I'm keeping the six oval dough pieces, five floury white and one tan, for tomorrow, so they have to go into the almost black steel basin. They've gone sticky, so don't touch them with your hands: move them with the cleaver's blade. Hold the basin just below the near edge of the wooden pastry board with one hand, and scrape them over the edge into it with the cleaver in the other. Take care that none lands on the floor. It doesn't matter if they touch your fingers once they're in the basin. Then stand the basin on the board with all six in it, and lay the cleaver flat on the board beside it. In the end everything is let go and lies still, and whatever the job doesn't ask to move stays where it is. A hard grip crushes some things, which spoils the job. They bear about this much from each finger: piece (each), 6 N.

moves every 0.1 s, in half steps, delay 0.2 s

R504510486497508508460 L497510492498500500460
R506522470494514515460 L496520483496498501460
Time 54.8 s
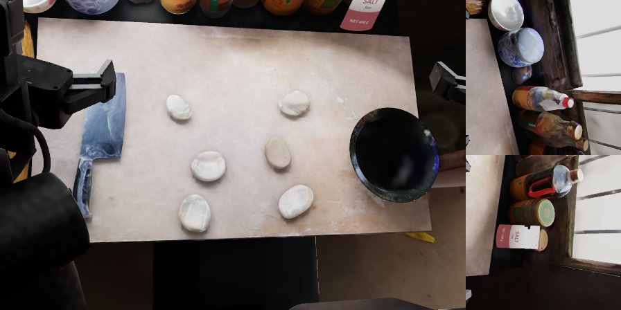C578 R604619308486558580598500517107e622613193 L465620305518559578597502477107e477613191

R511542443486526529460 L492538467490496501463
R515556425483534538473 L489550456486494500482
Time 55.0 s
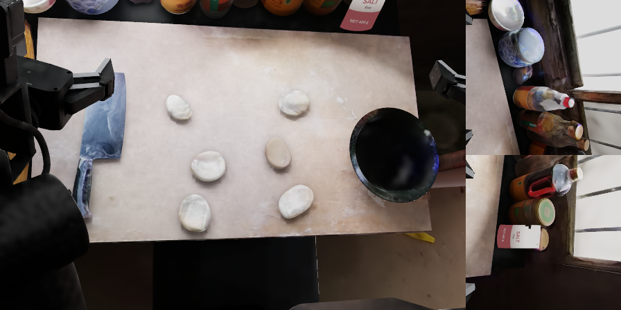C578 R604620306487558580599505513079e618612189 L464622303517560578597502477081e477613189

R519566414480540544486e499432381 L485564444484494502494e499476443
R532578405476542543494e521416380 L482574435482492502500e498470435
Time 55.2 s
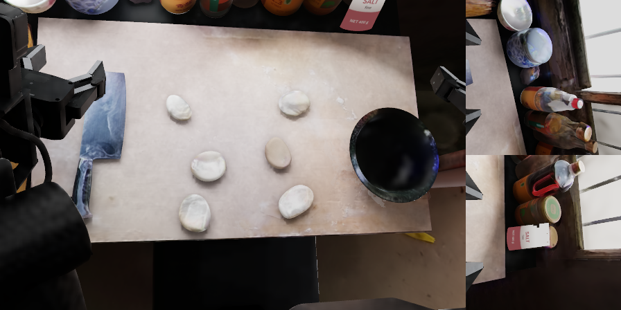C578 R604624300486559579598520502058e614609180 L463626299516564575598501478064e478612186

R531586399472540543500 L479582427477492503500
R525580400474538543500 L481582427477492503500
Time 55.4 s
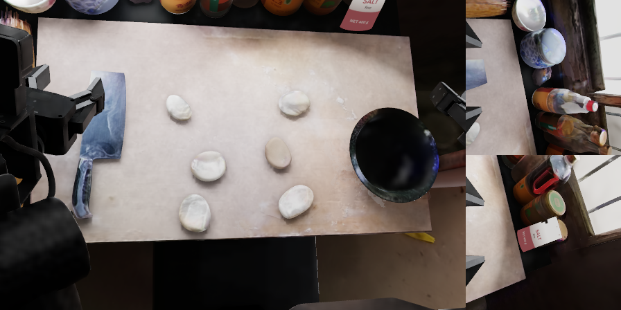C578 R607630292488562577592536486052e613602169 L462633294514568572598501481063e478609180

R522576402476540543500e508410422 L483582429480492501500
R522578402475540541500e512414435 L487582428480492501500
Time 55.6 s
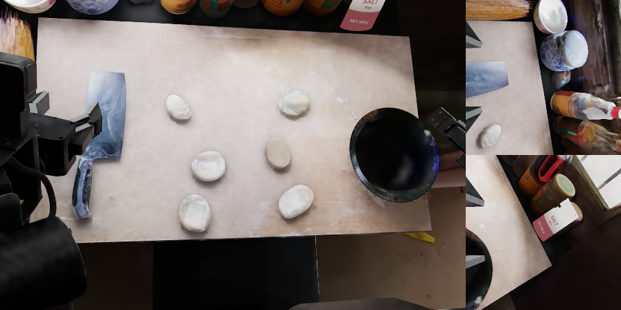C578 R608637283487566574583549472052e614593160 L460641287511573567599501484063e479607175

R515578399474538543500 L485580428480492501500e491468457
R516574403476538543500 L487578430480494501500e481466461
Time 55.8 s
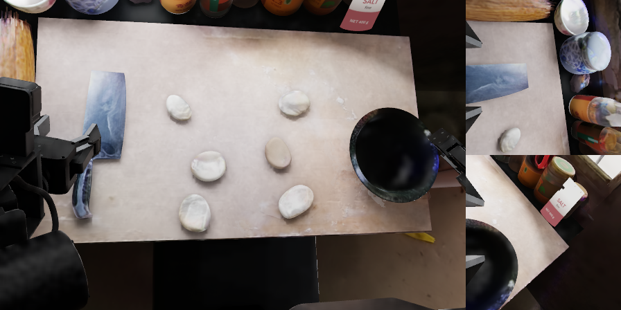C578 R611643275487569571569558456052e614585154 L458649280508577563599501486063e480604171

R518570407479538542500e506442470 L482570435479494503500
R517566411479538540500e513450477 L487560444484494502500
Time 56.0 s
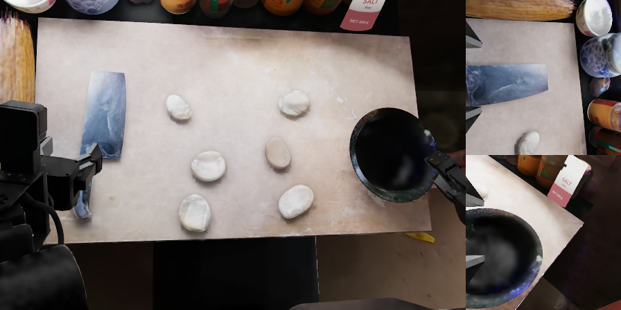C578 R612650266485572568552564444052e614579150 L457656274506581558599500489063e480601167

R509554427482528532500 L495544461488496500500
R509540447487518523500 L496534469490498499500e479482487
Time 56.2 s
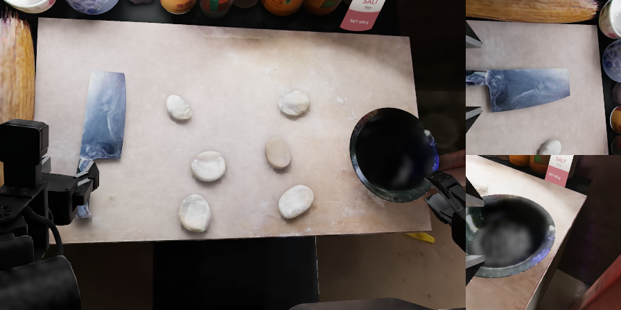C578 R614656258483574566534567433052e614575148 L455662269504585553600501491063e479600165

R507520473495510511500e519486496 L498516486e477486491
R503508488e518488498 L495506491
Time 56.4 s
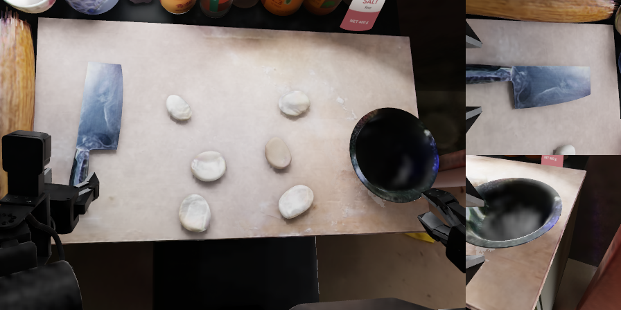C578 R614660252481575563523566429052e615572147 L455665266505586551600499492063e478599164

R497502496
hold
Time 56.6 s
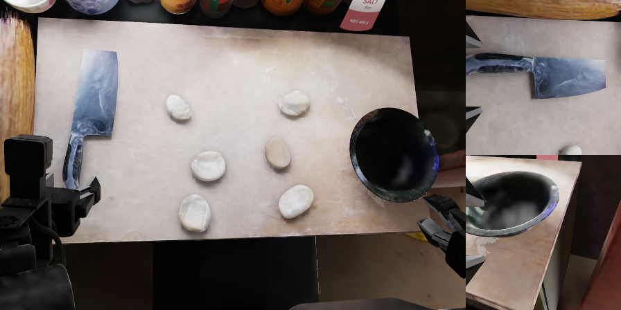C578 R615661251482575563521566428052e616571146 L455666265505587550600499492063e477598163

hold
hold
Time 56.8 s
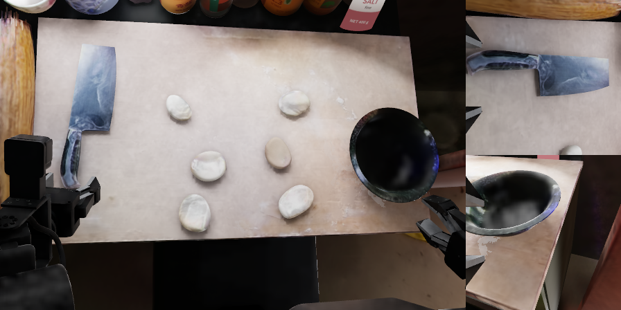C578 R615661251481575563521566428052e617571146 L455666265505587550600499492063e477598163

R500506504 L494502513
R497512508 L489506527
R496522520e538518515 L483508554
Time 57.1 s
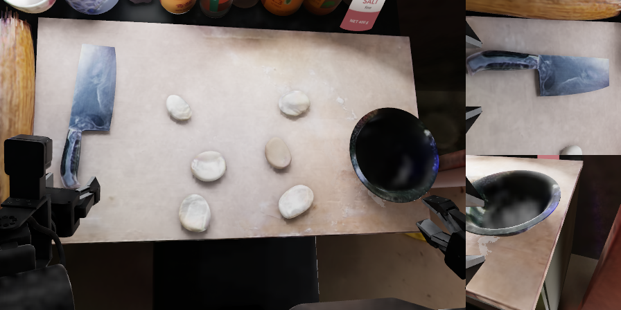C578 R615661251481575563521566427052e617571146 L454666265504587549600500492063e476598164

R495528528e550524520 L479512574
R486536532 L481520584e453530571
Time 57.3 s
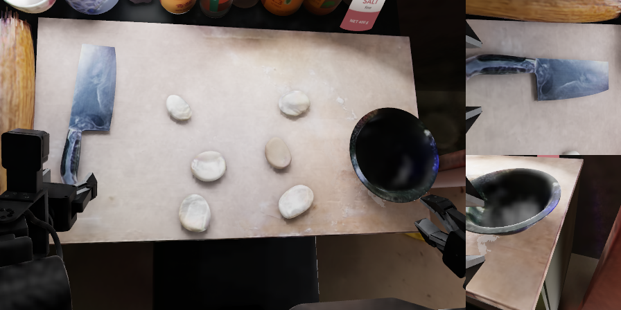C578 R615663253482575563520566427052e620573148 L452668269504587549600500492063e474601168

R485540538 L486530581e457524569
R489536539e534542535 L493542560
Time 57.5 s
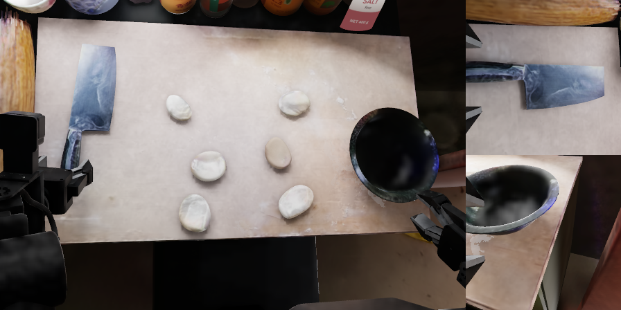C578 R614667255482576563521565427052e623576150 L450670277504587549600499492063e470604175

R493532537e546534534 L502548545
R491524525 L506540529
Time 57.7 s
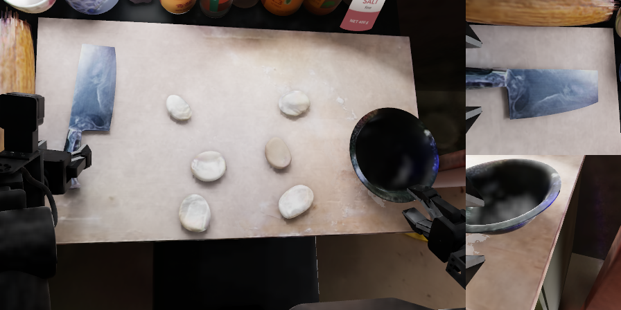C578 R613671259482576563520566427052e625580153 L449674283504587549600500492063e467606180

R492516519 L505528521
R497508510500500500460e521508513 L504514513502502500460
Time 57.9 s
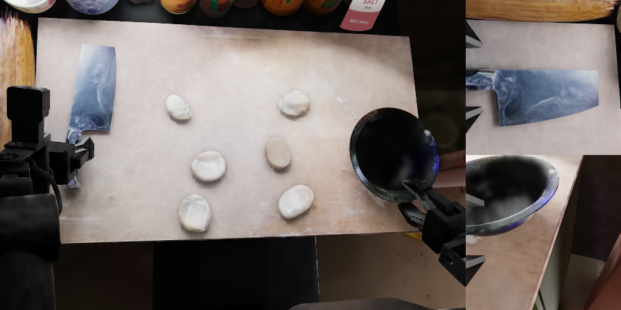C578 R613673261481575563521566427052e628583155 L449678285504587549600500492063e467607183

R499504506500500498460e519502508 L503504506502502500460
R498500502500498500460 L502500502500500500460
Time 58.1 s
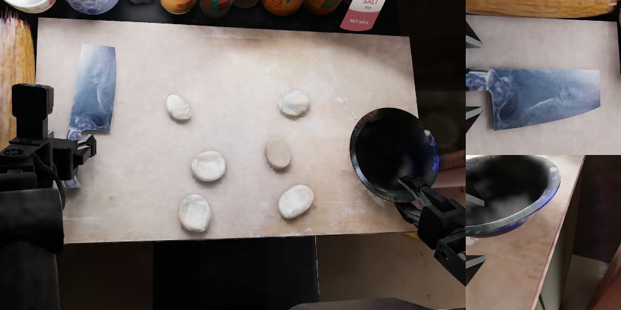C578 R612674262482576563520566427042e630584156 L449680287504587550600500492053e467608185

R498500502500498500478 L502502500500500500466
R500500502500498500491 L502502500500500500473
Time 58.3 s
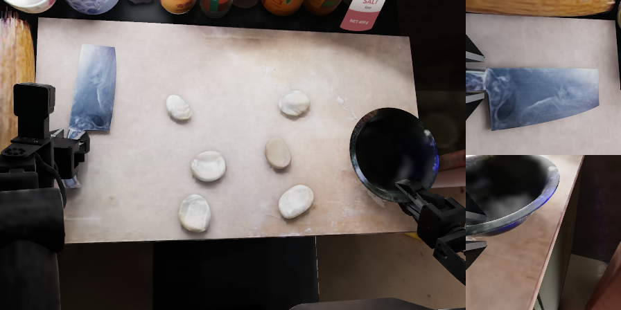C578 R612674262482576563521565427009e631584157 L449680287504586550600500491028e467608185

R502500502500500500492 L502500500500500500473
R502500502500500500492 L502500498500500500473
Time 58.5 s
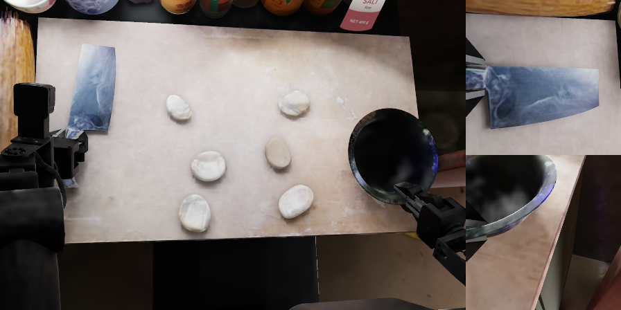C578 R612674262481576563521565427008e631584157 L449680287504586550600500491028e467608185

hold
hold
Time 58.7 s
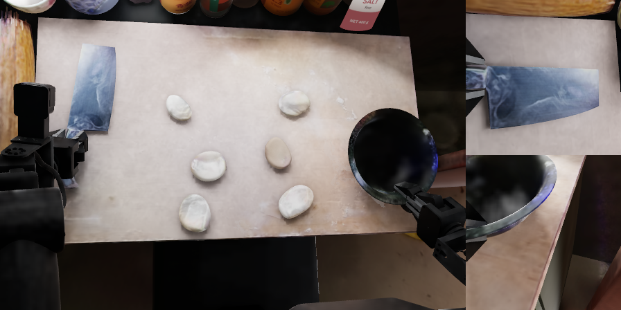C578 R612674262481576563521565427008e632584157 L449680287504586550600500491028e467608185

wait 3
R500486498 L504488500
R499472496 L508474501
R494446485502496500492 L522450503504506502490
R489430474502492500492e533436476 L532432506507510505490
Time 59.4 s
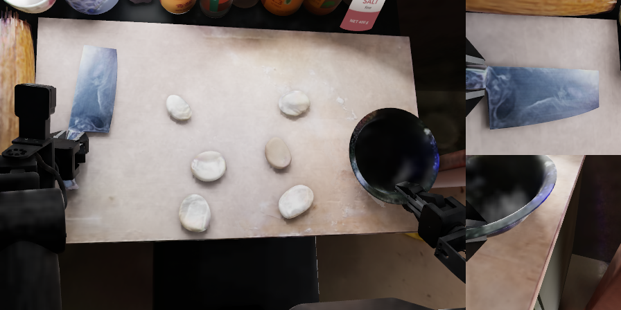C578 R612672262481576562521565427008e632582156 L451679286504587549600500492028e467608184

R464448437500470500492e557418483 L557440499516524514490
R437474405498448500492 L579456494524538521490
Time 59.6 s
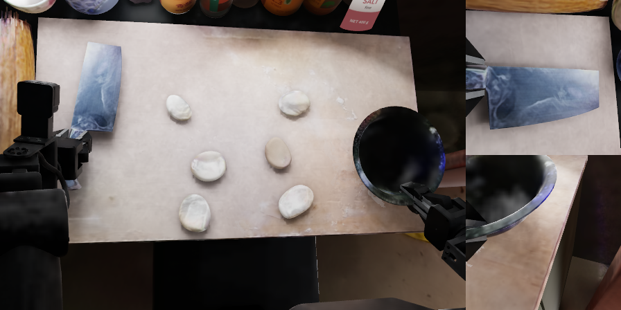C578 R612666260480575563523566428008e635577154 L454672286505586551599501489028e467607182

R430496386496440500492 L595478480523544523490
R431500389498440500492 L592488477523544523490
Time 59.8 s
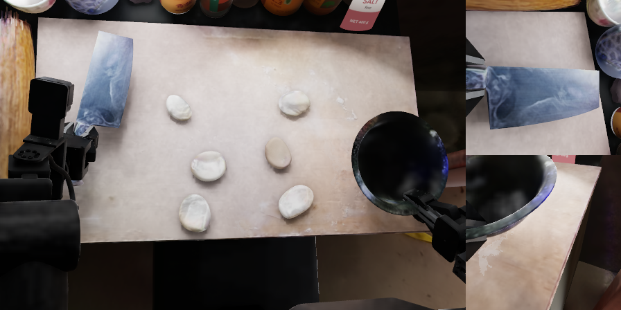C578 R606663252470575559535566434008e641569154 L461667287505581558597511477028e466603176

R429502390498440502492 L594490477523546523490e463448459
R427502388498440502492 L592488477523546523490e457454474
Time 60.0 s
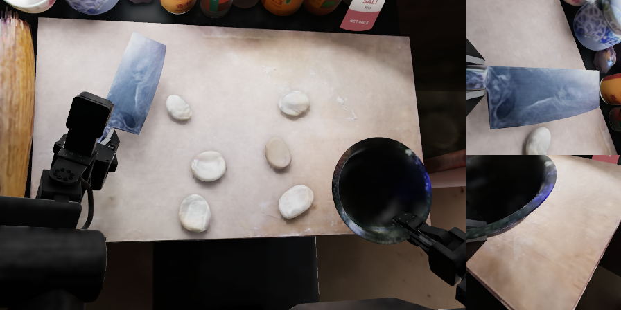C578 R599663242458575551550566443008e647564155 L470665286507576564591522464028e464598171

R429502390498440502492e534482520 L593486479523544523490
R427502390498440502492e528494520 L593488481523544523490
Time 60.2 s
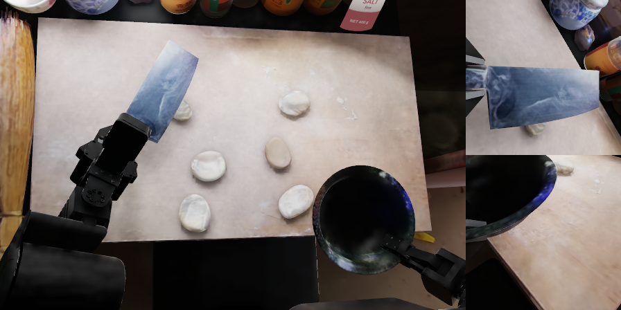C578 R592663231449576541561565455008e652560157 L479664284511571570582534453028e461594167

R431524405504446502492 L593488481523544523490
R434546415508450503492 L591486483523544523490
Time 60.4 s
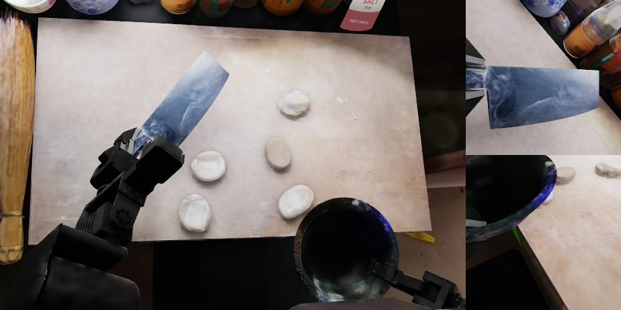C578 R586664220442576528570565469008e654560159 L488663282515566574570545445028e457591167

R458576450514468502492 L593486485524544521490
R474592483518486502492 L592484487526546521490
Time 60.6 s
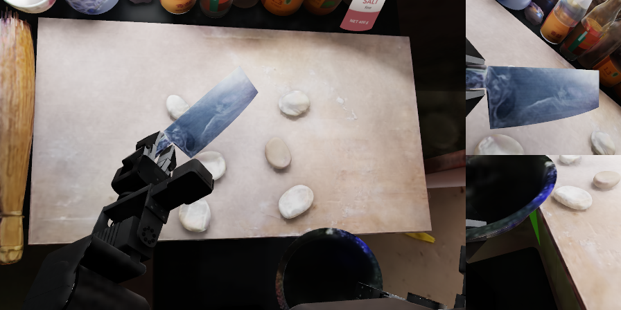C578 R580669211437576519574565484008e655563161 L496661281521561576557555439028e454589168

R488604500520498502492 L592482489525544523490
R489604507520500502492 L590482489525544523490
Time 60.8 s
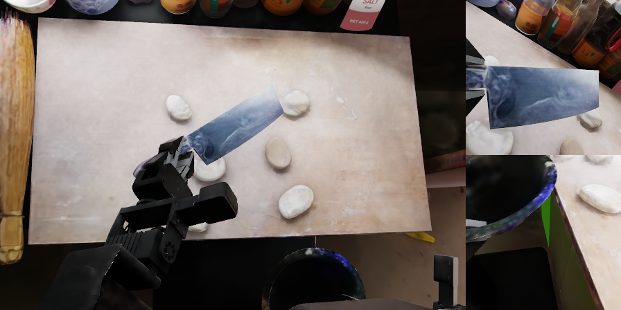C578 R578678208436574520575566493008e653570162 L506660279529557577542565437028e451589171

R492602513518500500492 L592482489526544521490
R492598519518500502492 L590482491526544521490
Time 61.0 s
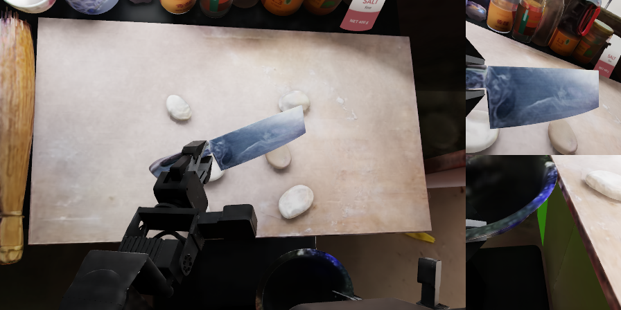C578 R578689208435572525574567498008e648577162 L515659277536553577526574437028e449590174

R491556541512502501492e456554515 L582488492524538519490
R493518558e480532514 L569496495522534517490
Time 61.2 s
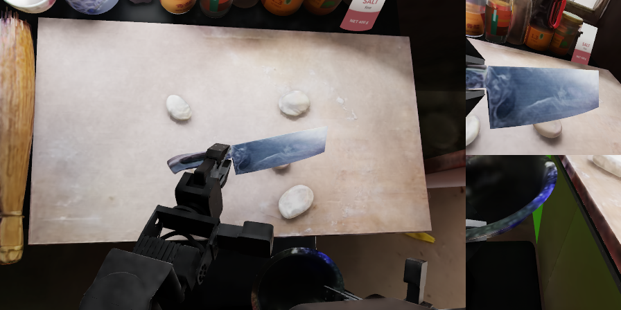C578 R578699210435570529574567503008e642584163 L524657276543550575510580441028e448592177

R493494558 L538508499513520510490
R495492544 L513514506504506502490
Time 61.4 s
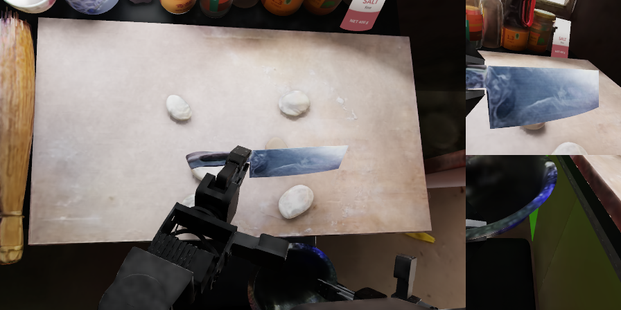C578 R577702214436570530574567503008e640588165 L531657274549547573498585447028e448593179

R494494519 L501508508
R497496508 L503498506
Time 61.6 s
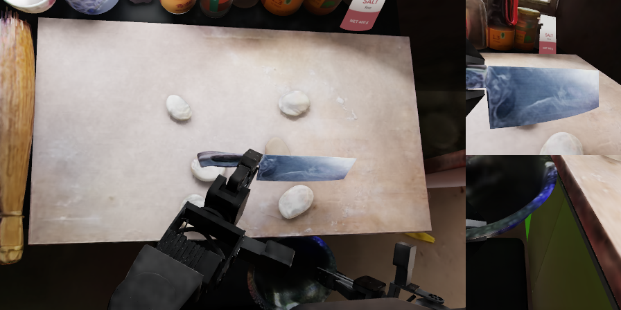C578 R577701219436570531574567503008e640589166 L532659274551547572495585448028e449595181

R498496502 L501494504
R498496502 L501494504
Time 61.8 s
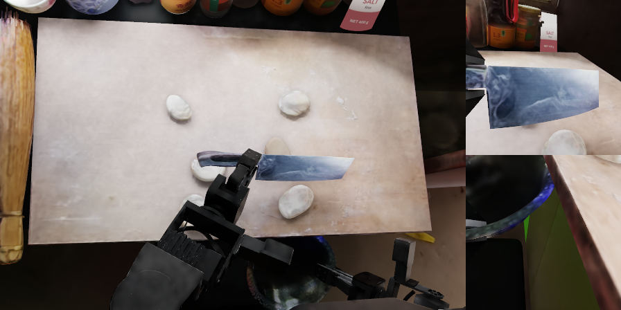C578 R577701219436570531574567503008e640589166 L532660274550547572495585448028e449595181

R496496501 L501494504
R496496501 L501494504
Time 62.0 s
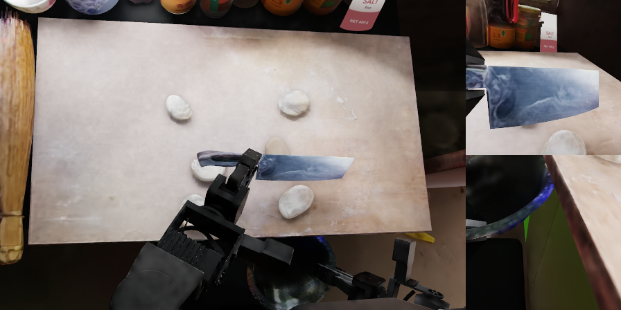C578 R577701220436570531574567503008e640589166 L532660274550547572495585448028e449595181

R496498500 L501496504
L500496504
hold
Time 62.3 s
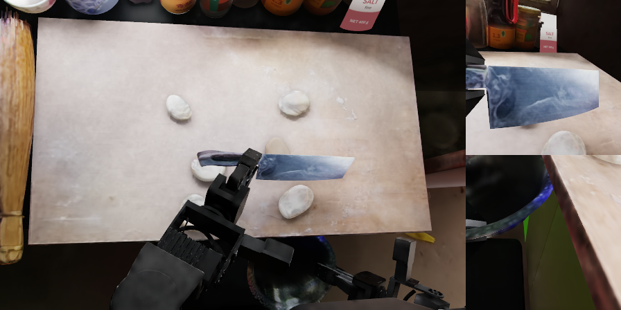C578 R577701220436570531574567503008e640589166 L532659275551547572495585448028e449595181

hold
hold
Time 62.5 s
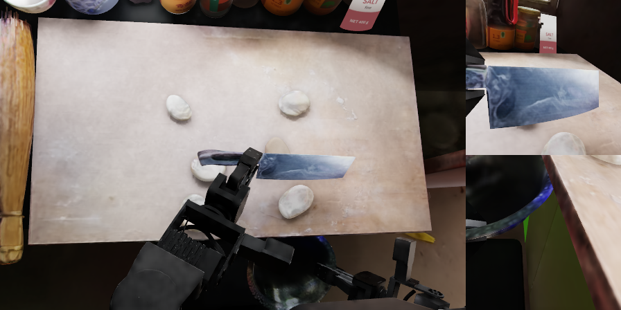C578 R577701220436570531574567503008e640589166 L532659275551546573496586448028e449595181

hold
L498508500
L498514500
L498528500
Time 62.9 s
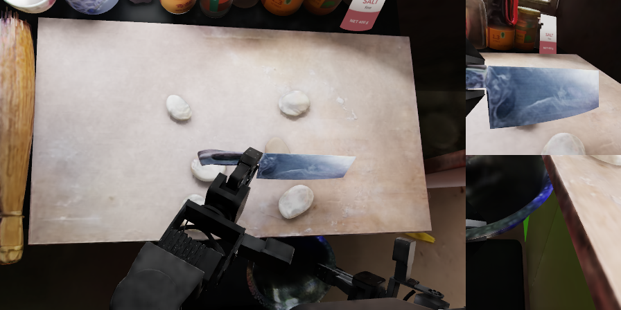C578 R577701220435570531574567503008e640589166 L532659275551546573496586449028e449595181

L500534500
L500530498
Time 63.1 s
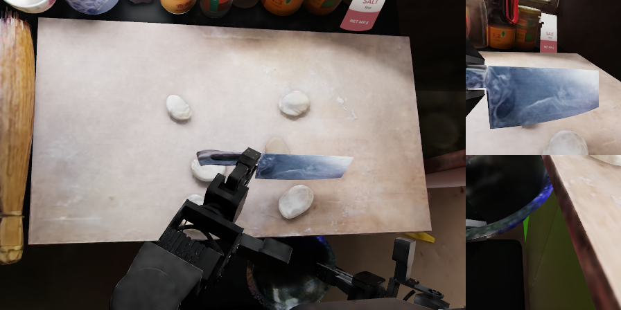C578 R577701220435570531574567503008e640589166 L532662275551546573495586449028e449596181

L500522498498500500490
L503512478
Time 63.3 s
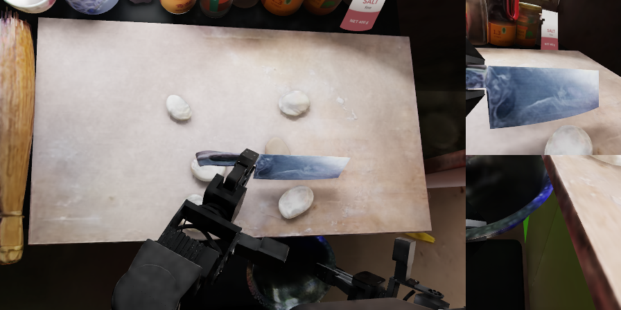C578 R577701220435570531574567503008e640589166 L532665275551546573495586449028e450597182

L503506460
L506506420
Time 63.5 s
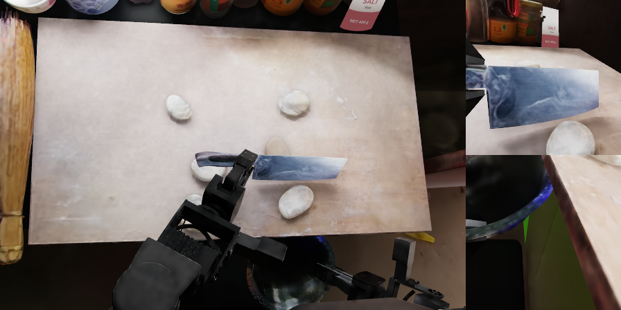C578 R577701220435570531574567503008e640589166 L531666275551546573496586449028e450597181

L505504394
L506508374
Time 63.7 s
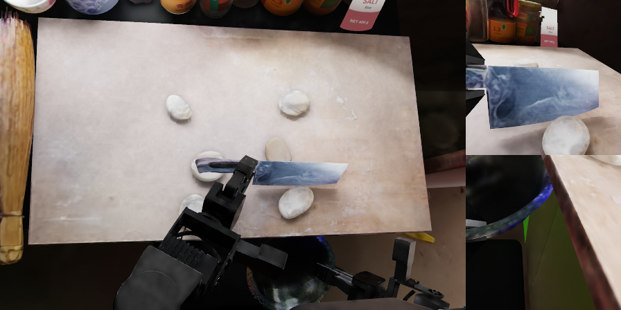C578 R577701220435570531574567503008e640589166 L532665269550545574496586450028e450594179

L506508374494502499490
L505508400
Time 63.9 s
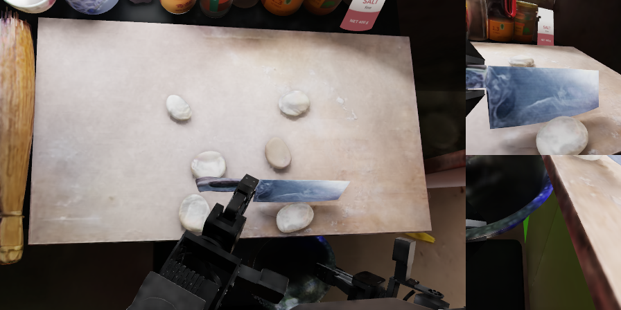C578 R577701220435570531574567503008e640589166 L532665258551545574496586450028e449590174

L503506426
L500486466
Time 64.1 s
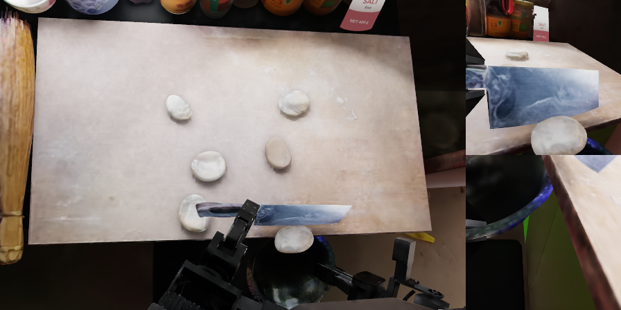C578 R577701220435570531574567503008e640589166 L533666248551546573496586449028e449587171

L501470490
L499458538
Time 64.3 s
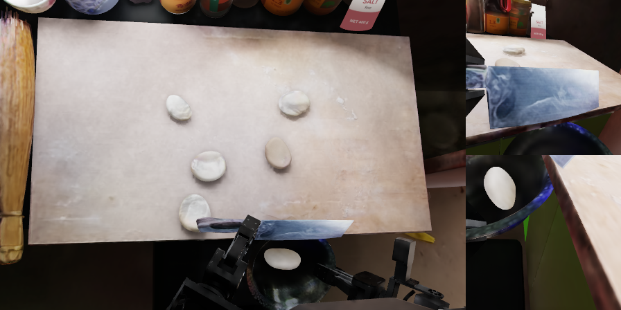C578 R577701220435570531574567503008e640589166 L532665244551547572496585448028e448585169

L495460574
L491474616
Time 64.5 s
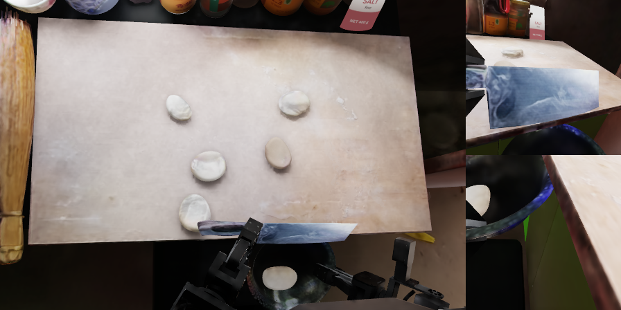C578 R577701220435570531574567503008e640589166 L533662246551548571496584447028e447584170

L491488634
L488496648
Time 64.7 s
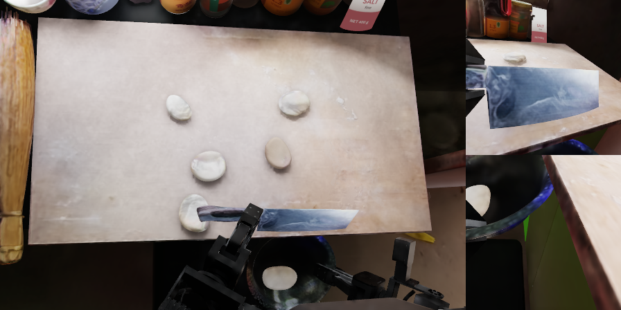C578 R577701220435570531574567503008e640589166 L532659256552548571496584446028e446587173

L488496648
L489496650
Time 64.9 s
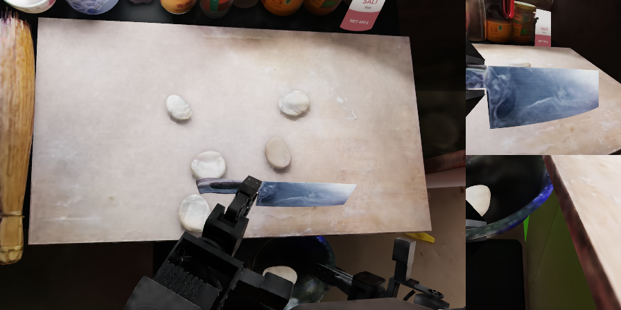C578 R577701220435570531574567503008e640589166 L531659269552548571496584446028e447592179

L489494650
L489494650
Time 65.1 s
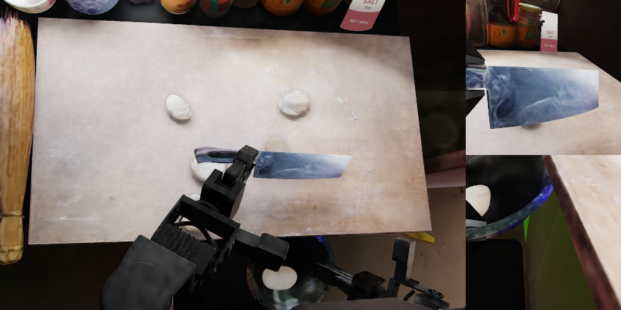C578 R577701220435570531574567503008e640589166 L530660282552548571495584446028e449597186

L487494650
L488492642
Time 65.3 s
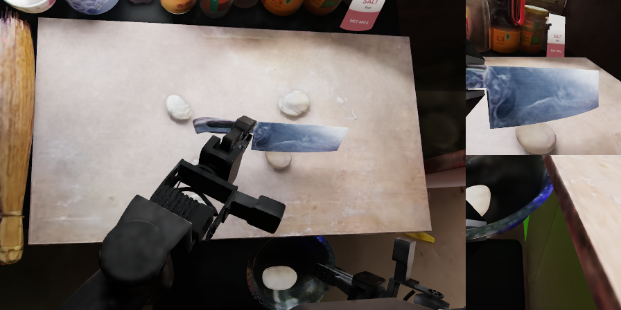C578 R577701220435570531574567503008e640589166 L530660296552548571495584446028e451602194

L489492636
L493492606
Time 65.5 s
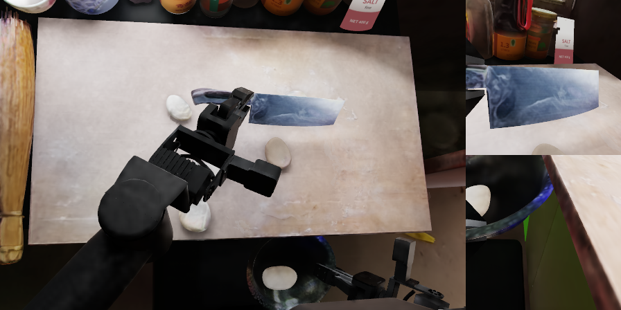C578 R577701220435570531574567503008e640589166 L529660309552548571495584447028e454606203

L496492578
L501498538
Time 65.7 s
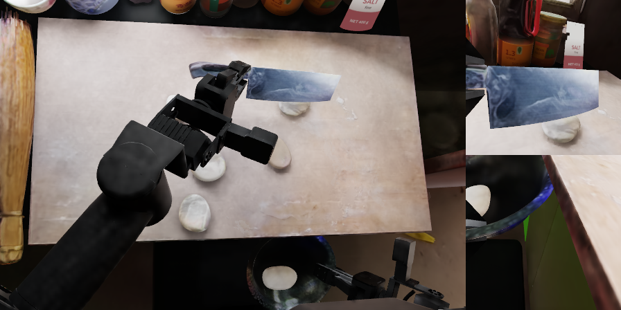C578 R577701220435570531574567503008e640589166 L527660321551547572495585447028e456608210

L502500514
hold
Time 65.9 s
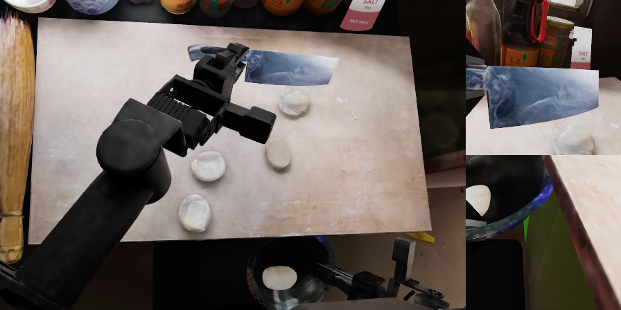C578 R577701220435570531574567503008e640589166 L527659325551547572496585448028e457609214

L502502498
hold
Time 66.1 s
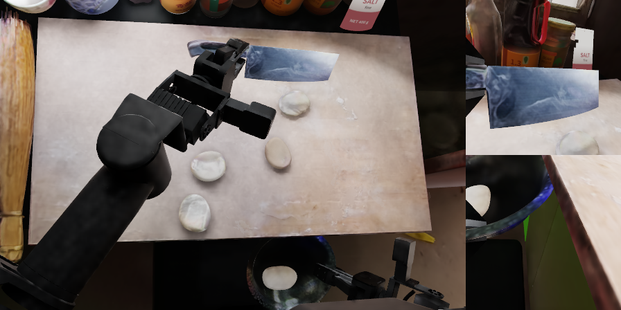C578 R577701220435570531574567503008e640589166 L527659325551547572496585448028e457609214

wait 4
L500508500
L500514500
L500524500
L500530500
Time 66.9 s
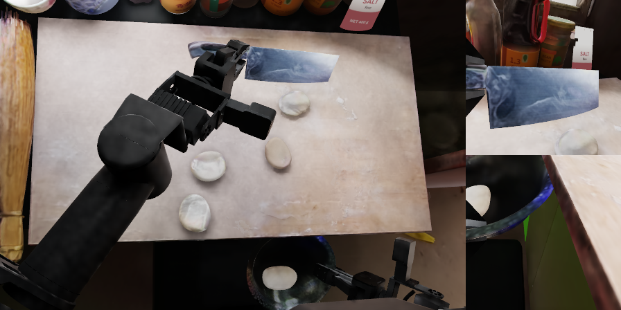C578 R577701220435570531574567503008e640589166 L527661325551547572496585447028e457609215

L500528500
L500520500
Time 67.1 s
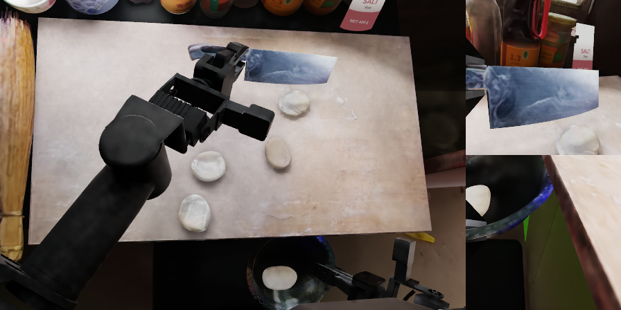C578 R577701220435570531574567503008e640589166 L527664325551547572496585448028e458610215

L501510480
L501504458
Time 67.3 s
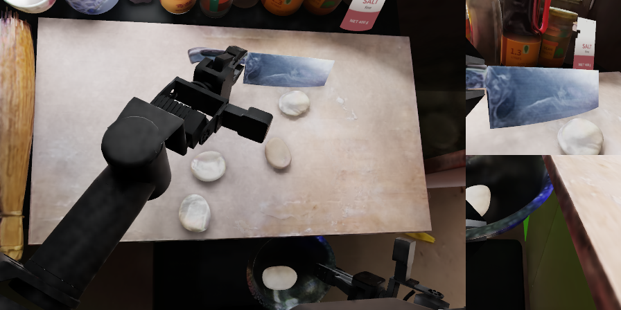C578 R577701220435570531574567503008e640589166 L527666325551547572496585447028e459610215

L502502420
L499504393
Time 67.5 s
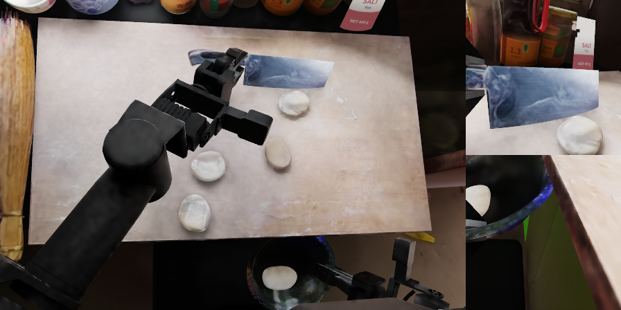C578 R577701220435570531574567503008e640589166 L528666322551547572496585448028e458610212

L500506375
L500508371
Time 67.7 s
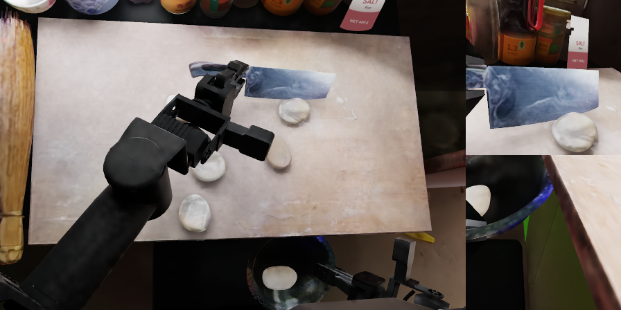C578 R577701220435570531574567503008e640589166 L528665313551546572496586449028e456608206

L500506369
L501506367
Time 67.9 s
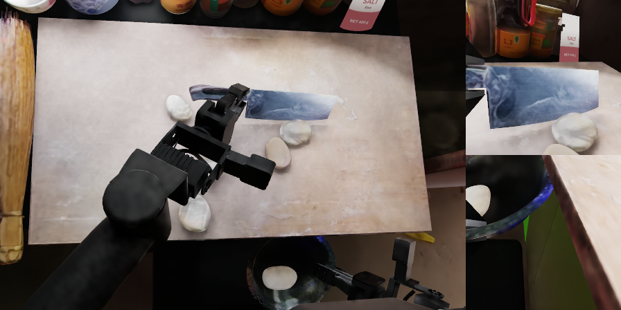C578 R577701220435570531574567503008e640589166 L528666301551546573496586449028e453605197

L501506365
L503508363
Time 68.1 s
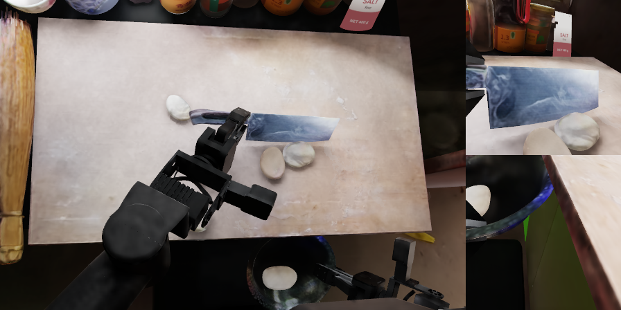C578 R577701220435570531574567503008e640589166 L528665289551546573496586449028e451601190

L505508364
L505506364
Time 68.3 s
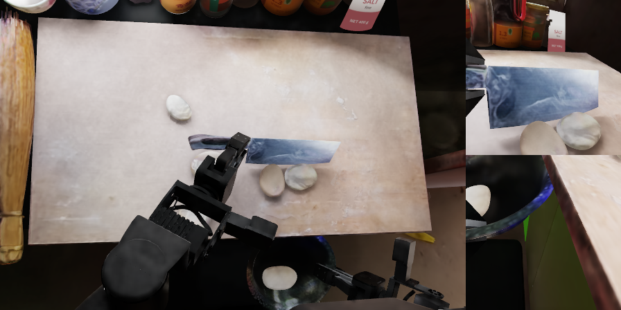C578 R577701220435570531574567503008e640589166 L528665277551546573496586449028e449596183

L505506368
L504506370
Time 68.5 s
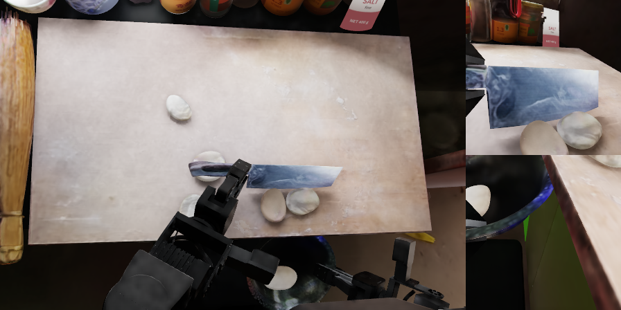C578 R577701220435570531574567503008e640589166 L529666265551546573496586449028e448591177

L503504398
L504504422
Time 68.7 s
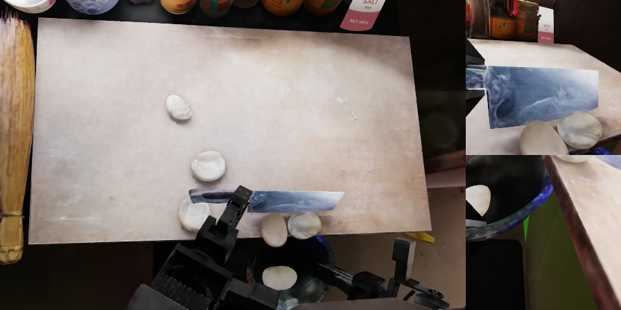C578 R577701220435570531574567503008e640589166 L529666253551546573496586449028e447587173

L501484464
L499468490
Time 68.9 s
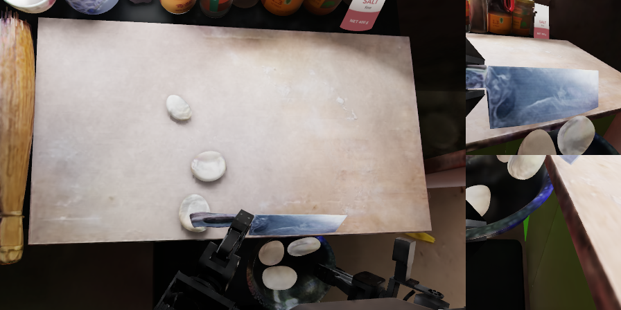C578 R577701220436570531574567503008e640589166 L529666246551546573496586448028e447584170

L467456524
L430460544
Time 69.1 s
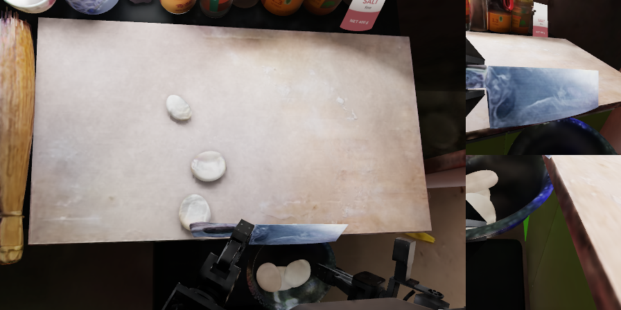C578 R577701220435570531574567503008e640589166 L530663244551547572496585447028e445582170

L396478557
L384492560
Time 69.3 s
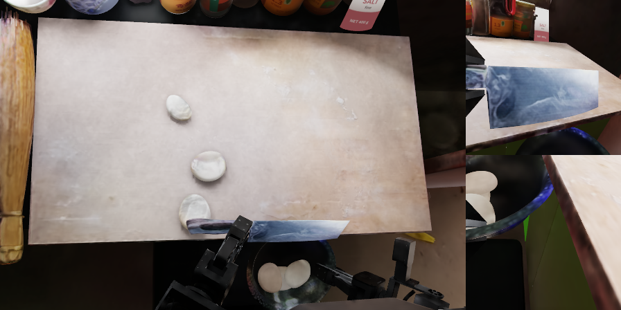C578 R577701220435570531574567503008e640589166 L523660248551547572497585447028e440578173

L375502563
L375502563
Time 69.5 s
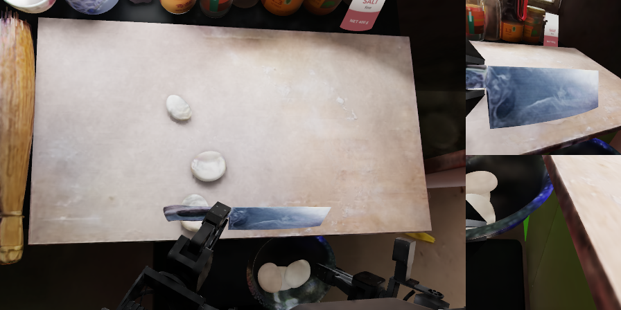C578 R577701220435570531574567503008e640589166 L512658254551547572498585447028e433573179

L380504559
L386504556
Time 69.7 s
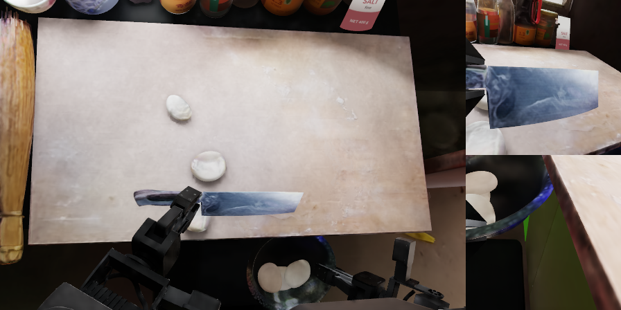C578 R577701220435570531574567503008e640589166 L500659261551546572498585447028e427567187

L414504542
L440502531
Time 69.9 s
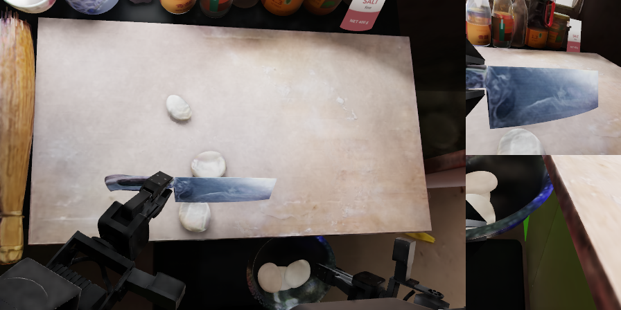C578 R577701220435570531574567503008e640589166 L489659266551546572498585447028e423563194

L472502513
L489500505
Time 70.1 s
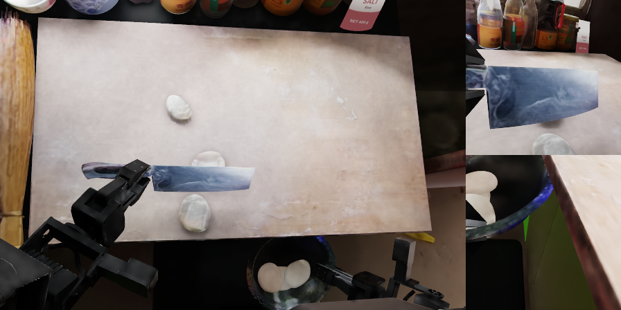C578 R577701220435570531574567503008e640589166 L482659269551547572497585447028e421560198

hold
hold
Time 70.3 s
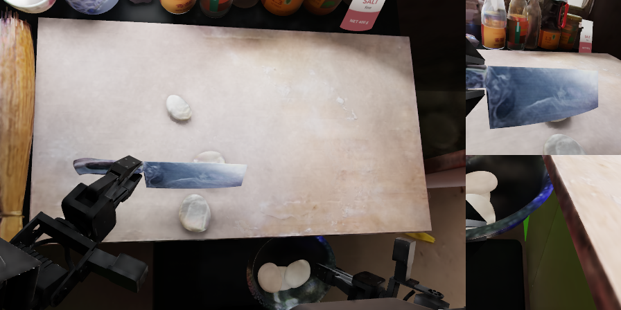C578 R577701220435570531574567503008e640589166 L481659270551547572496585447028e421560199

hold
hold
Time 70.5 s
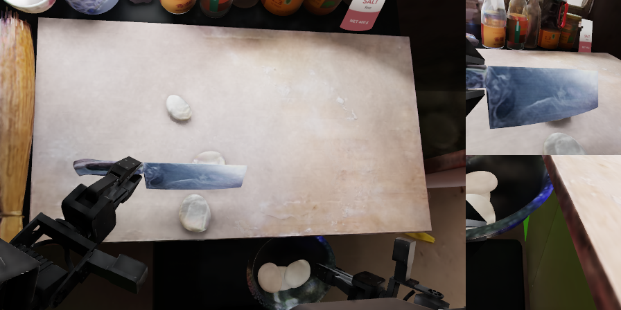C578 R577701220435570531574567503008e640589166 L481660270551547572496585447028e421560199

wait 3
R484500502500498500492 L500504500
R466498502 L500506500
R433498504500494500492 L498514500
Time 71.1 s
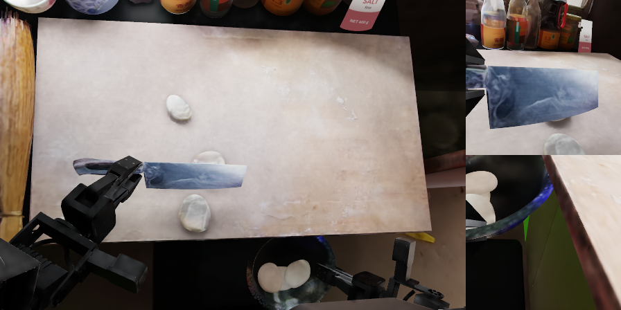C578 R576701219435570531574567503008e639590166 L481659270551547572495585448028e421560199

R410498507500490498492 L500516500
R392496511502490498492 L500520500
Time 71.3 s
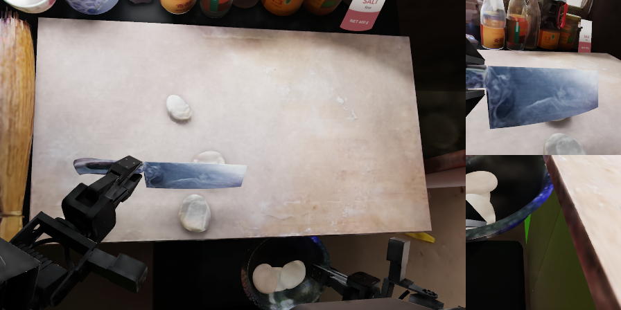C578 R571701219435570529575567504008e637591166 L481660270551547572495585448028e422561198

R384494512502490500492 L500522500
R380494509500490500492 L498522500
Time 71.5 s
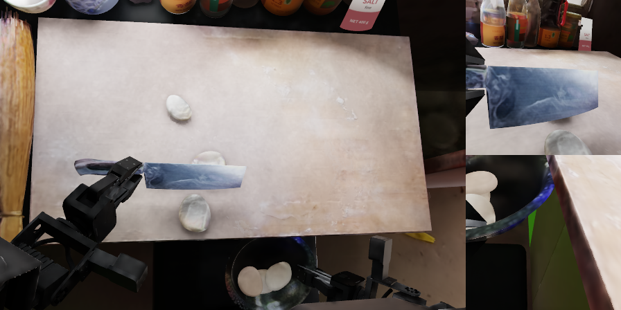C578 R560701220435571527575565508008e633594167 L481662270551547572495585448028e422563196

R384496510500488498492 L500518502
R390496508500490498492 L500514502
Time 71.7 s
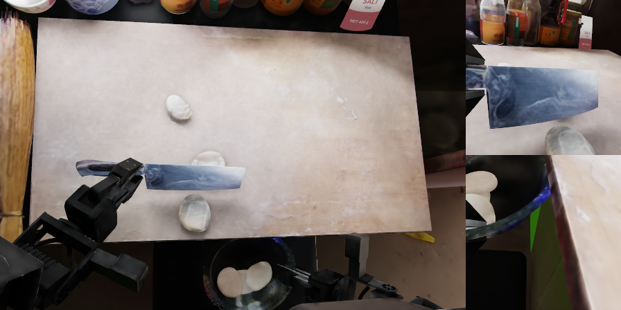C578 R549701220435571525575565510008e628597168 L481664270551547572495585448028e423565195

R396498509502490498492 L500510500
R421498506502492500492e472530533 L500506482
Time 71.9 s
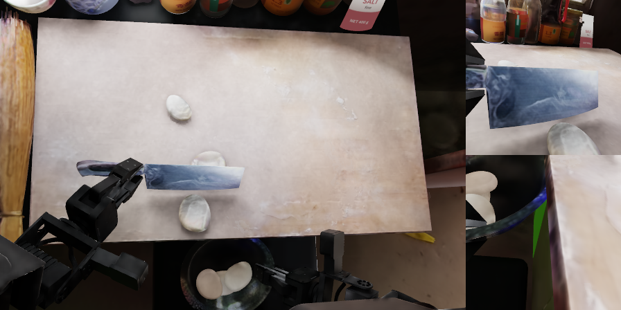C578 R538700221435572522575564513008e622600169 L481665270551547572495585448028e424567194

R443498505e490524533 L503504464
R477502503 L505504430
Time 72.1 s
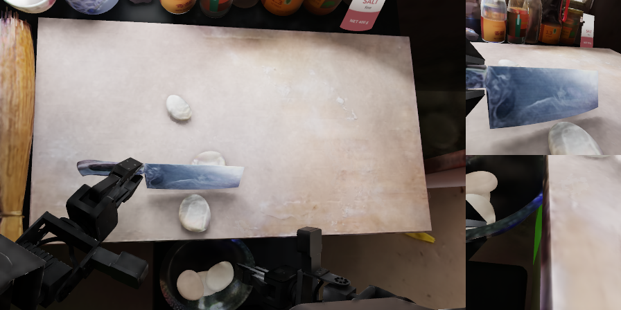C578 R529700221434572521575565515008e619603172 L481666270551546572496586448028e424567194

R494502501 L503504410
L504506392
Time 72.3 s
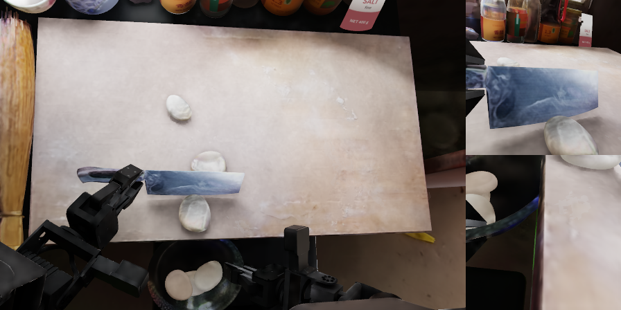C578 R526700221433572521575565516008e618605174 L481665265551546573496586449028e424565193

Re516508518 L504506390
Re520510521 L503506414
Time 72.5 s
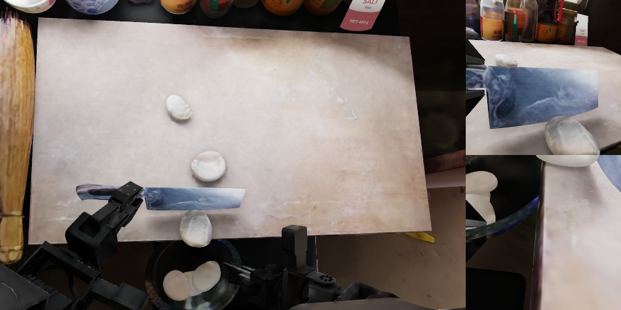C578 R526700222433572521575565516008e619605175 L481666255551546573496586449028e424563191

R502504500 L502506436
L502484472
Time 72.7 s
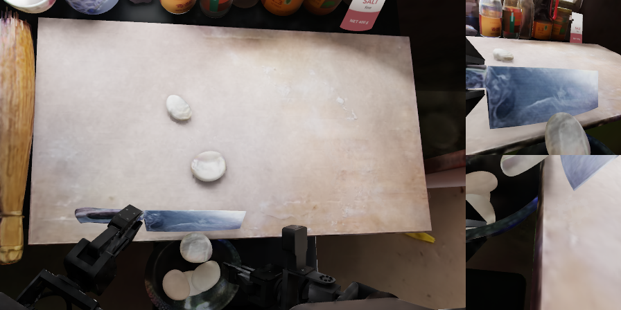C578 R526700222434572521575564516008e620605176 L482666246551546572495586449028e424561190

L501464494
Re516508518 L502458551
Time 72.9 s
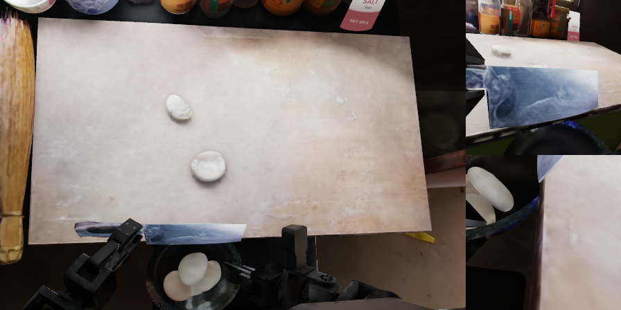C578 R526700222434572521575564516008e620606176 L481665243551547572496585448028e423559191

Re520508521 L503466589
L500480627
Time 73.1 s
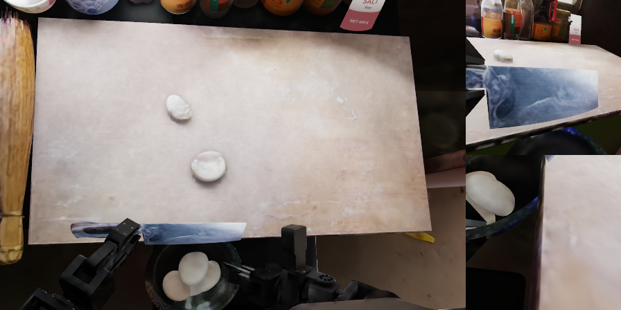C578 R526700222434572521575565515008e621606177 L481661247550547572496585447028e421556196

L501494639e501526522
L497498653e515558478
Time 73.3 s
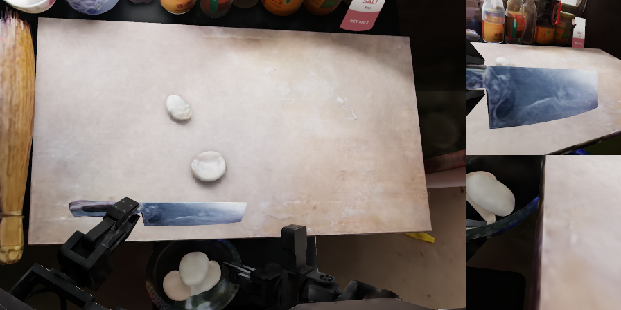C578 R526700222434572521575564516008e622607178 L481659259551548572496584447028e420555202

L493490670508496499490
Re514506516 L494488675510496499490
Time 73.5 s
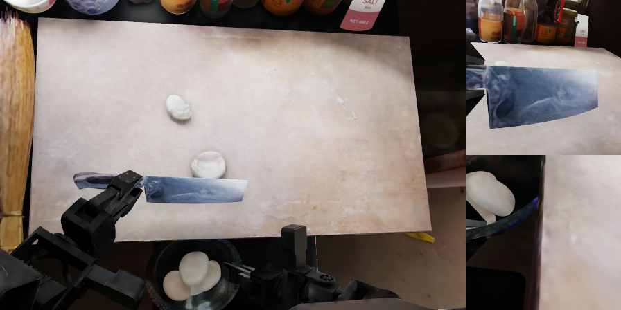C578 R526700222434572521575564516008e622607178 L481660271552550569494583444028e420559202

Re514506516 L494488673508498499490
L495486667506498499490
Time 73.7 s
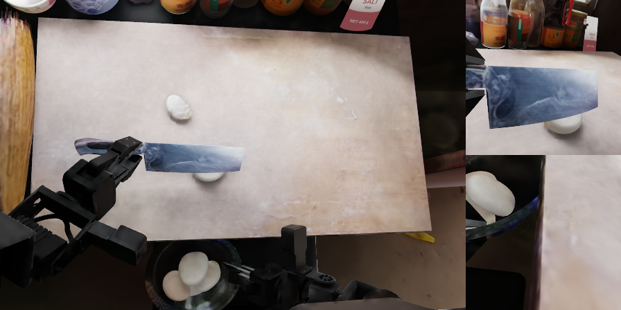C578 R526700222434572521575565515008e623607179 L481661286551549570495583445028e423568200

L498484663506498497490
L500486629506498497490
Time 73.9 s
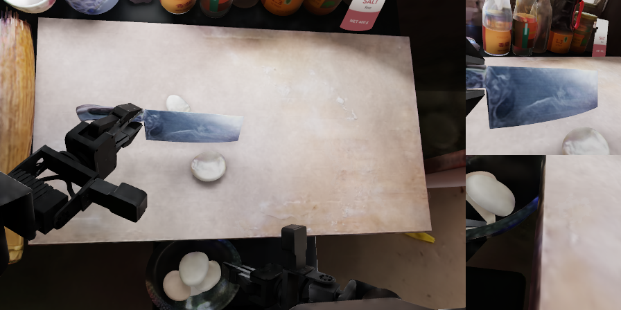C578 R526700222434572521575564516008e624607180 L480661301551550570494584445028e427577203

L500488597506498499490
L502492549
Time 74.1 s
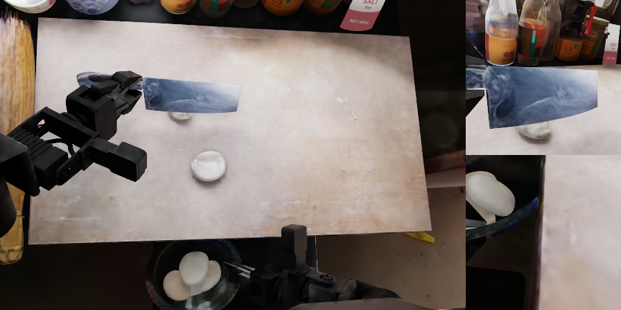C578 R526700222434572521575564516008e624607180 L479660314551548571495584447028e430584208

Re509504511 L504494519
Re507504509
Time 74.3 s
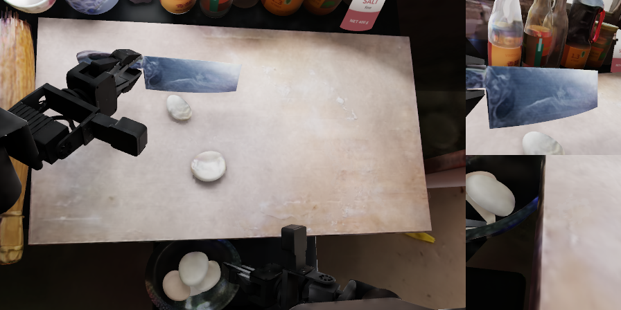C578 R526700222434572521575564516008e624607181 L479659320551547572495585448028e432587211

hold
hold
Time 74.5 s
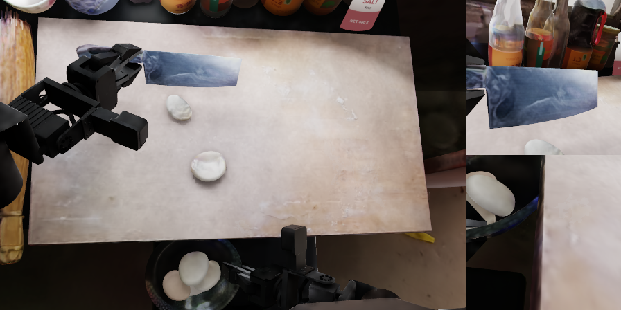C578 R526700222434572521575564516008e624608181 L479659320551547572495585448028e432587212

hold
hold
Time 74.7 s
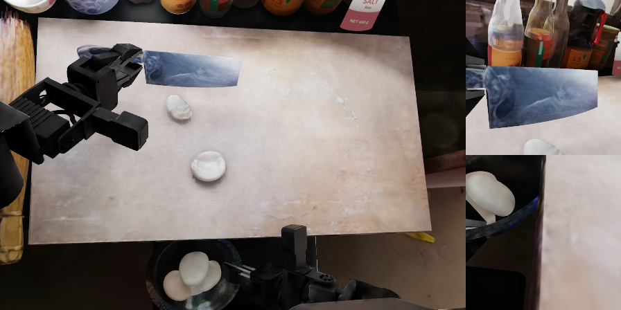C578 R526700222434572521575564516008e625608181 L480659320551547572495585448028e432587212

hold
hold
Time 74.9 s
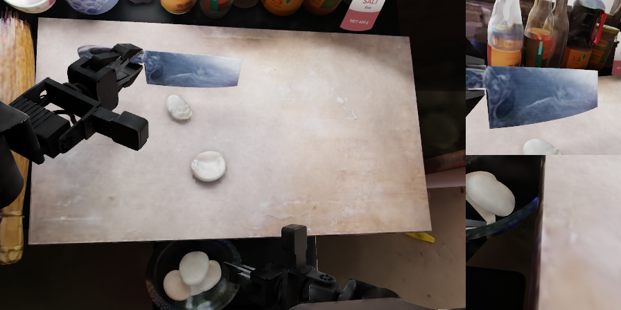C578 R526700222434572521575564516008e625608181 L480659320551547572496585448028e432587212

hold
hold
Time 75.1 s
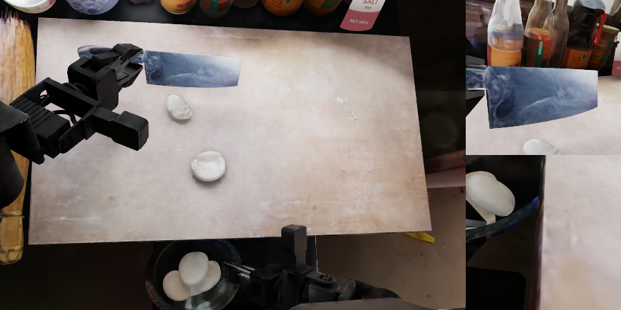C578 R526700222434572521575564516008e625608181 L480659320551547572496585448028e432588212

hold
L500508500
L500514500
L500524500
L500530502
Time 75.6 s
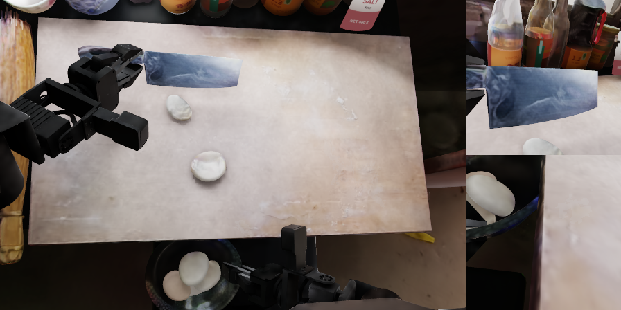C578 R526700222434572521575564516008e625608181 L480661320551547572496585447028e433588212

L500528502
L502520502
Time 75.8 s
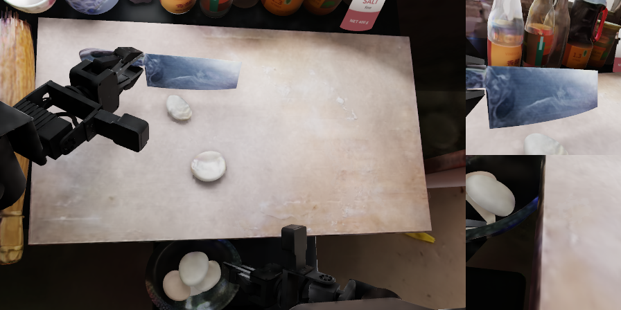C578 R526700222434572521575564516008e625608181 L480664320551547572495585448028e434590213

L500508484
L501502464
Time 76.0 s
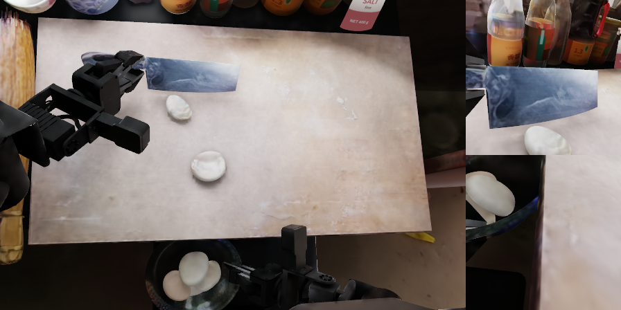C578 R526700222434572521575564516008e625608181 L480666320551547572496585447028e435591213

L500502434
L499502413
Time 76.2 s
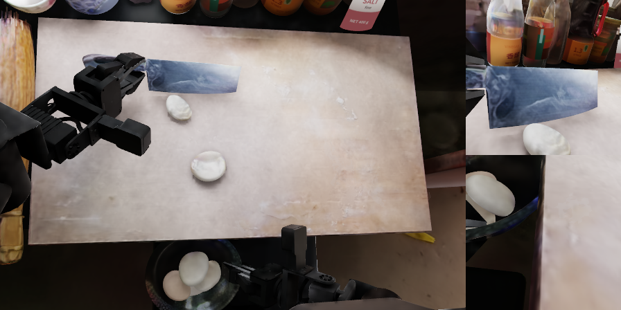C578 R526700222434572521575564516008e625608181 L480666317551546572496585448028e434590211

L501504395
L502506389
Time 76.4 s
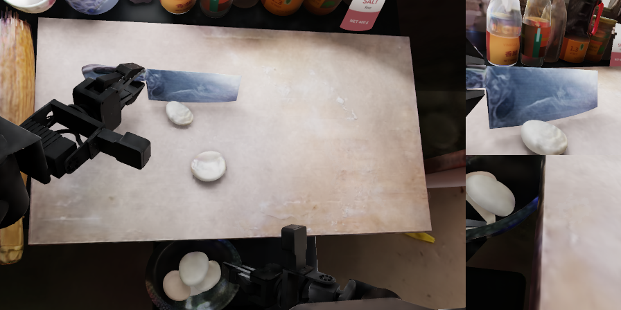C578 R526700222434572521575564516008e625608181 L480665310551546573496586449028e432586207

L502508389
L502508389
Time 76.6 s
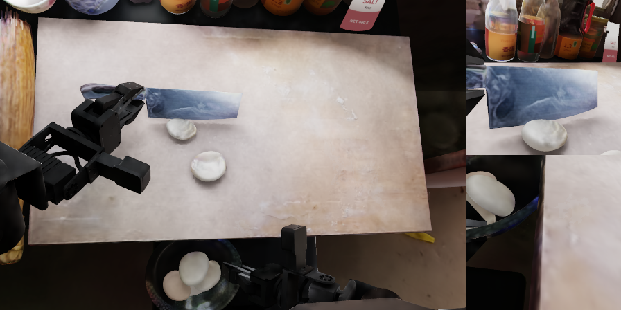C578 R526700222434572521575564516008e625608181 L480665300551546573496586449028e429582202

L502506389
L504506388
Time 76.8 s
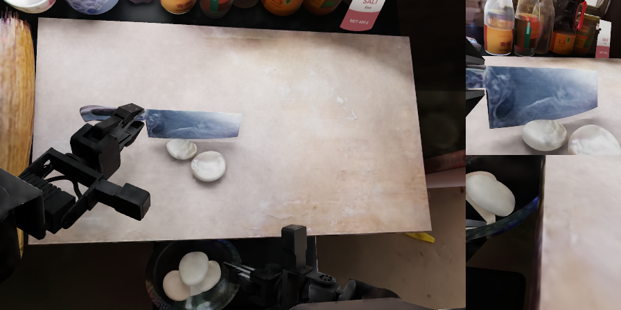C578 R526700222434572521575564516008e625608181 L480666290551546573496586449028e427576199

L504506388e490456470
L504506388e492460471
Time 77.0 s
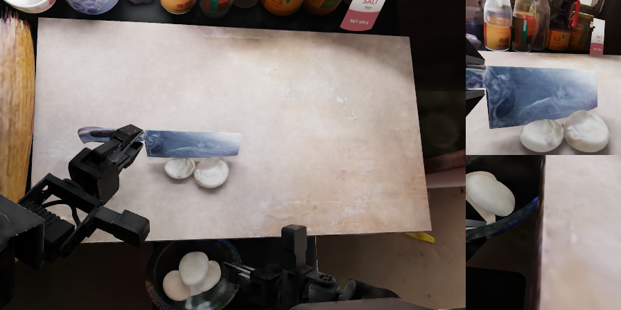C578 R526700222434572521575564516008e625608181 L481666280550546573496586449028e425572196

L502504387
L504506388
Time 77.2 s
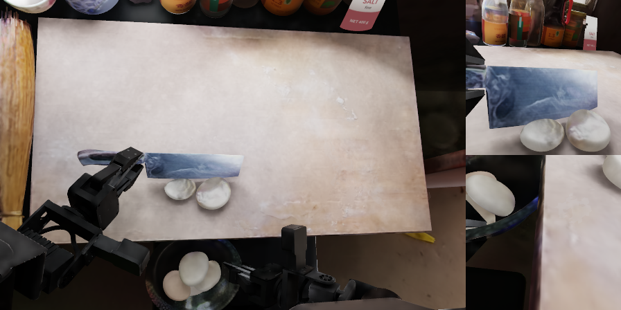C578 R526700222434572521575564516008e625608181 L481666270551546573496586449028e424568194

L506506390
L503504394
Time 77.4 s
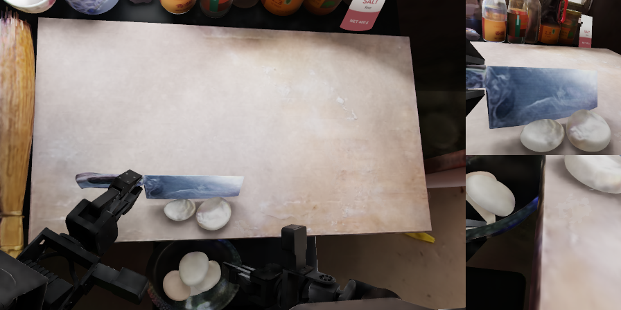C578 R526700222434572521575564516008e625608181 L481666260551546573496586449028e424564192

L503502416
L504504434
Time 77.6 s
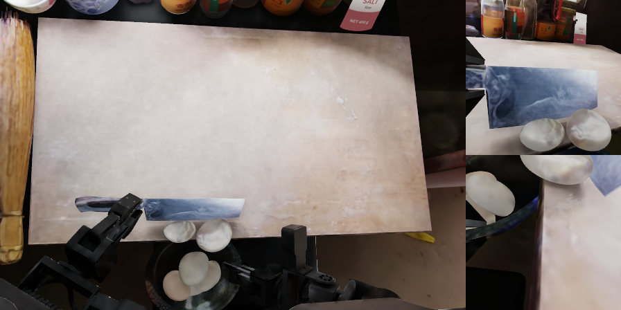C578 R526700222434572521575564516008e625608181 L481666250551546573496586449028e424562190

L504484470
L501466492
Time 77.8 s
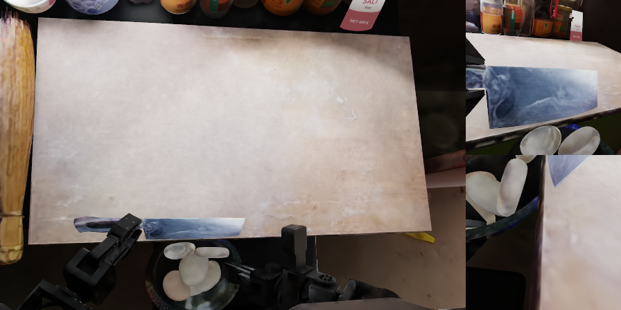C578 R526700221434572521575564516008e625608181 L481666244551546573496586448028e424560189

L503456506
L506458503
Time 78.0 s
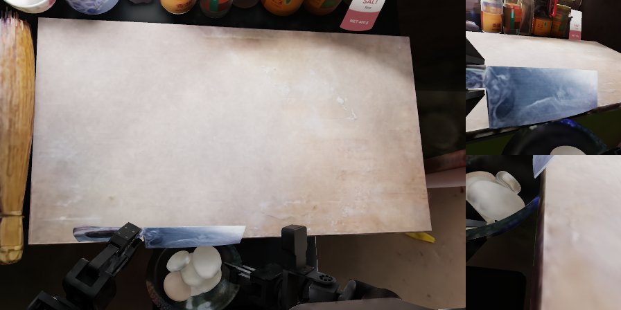C578 R526700221434572520575564516008e625608182 L481663244550547573496585448028e422558192

L507476495
L509494489e497492508
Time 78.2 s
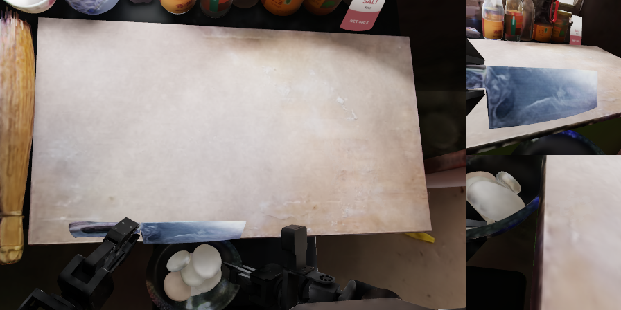C578 R526700221434572520575564516008e625608182 L480659246549546574496586449028e420554197

L503500490e501498490
hold
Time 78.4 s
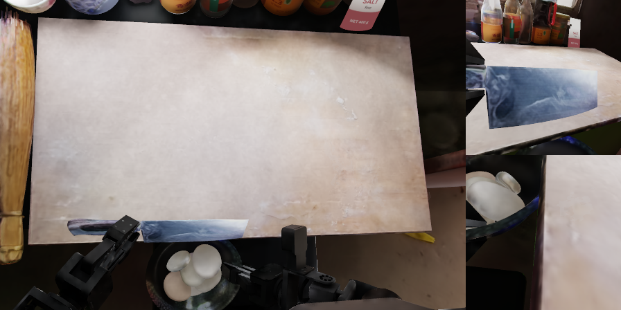C578 R526700221434572520575564516008e625608182 L482658244551547572496585447028e420553199

hold
hold
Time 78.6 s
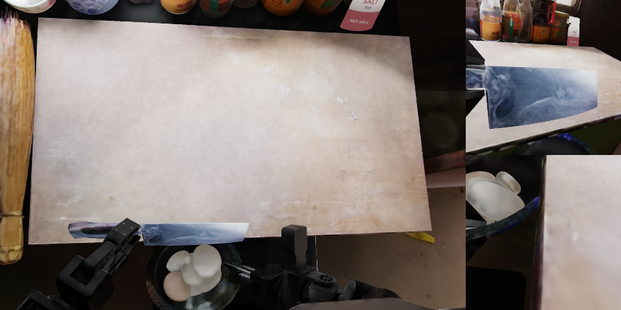C578 R526700221434572520575564516008e625608182 L481658245551547572496585448028e420553199

hold
hold
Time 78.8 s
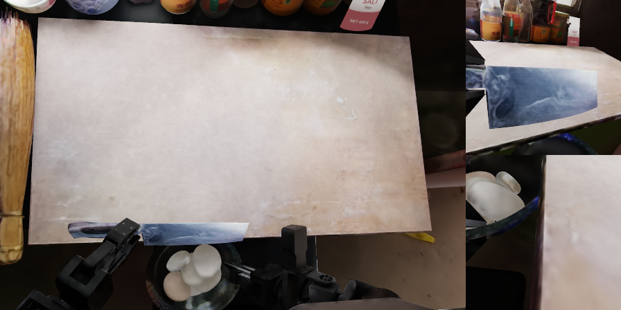C578 R526700221434572521575564516008e625608182 L481658244551547572496585448028e420553199

hold
hold
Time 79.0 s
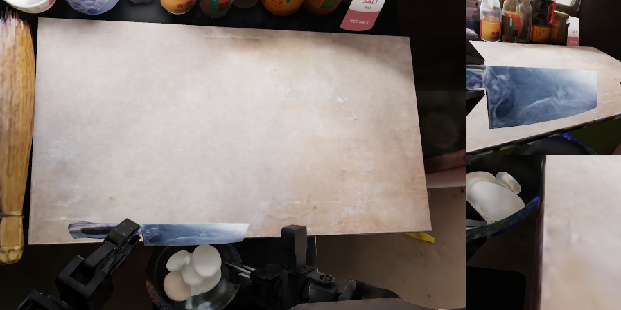C578 R526700222434572521575564516008e625608181 L482658244551547572496585448028e420552199

hold
R507500493 L486496514
R516502488500502500492 L472494531
R532506474498504500492 L459496555494494497490
R545508461498506500492 L451496570487486494490
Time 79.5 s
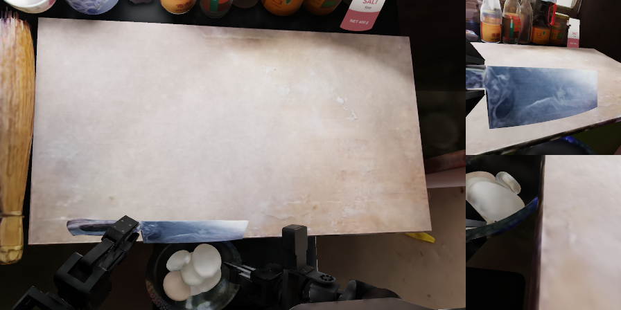C578 R527700221433571521575565516008e626607181 L480657248552546572496585448028e420551198

R554510456498508500492 L468502577479474487490
R554510452498508500492 L489510569472464480490
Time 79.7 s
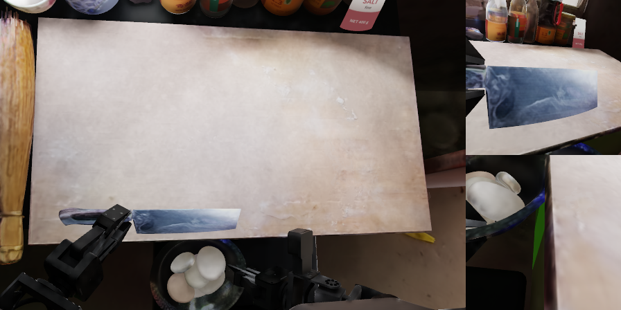C578 R530700219433571523575565514008e628605179 L475657254549549571500582443028e420550197

R558496453496506500492 L521516555469462478490
R560482455494506499492 L532518548467462476490
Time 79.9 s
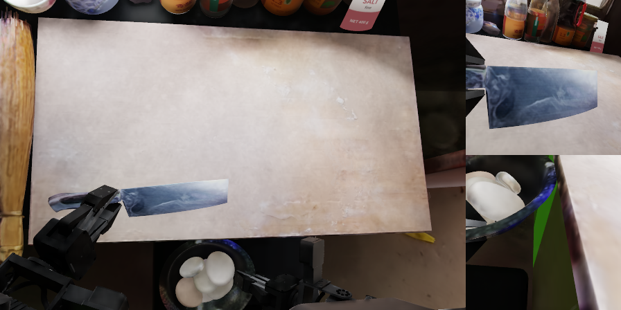C578 R535700215434570525574566512008e631603176 L473659261542554573514575436028e419551199

R554442474490502499492 L539520541465464475490
R548412486488498499492 L537520543467464478490
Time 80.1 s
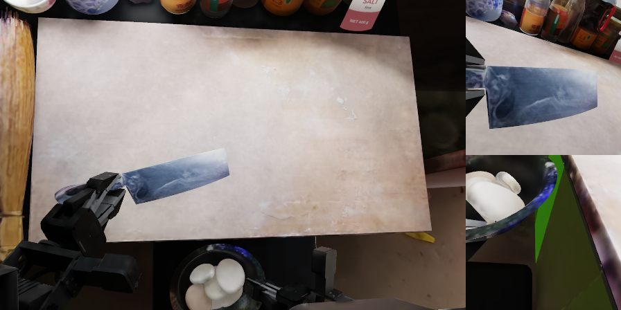C578 R541699211434571525575566509008e635599174 L475661265536560571531565430028e419552205

R547394496488496500492 L541518541467464476490
R547396494488496499492 L541522539467466476490
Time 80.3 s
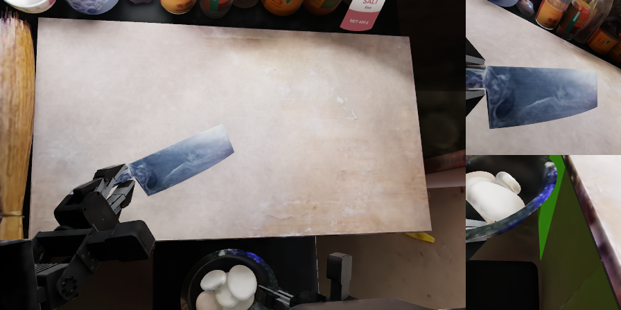C578 R545690210434572522575566506008e642594173 L477663269530566569547552429028e419553215

R547402508488498499492 L541522541467464476490e519510593
R545406524486500500492 L537522539465464477490
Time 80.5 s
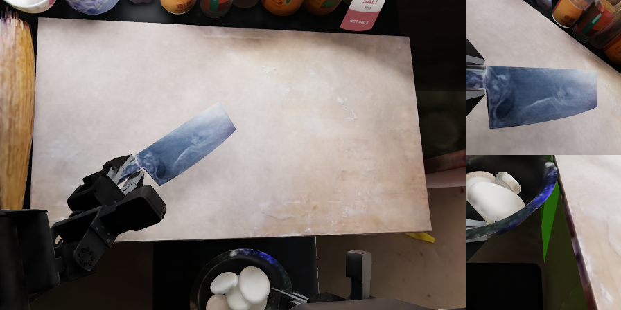C578 R550680210434573518575566504008e650588174 L481666273527572564561538431028e420554226

R533444571490506499492e530486520 L537522541467464478490
R519480609494512499492e496522520 L537522543467462476490
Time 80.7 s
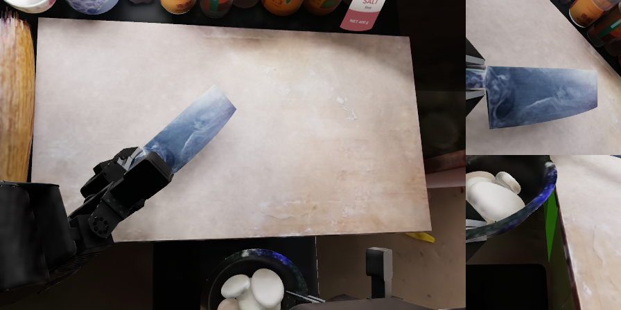C578 R554670212434574514575567499008e656584176 L484668276524579557573523436028e422555233

R513500635496516500492 L532530536472470480490
R512504643498516500492 L525534529480476485490
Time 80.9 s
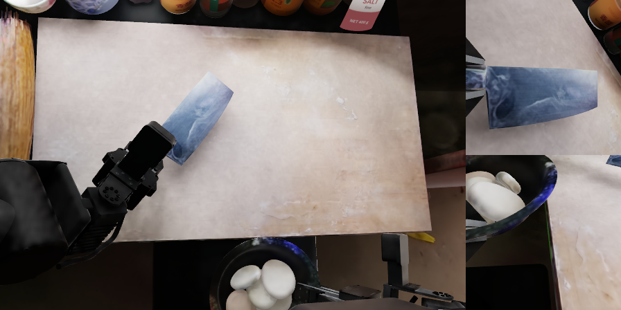C578 R556668221435574513574566494008e657585178 L487671280523584550584509446028e424556239

R513508641496516498492 L514536516489488493490
R511508640496518498492 L507534507
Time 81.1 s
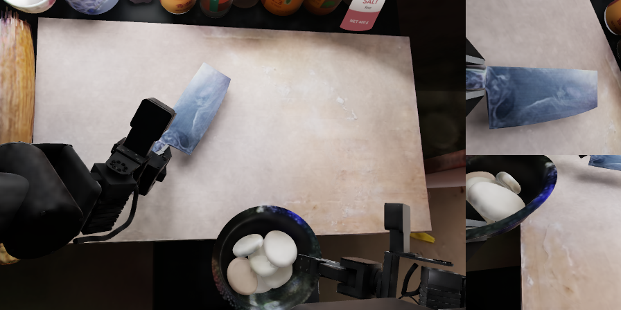C578 R556667234435574515574567488008e655590182 L490674283523586545589500454028e426558244

R509508636498516500492e458558547 L502528500
R510512630498516500492e455556551 L500520498
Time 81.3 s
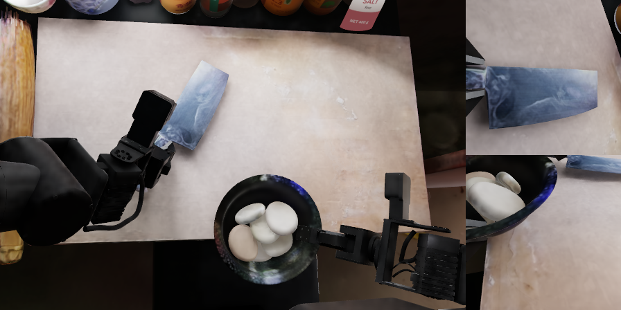C578 R557668247436575517573566482008e652596186 L491677284524586545589499455028e428560246

R510522584498512500492 L502508500
R507530539
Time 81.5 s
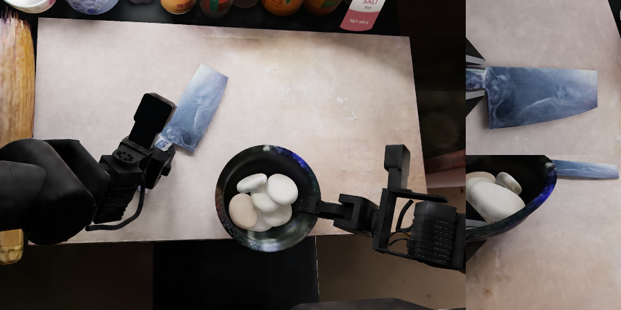C578 R557669259437575519572566477008e648601191 L491679284524586544589499455028e429562247

R503530506
R502522502
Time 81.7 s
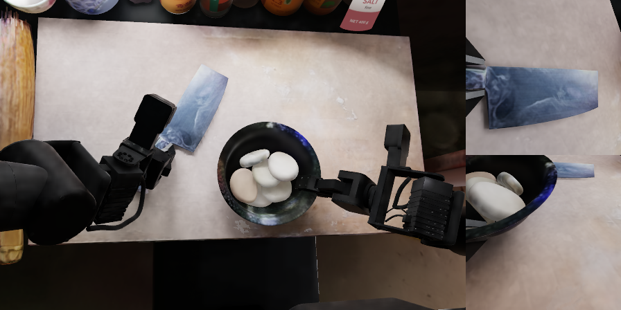C578 R558672264438575521571566476008e646603193 L491680284524586544589499455028e429562247

R502510500
R502506498
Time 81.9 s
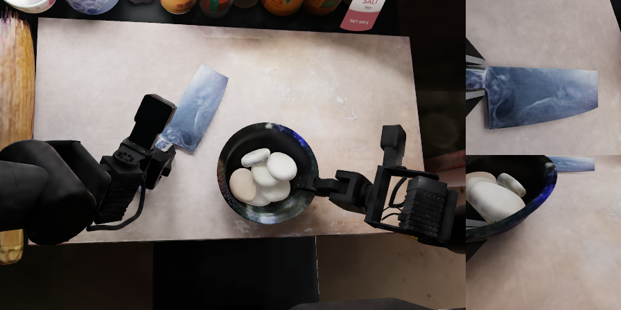C578 R558674264437575521571566476008e646604194 L491680284524586544589499454028e429562247

hold
hold
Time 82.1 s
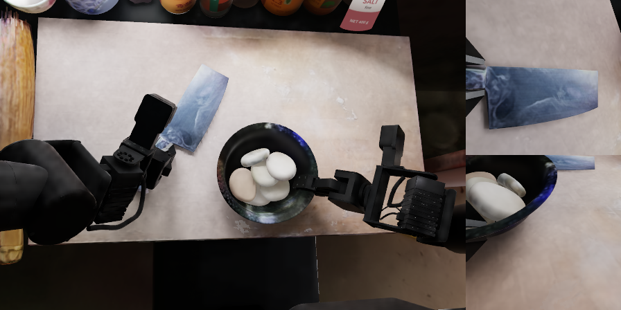C578 R558674264438575521571566476008e646604194 L491680284524586544589499454028e429562247

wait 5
R500500500500500498521 L500502500500498500529
R500500500500500498521 L500502500500498500529
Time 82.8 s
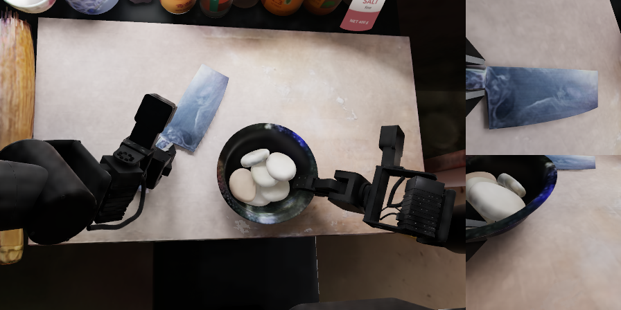C578 R558674264438575521571566476008e646604194 L491680284524586544589499454028e429562248

R502502500500500498517 L498500498500500500526
R504502500500500500505 L498500498500500500509
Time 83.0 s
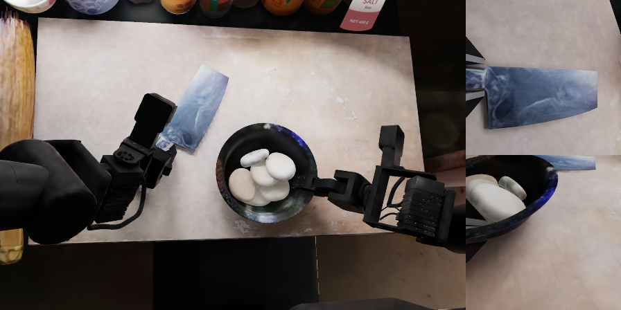C578 R558674264438575521571566476024e645604194 L491680284524586545589499455047e429562248

hold
R502502500
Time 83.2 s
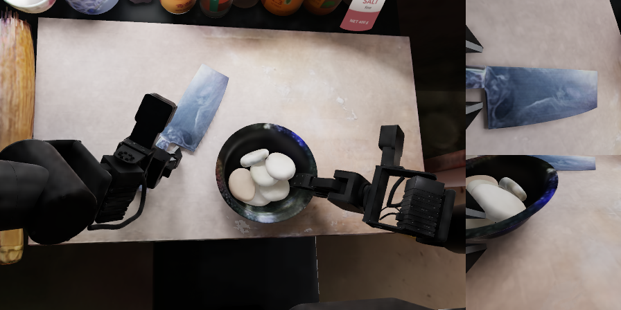C578 R558674264437575521571566476028e645604194 L491680284524586545589499455055e429562248

R502502500
hold
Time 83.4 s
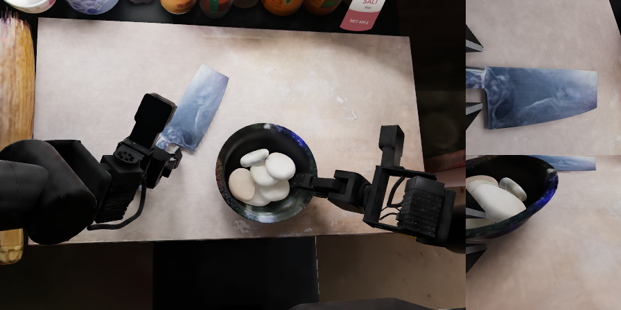C578 R558674264438575521571566476028e646604194 L491680284524586545589499455055e429562247

R515486496 L493482489
R527470491 L488464480
R547444482 L480436469
R560426475 L476414463
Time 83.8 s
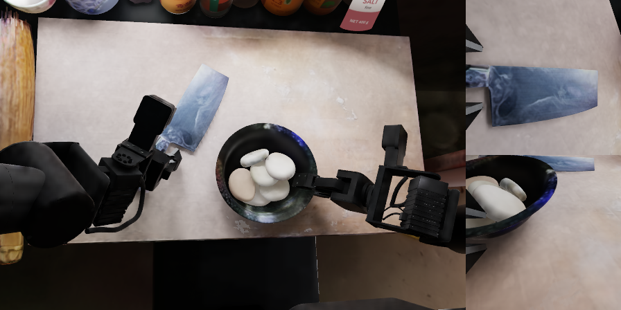C578 R561671264437575521571566476028e648602193 L490677282524586544589498455055e426559244

R555438479 L479422471
R543456481 L486438486
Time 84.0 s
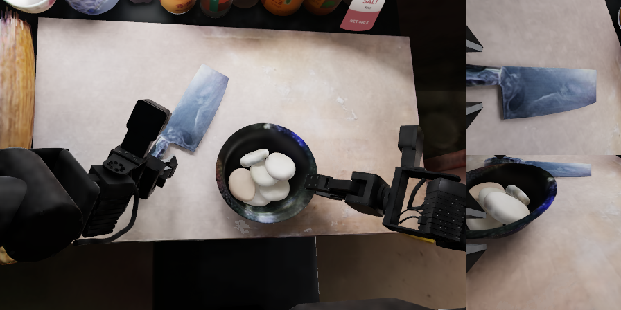C578 R566664262437575521571566476028e654597191 L488669276524587543589499454055e423555235

R520478488 L490466499
R507492495 L496486503
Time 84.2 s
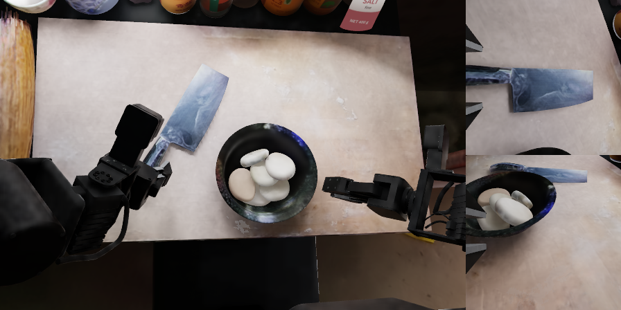C578 R571659261437575521571566476028e658592190 L486663274524587544589499454055e420552226

L500498504
hold
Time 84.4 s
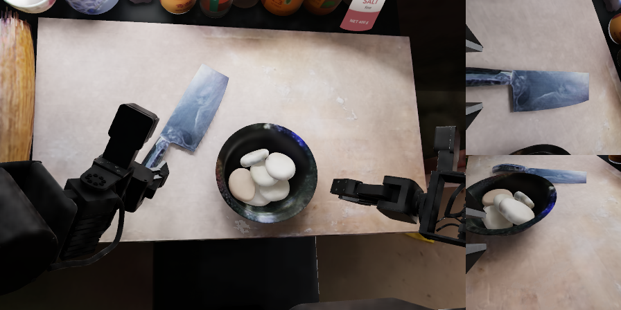C578 R571659260438575521571566476028e659591189 L485662275524586545589499455055e419552223

hold
hold
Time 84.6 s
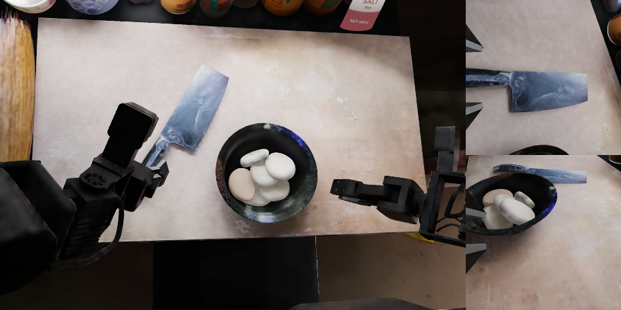C578 R571659260438575521571566476028e659591189 L486661275524586545589499455055e419552222

hold
hold
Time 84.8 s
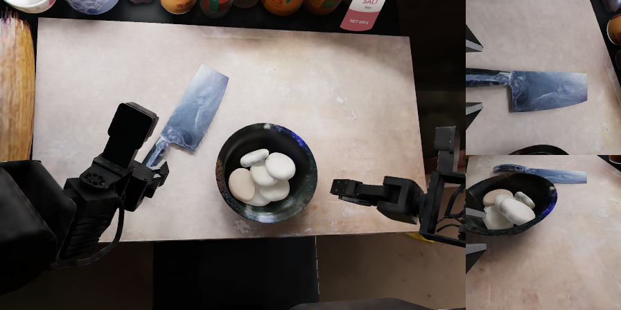C578 R571658260438575521571566476028e659591189 L486661275524586545589499455055e419552223

hold
hold
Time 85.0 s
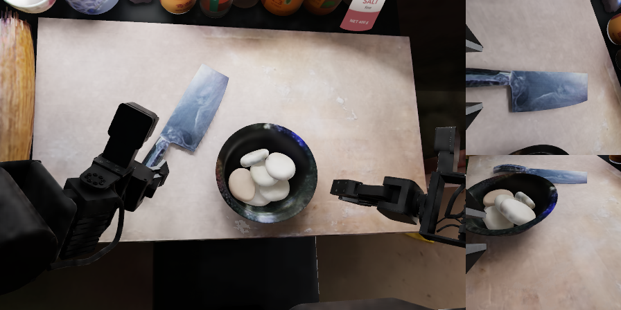C578 R571658260438575521571566476028e659591189 L486662275524586545589499455055e419552223

hold
hold
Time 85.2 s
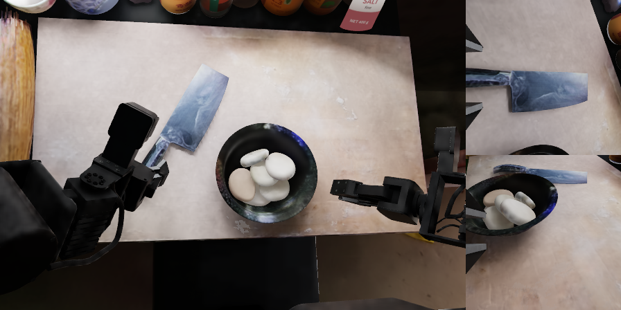C578 R571658260438575521571566476028e659591189 L486662275524586545589499455055e419552223

hold
hold
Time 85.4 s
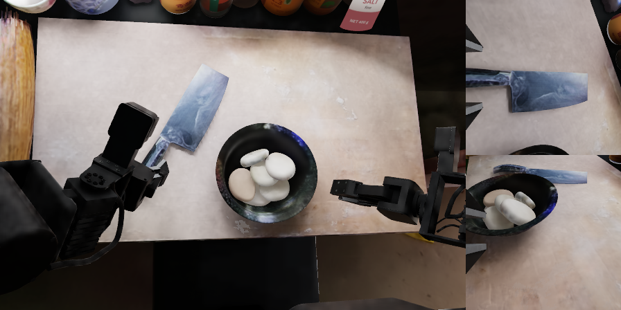C578 R571658260438575521571566476028e659591189 L486662275524586545589499455055e419552223

hold
hold
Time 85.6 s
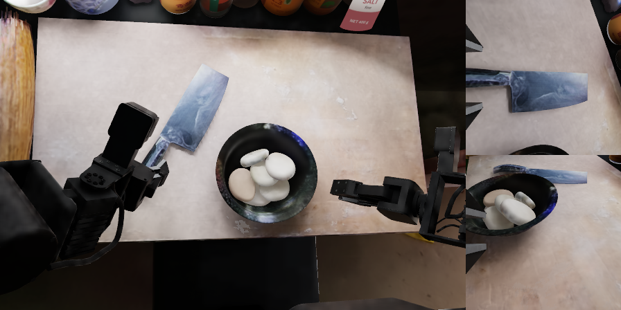C578 R571658260438575521571566476028e659591189 L486662275524586545589499455055e419552223

done
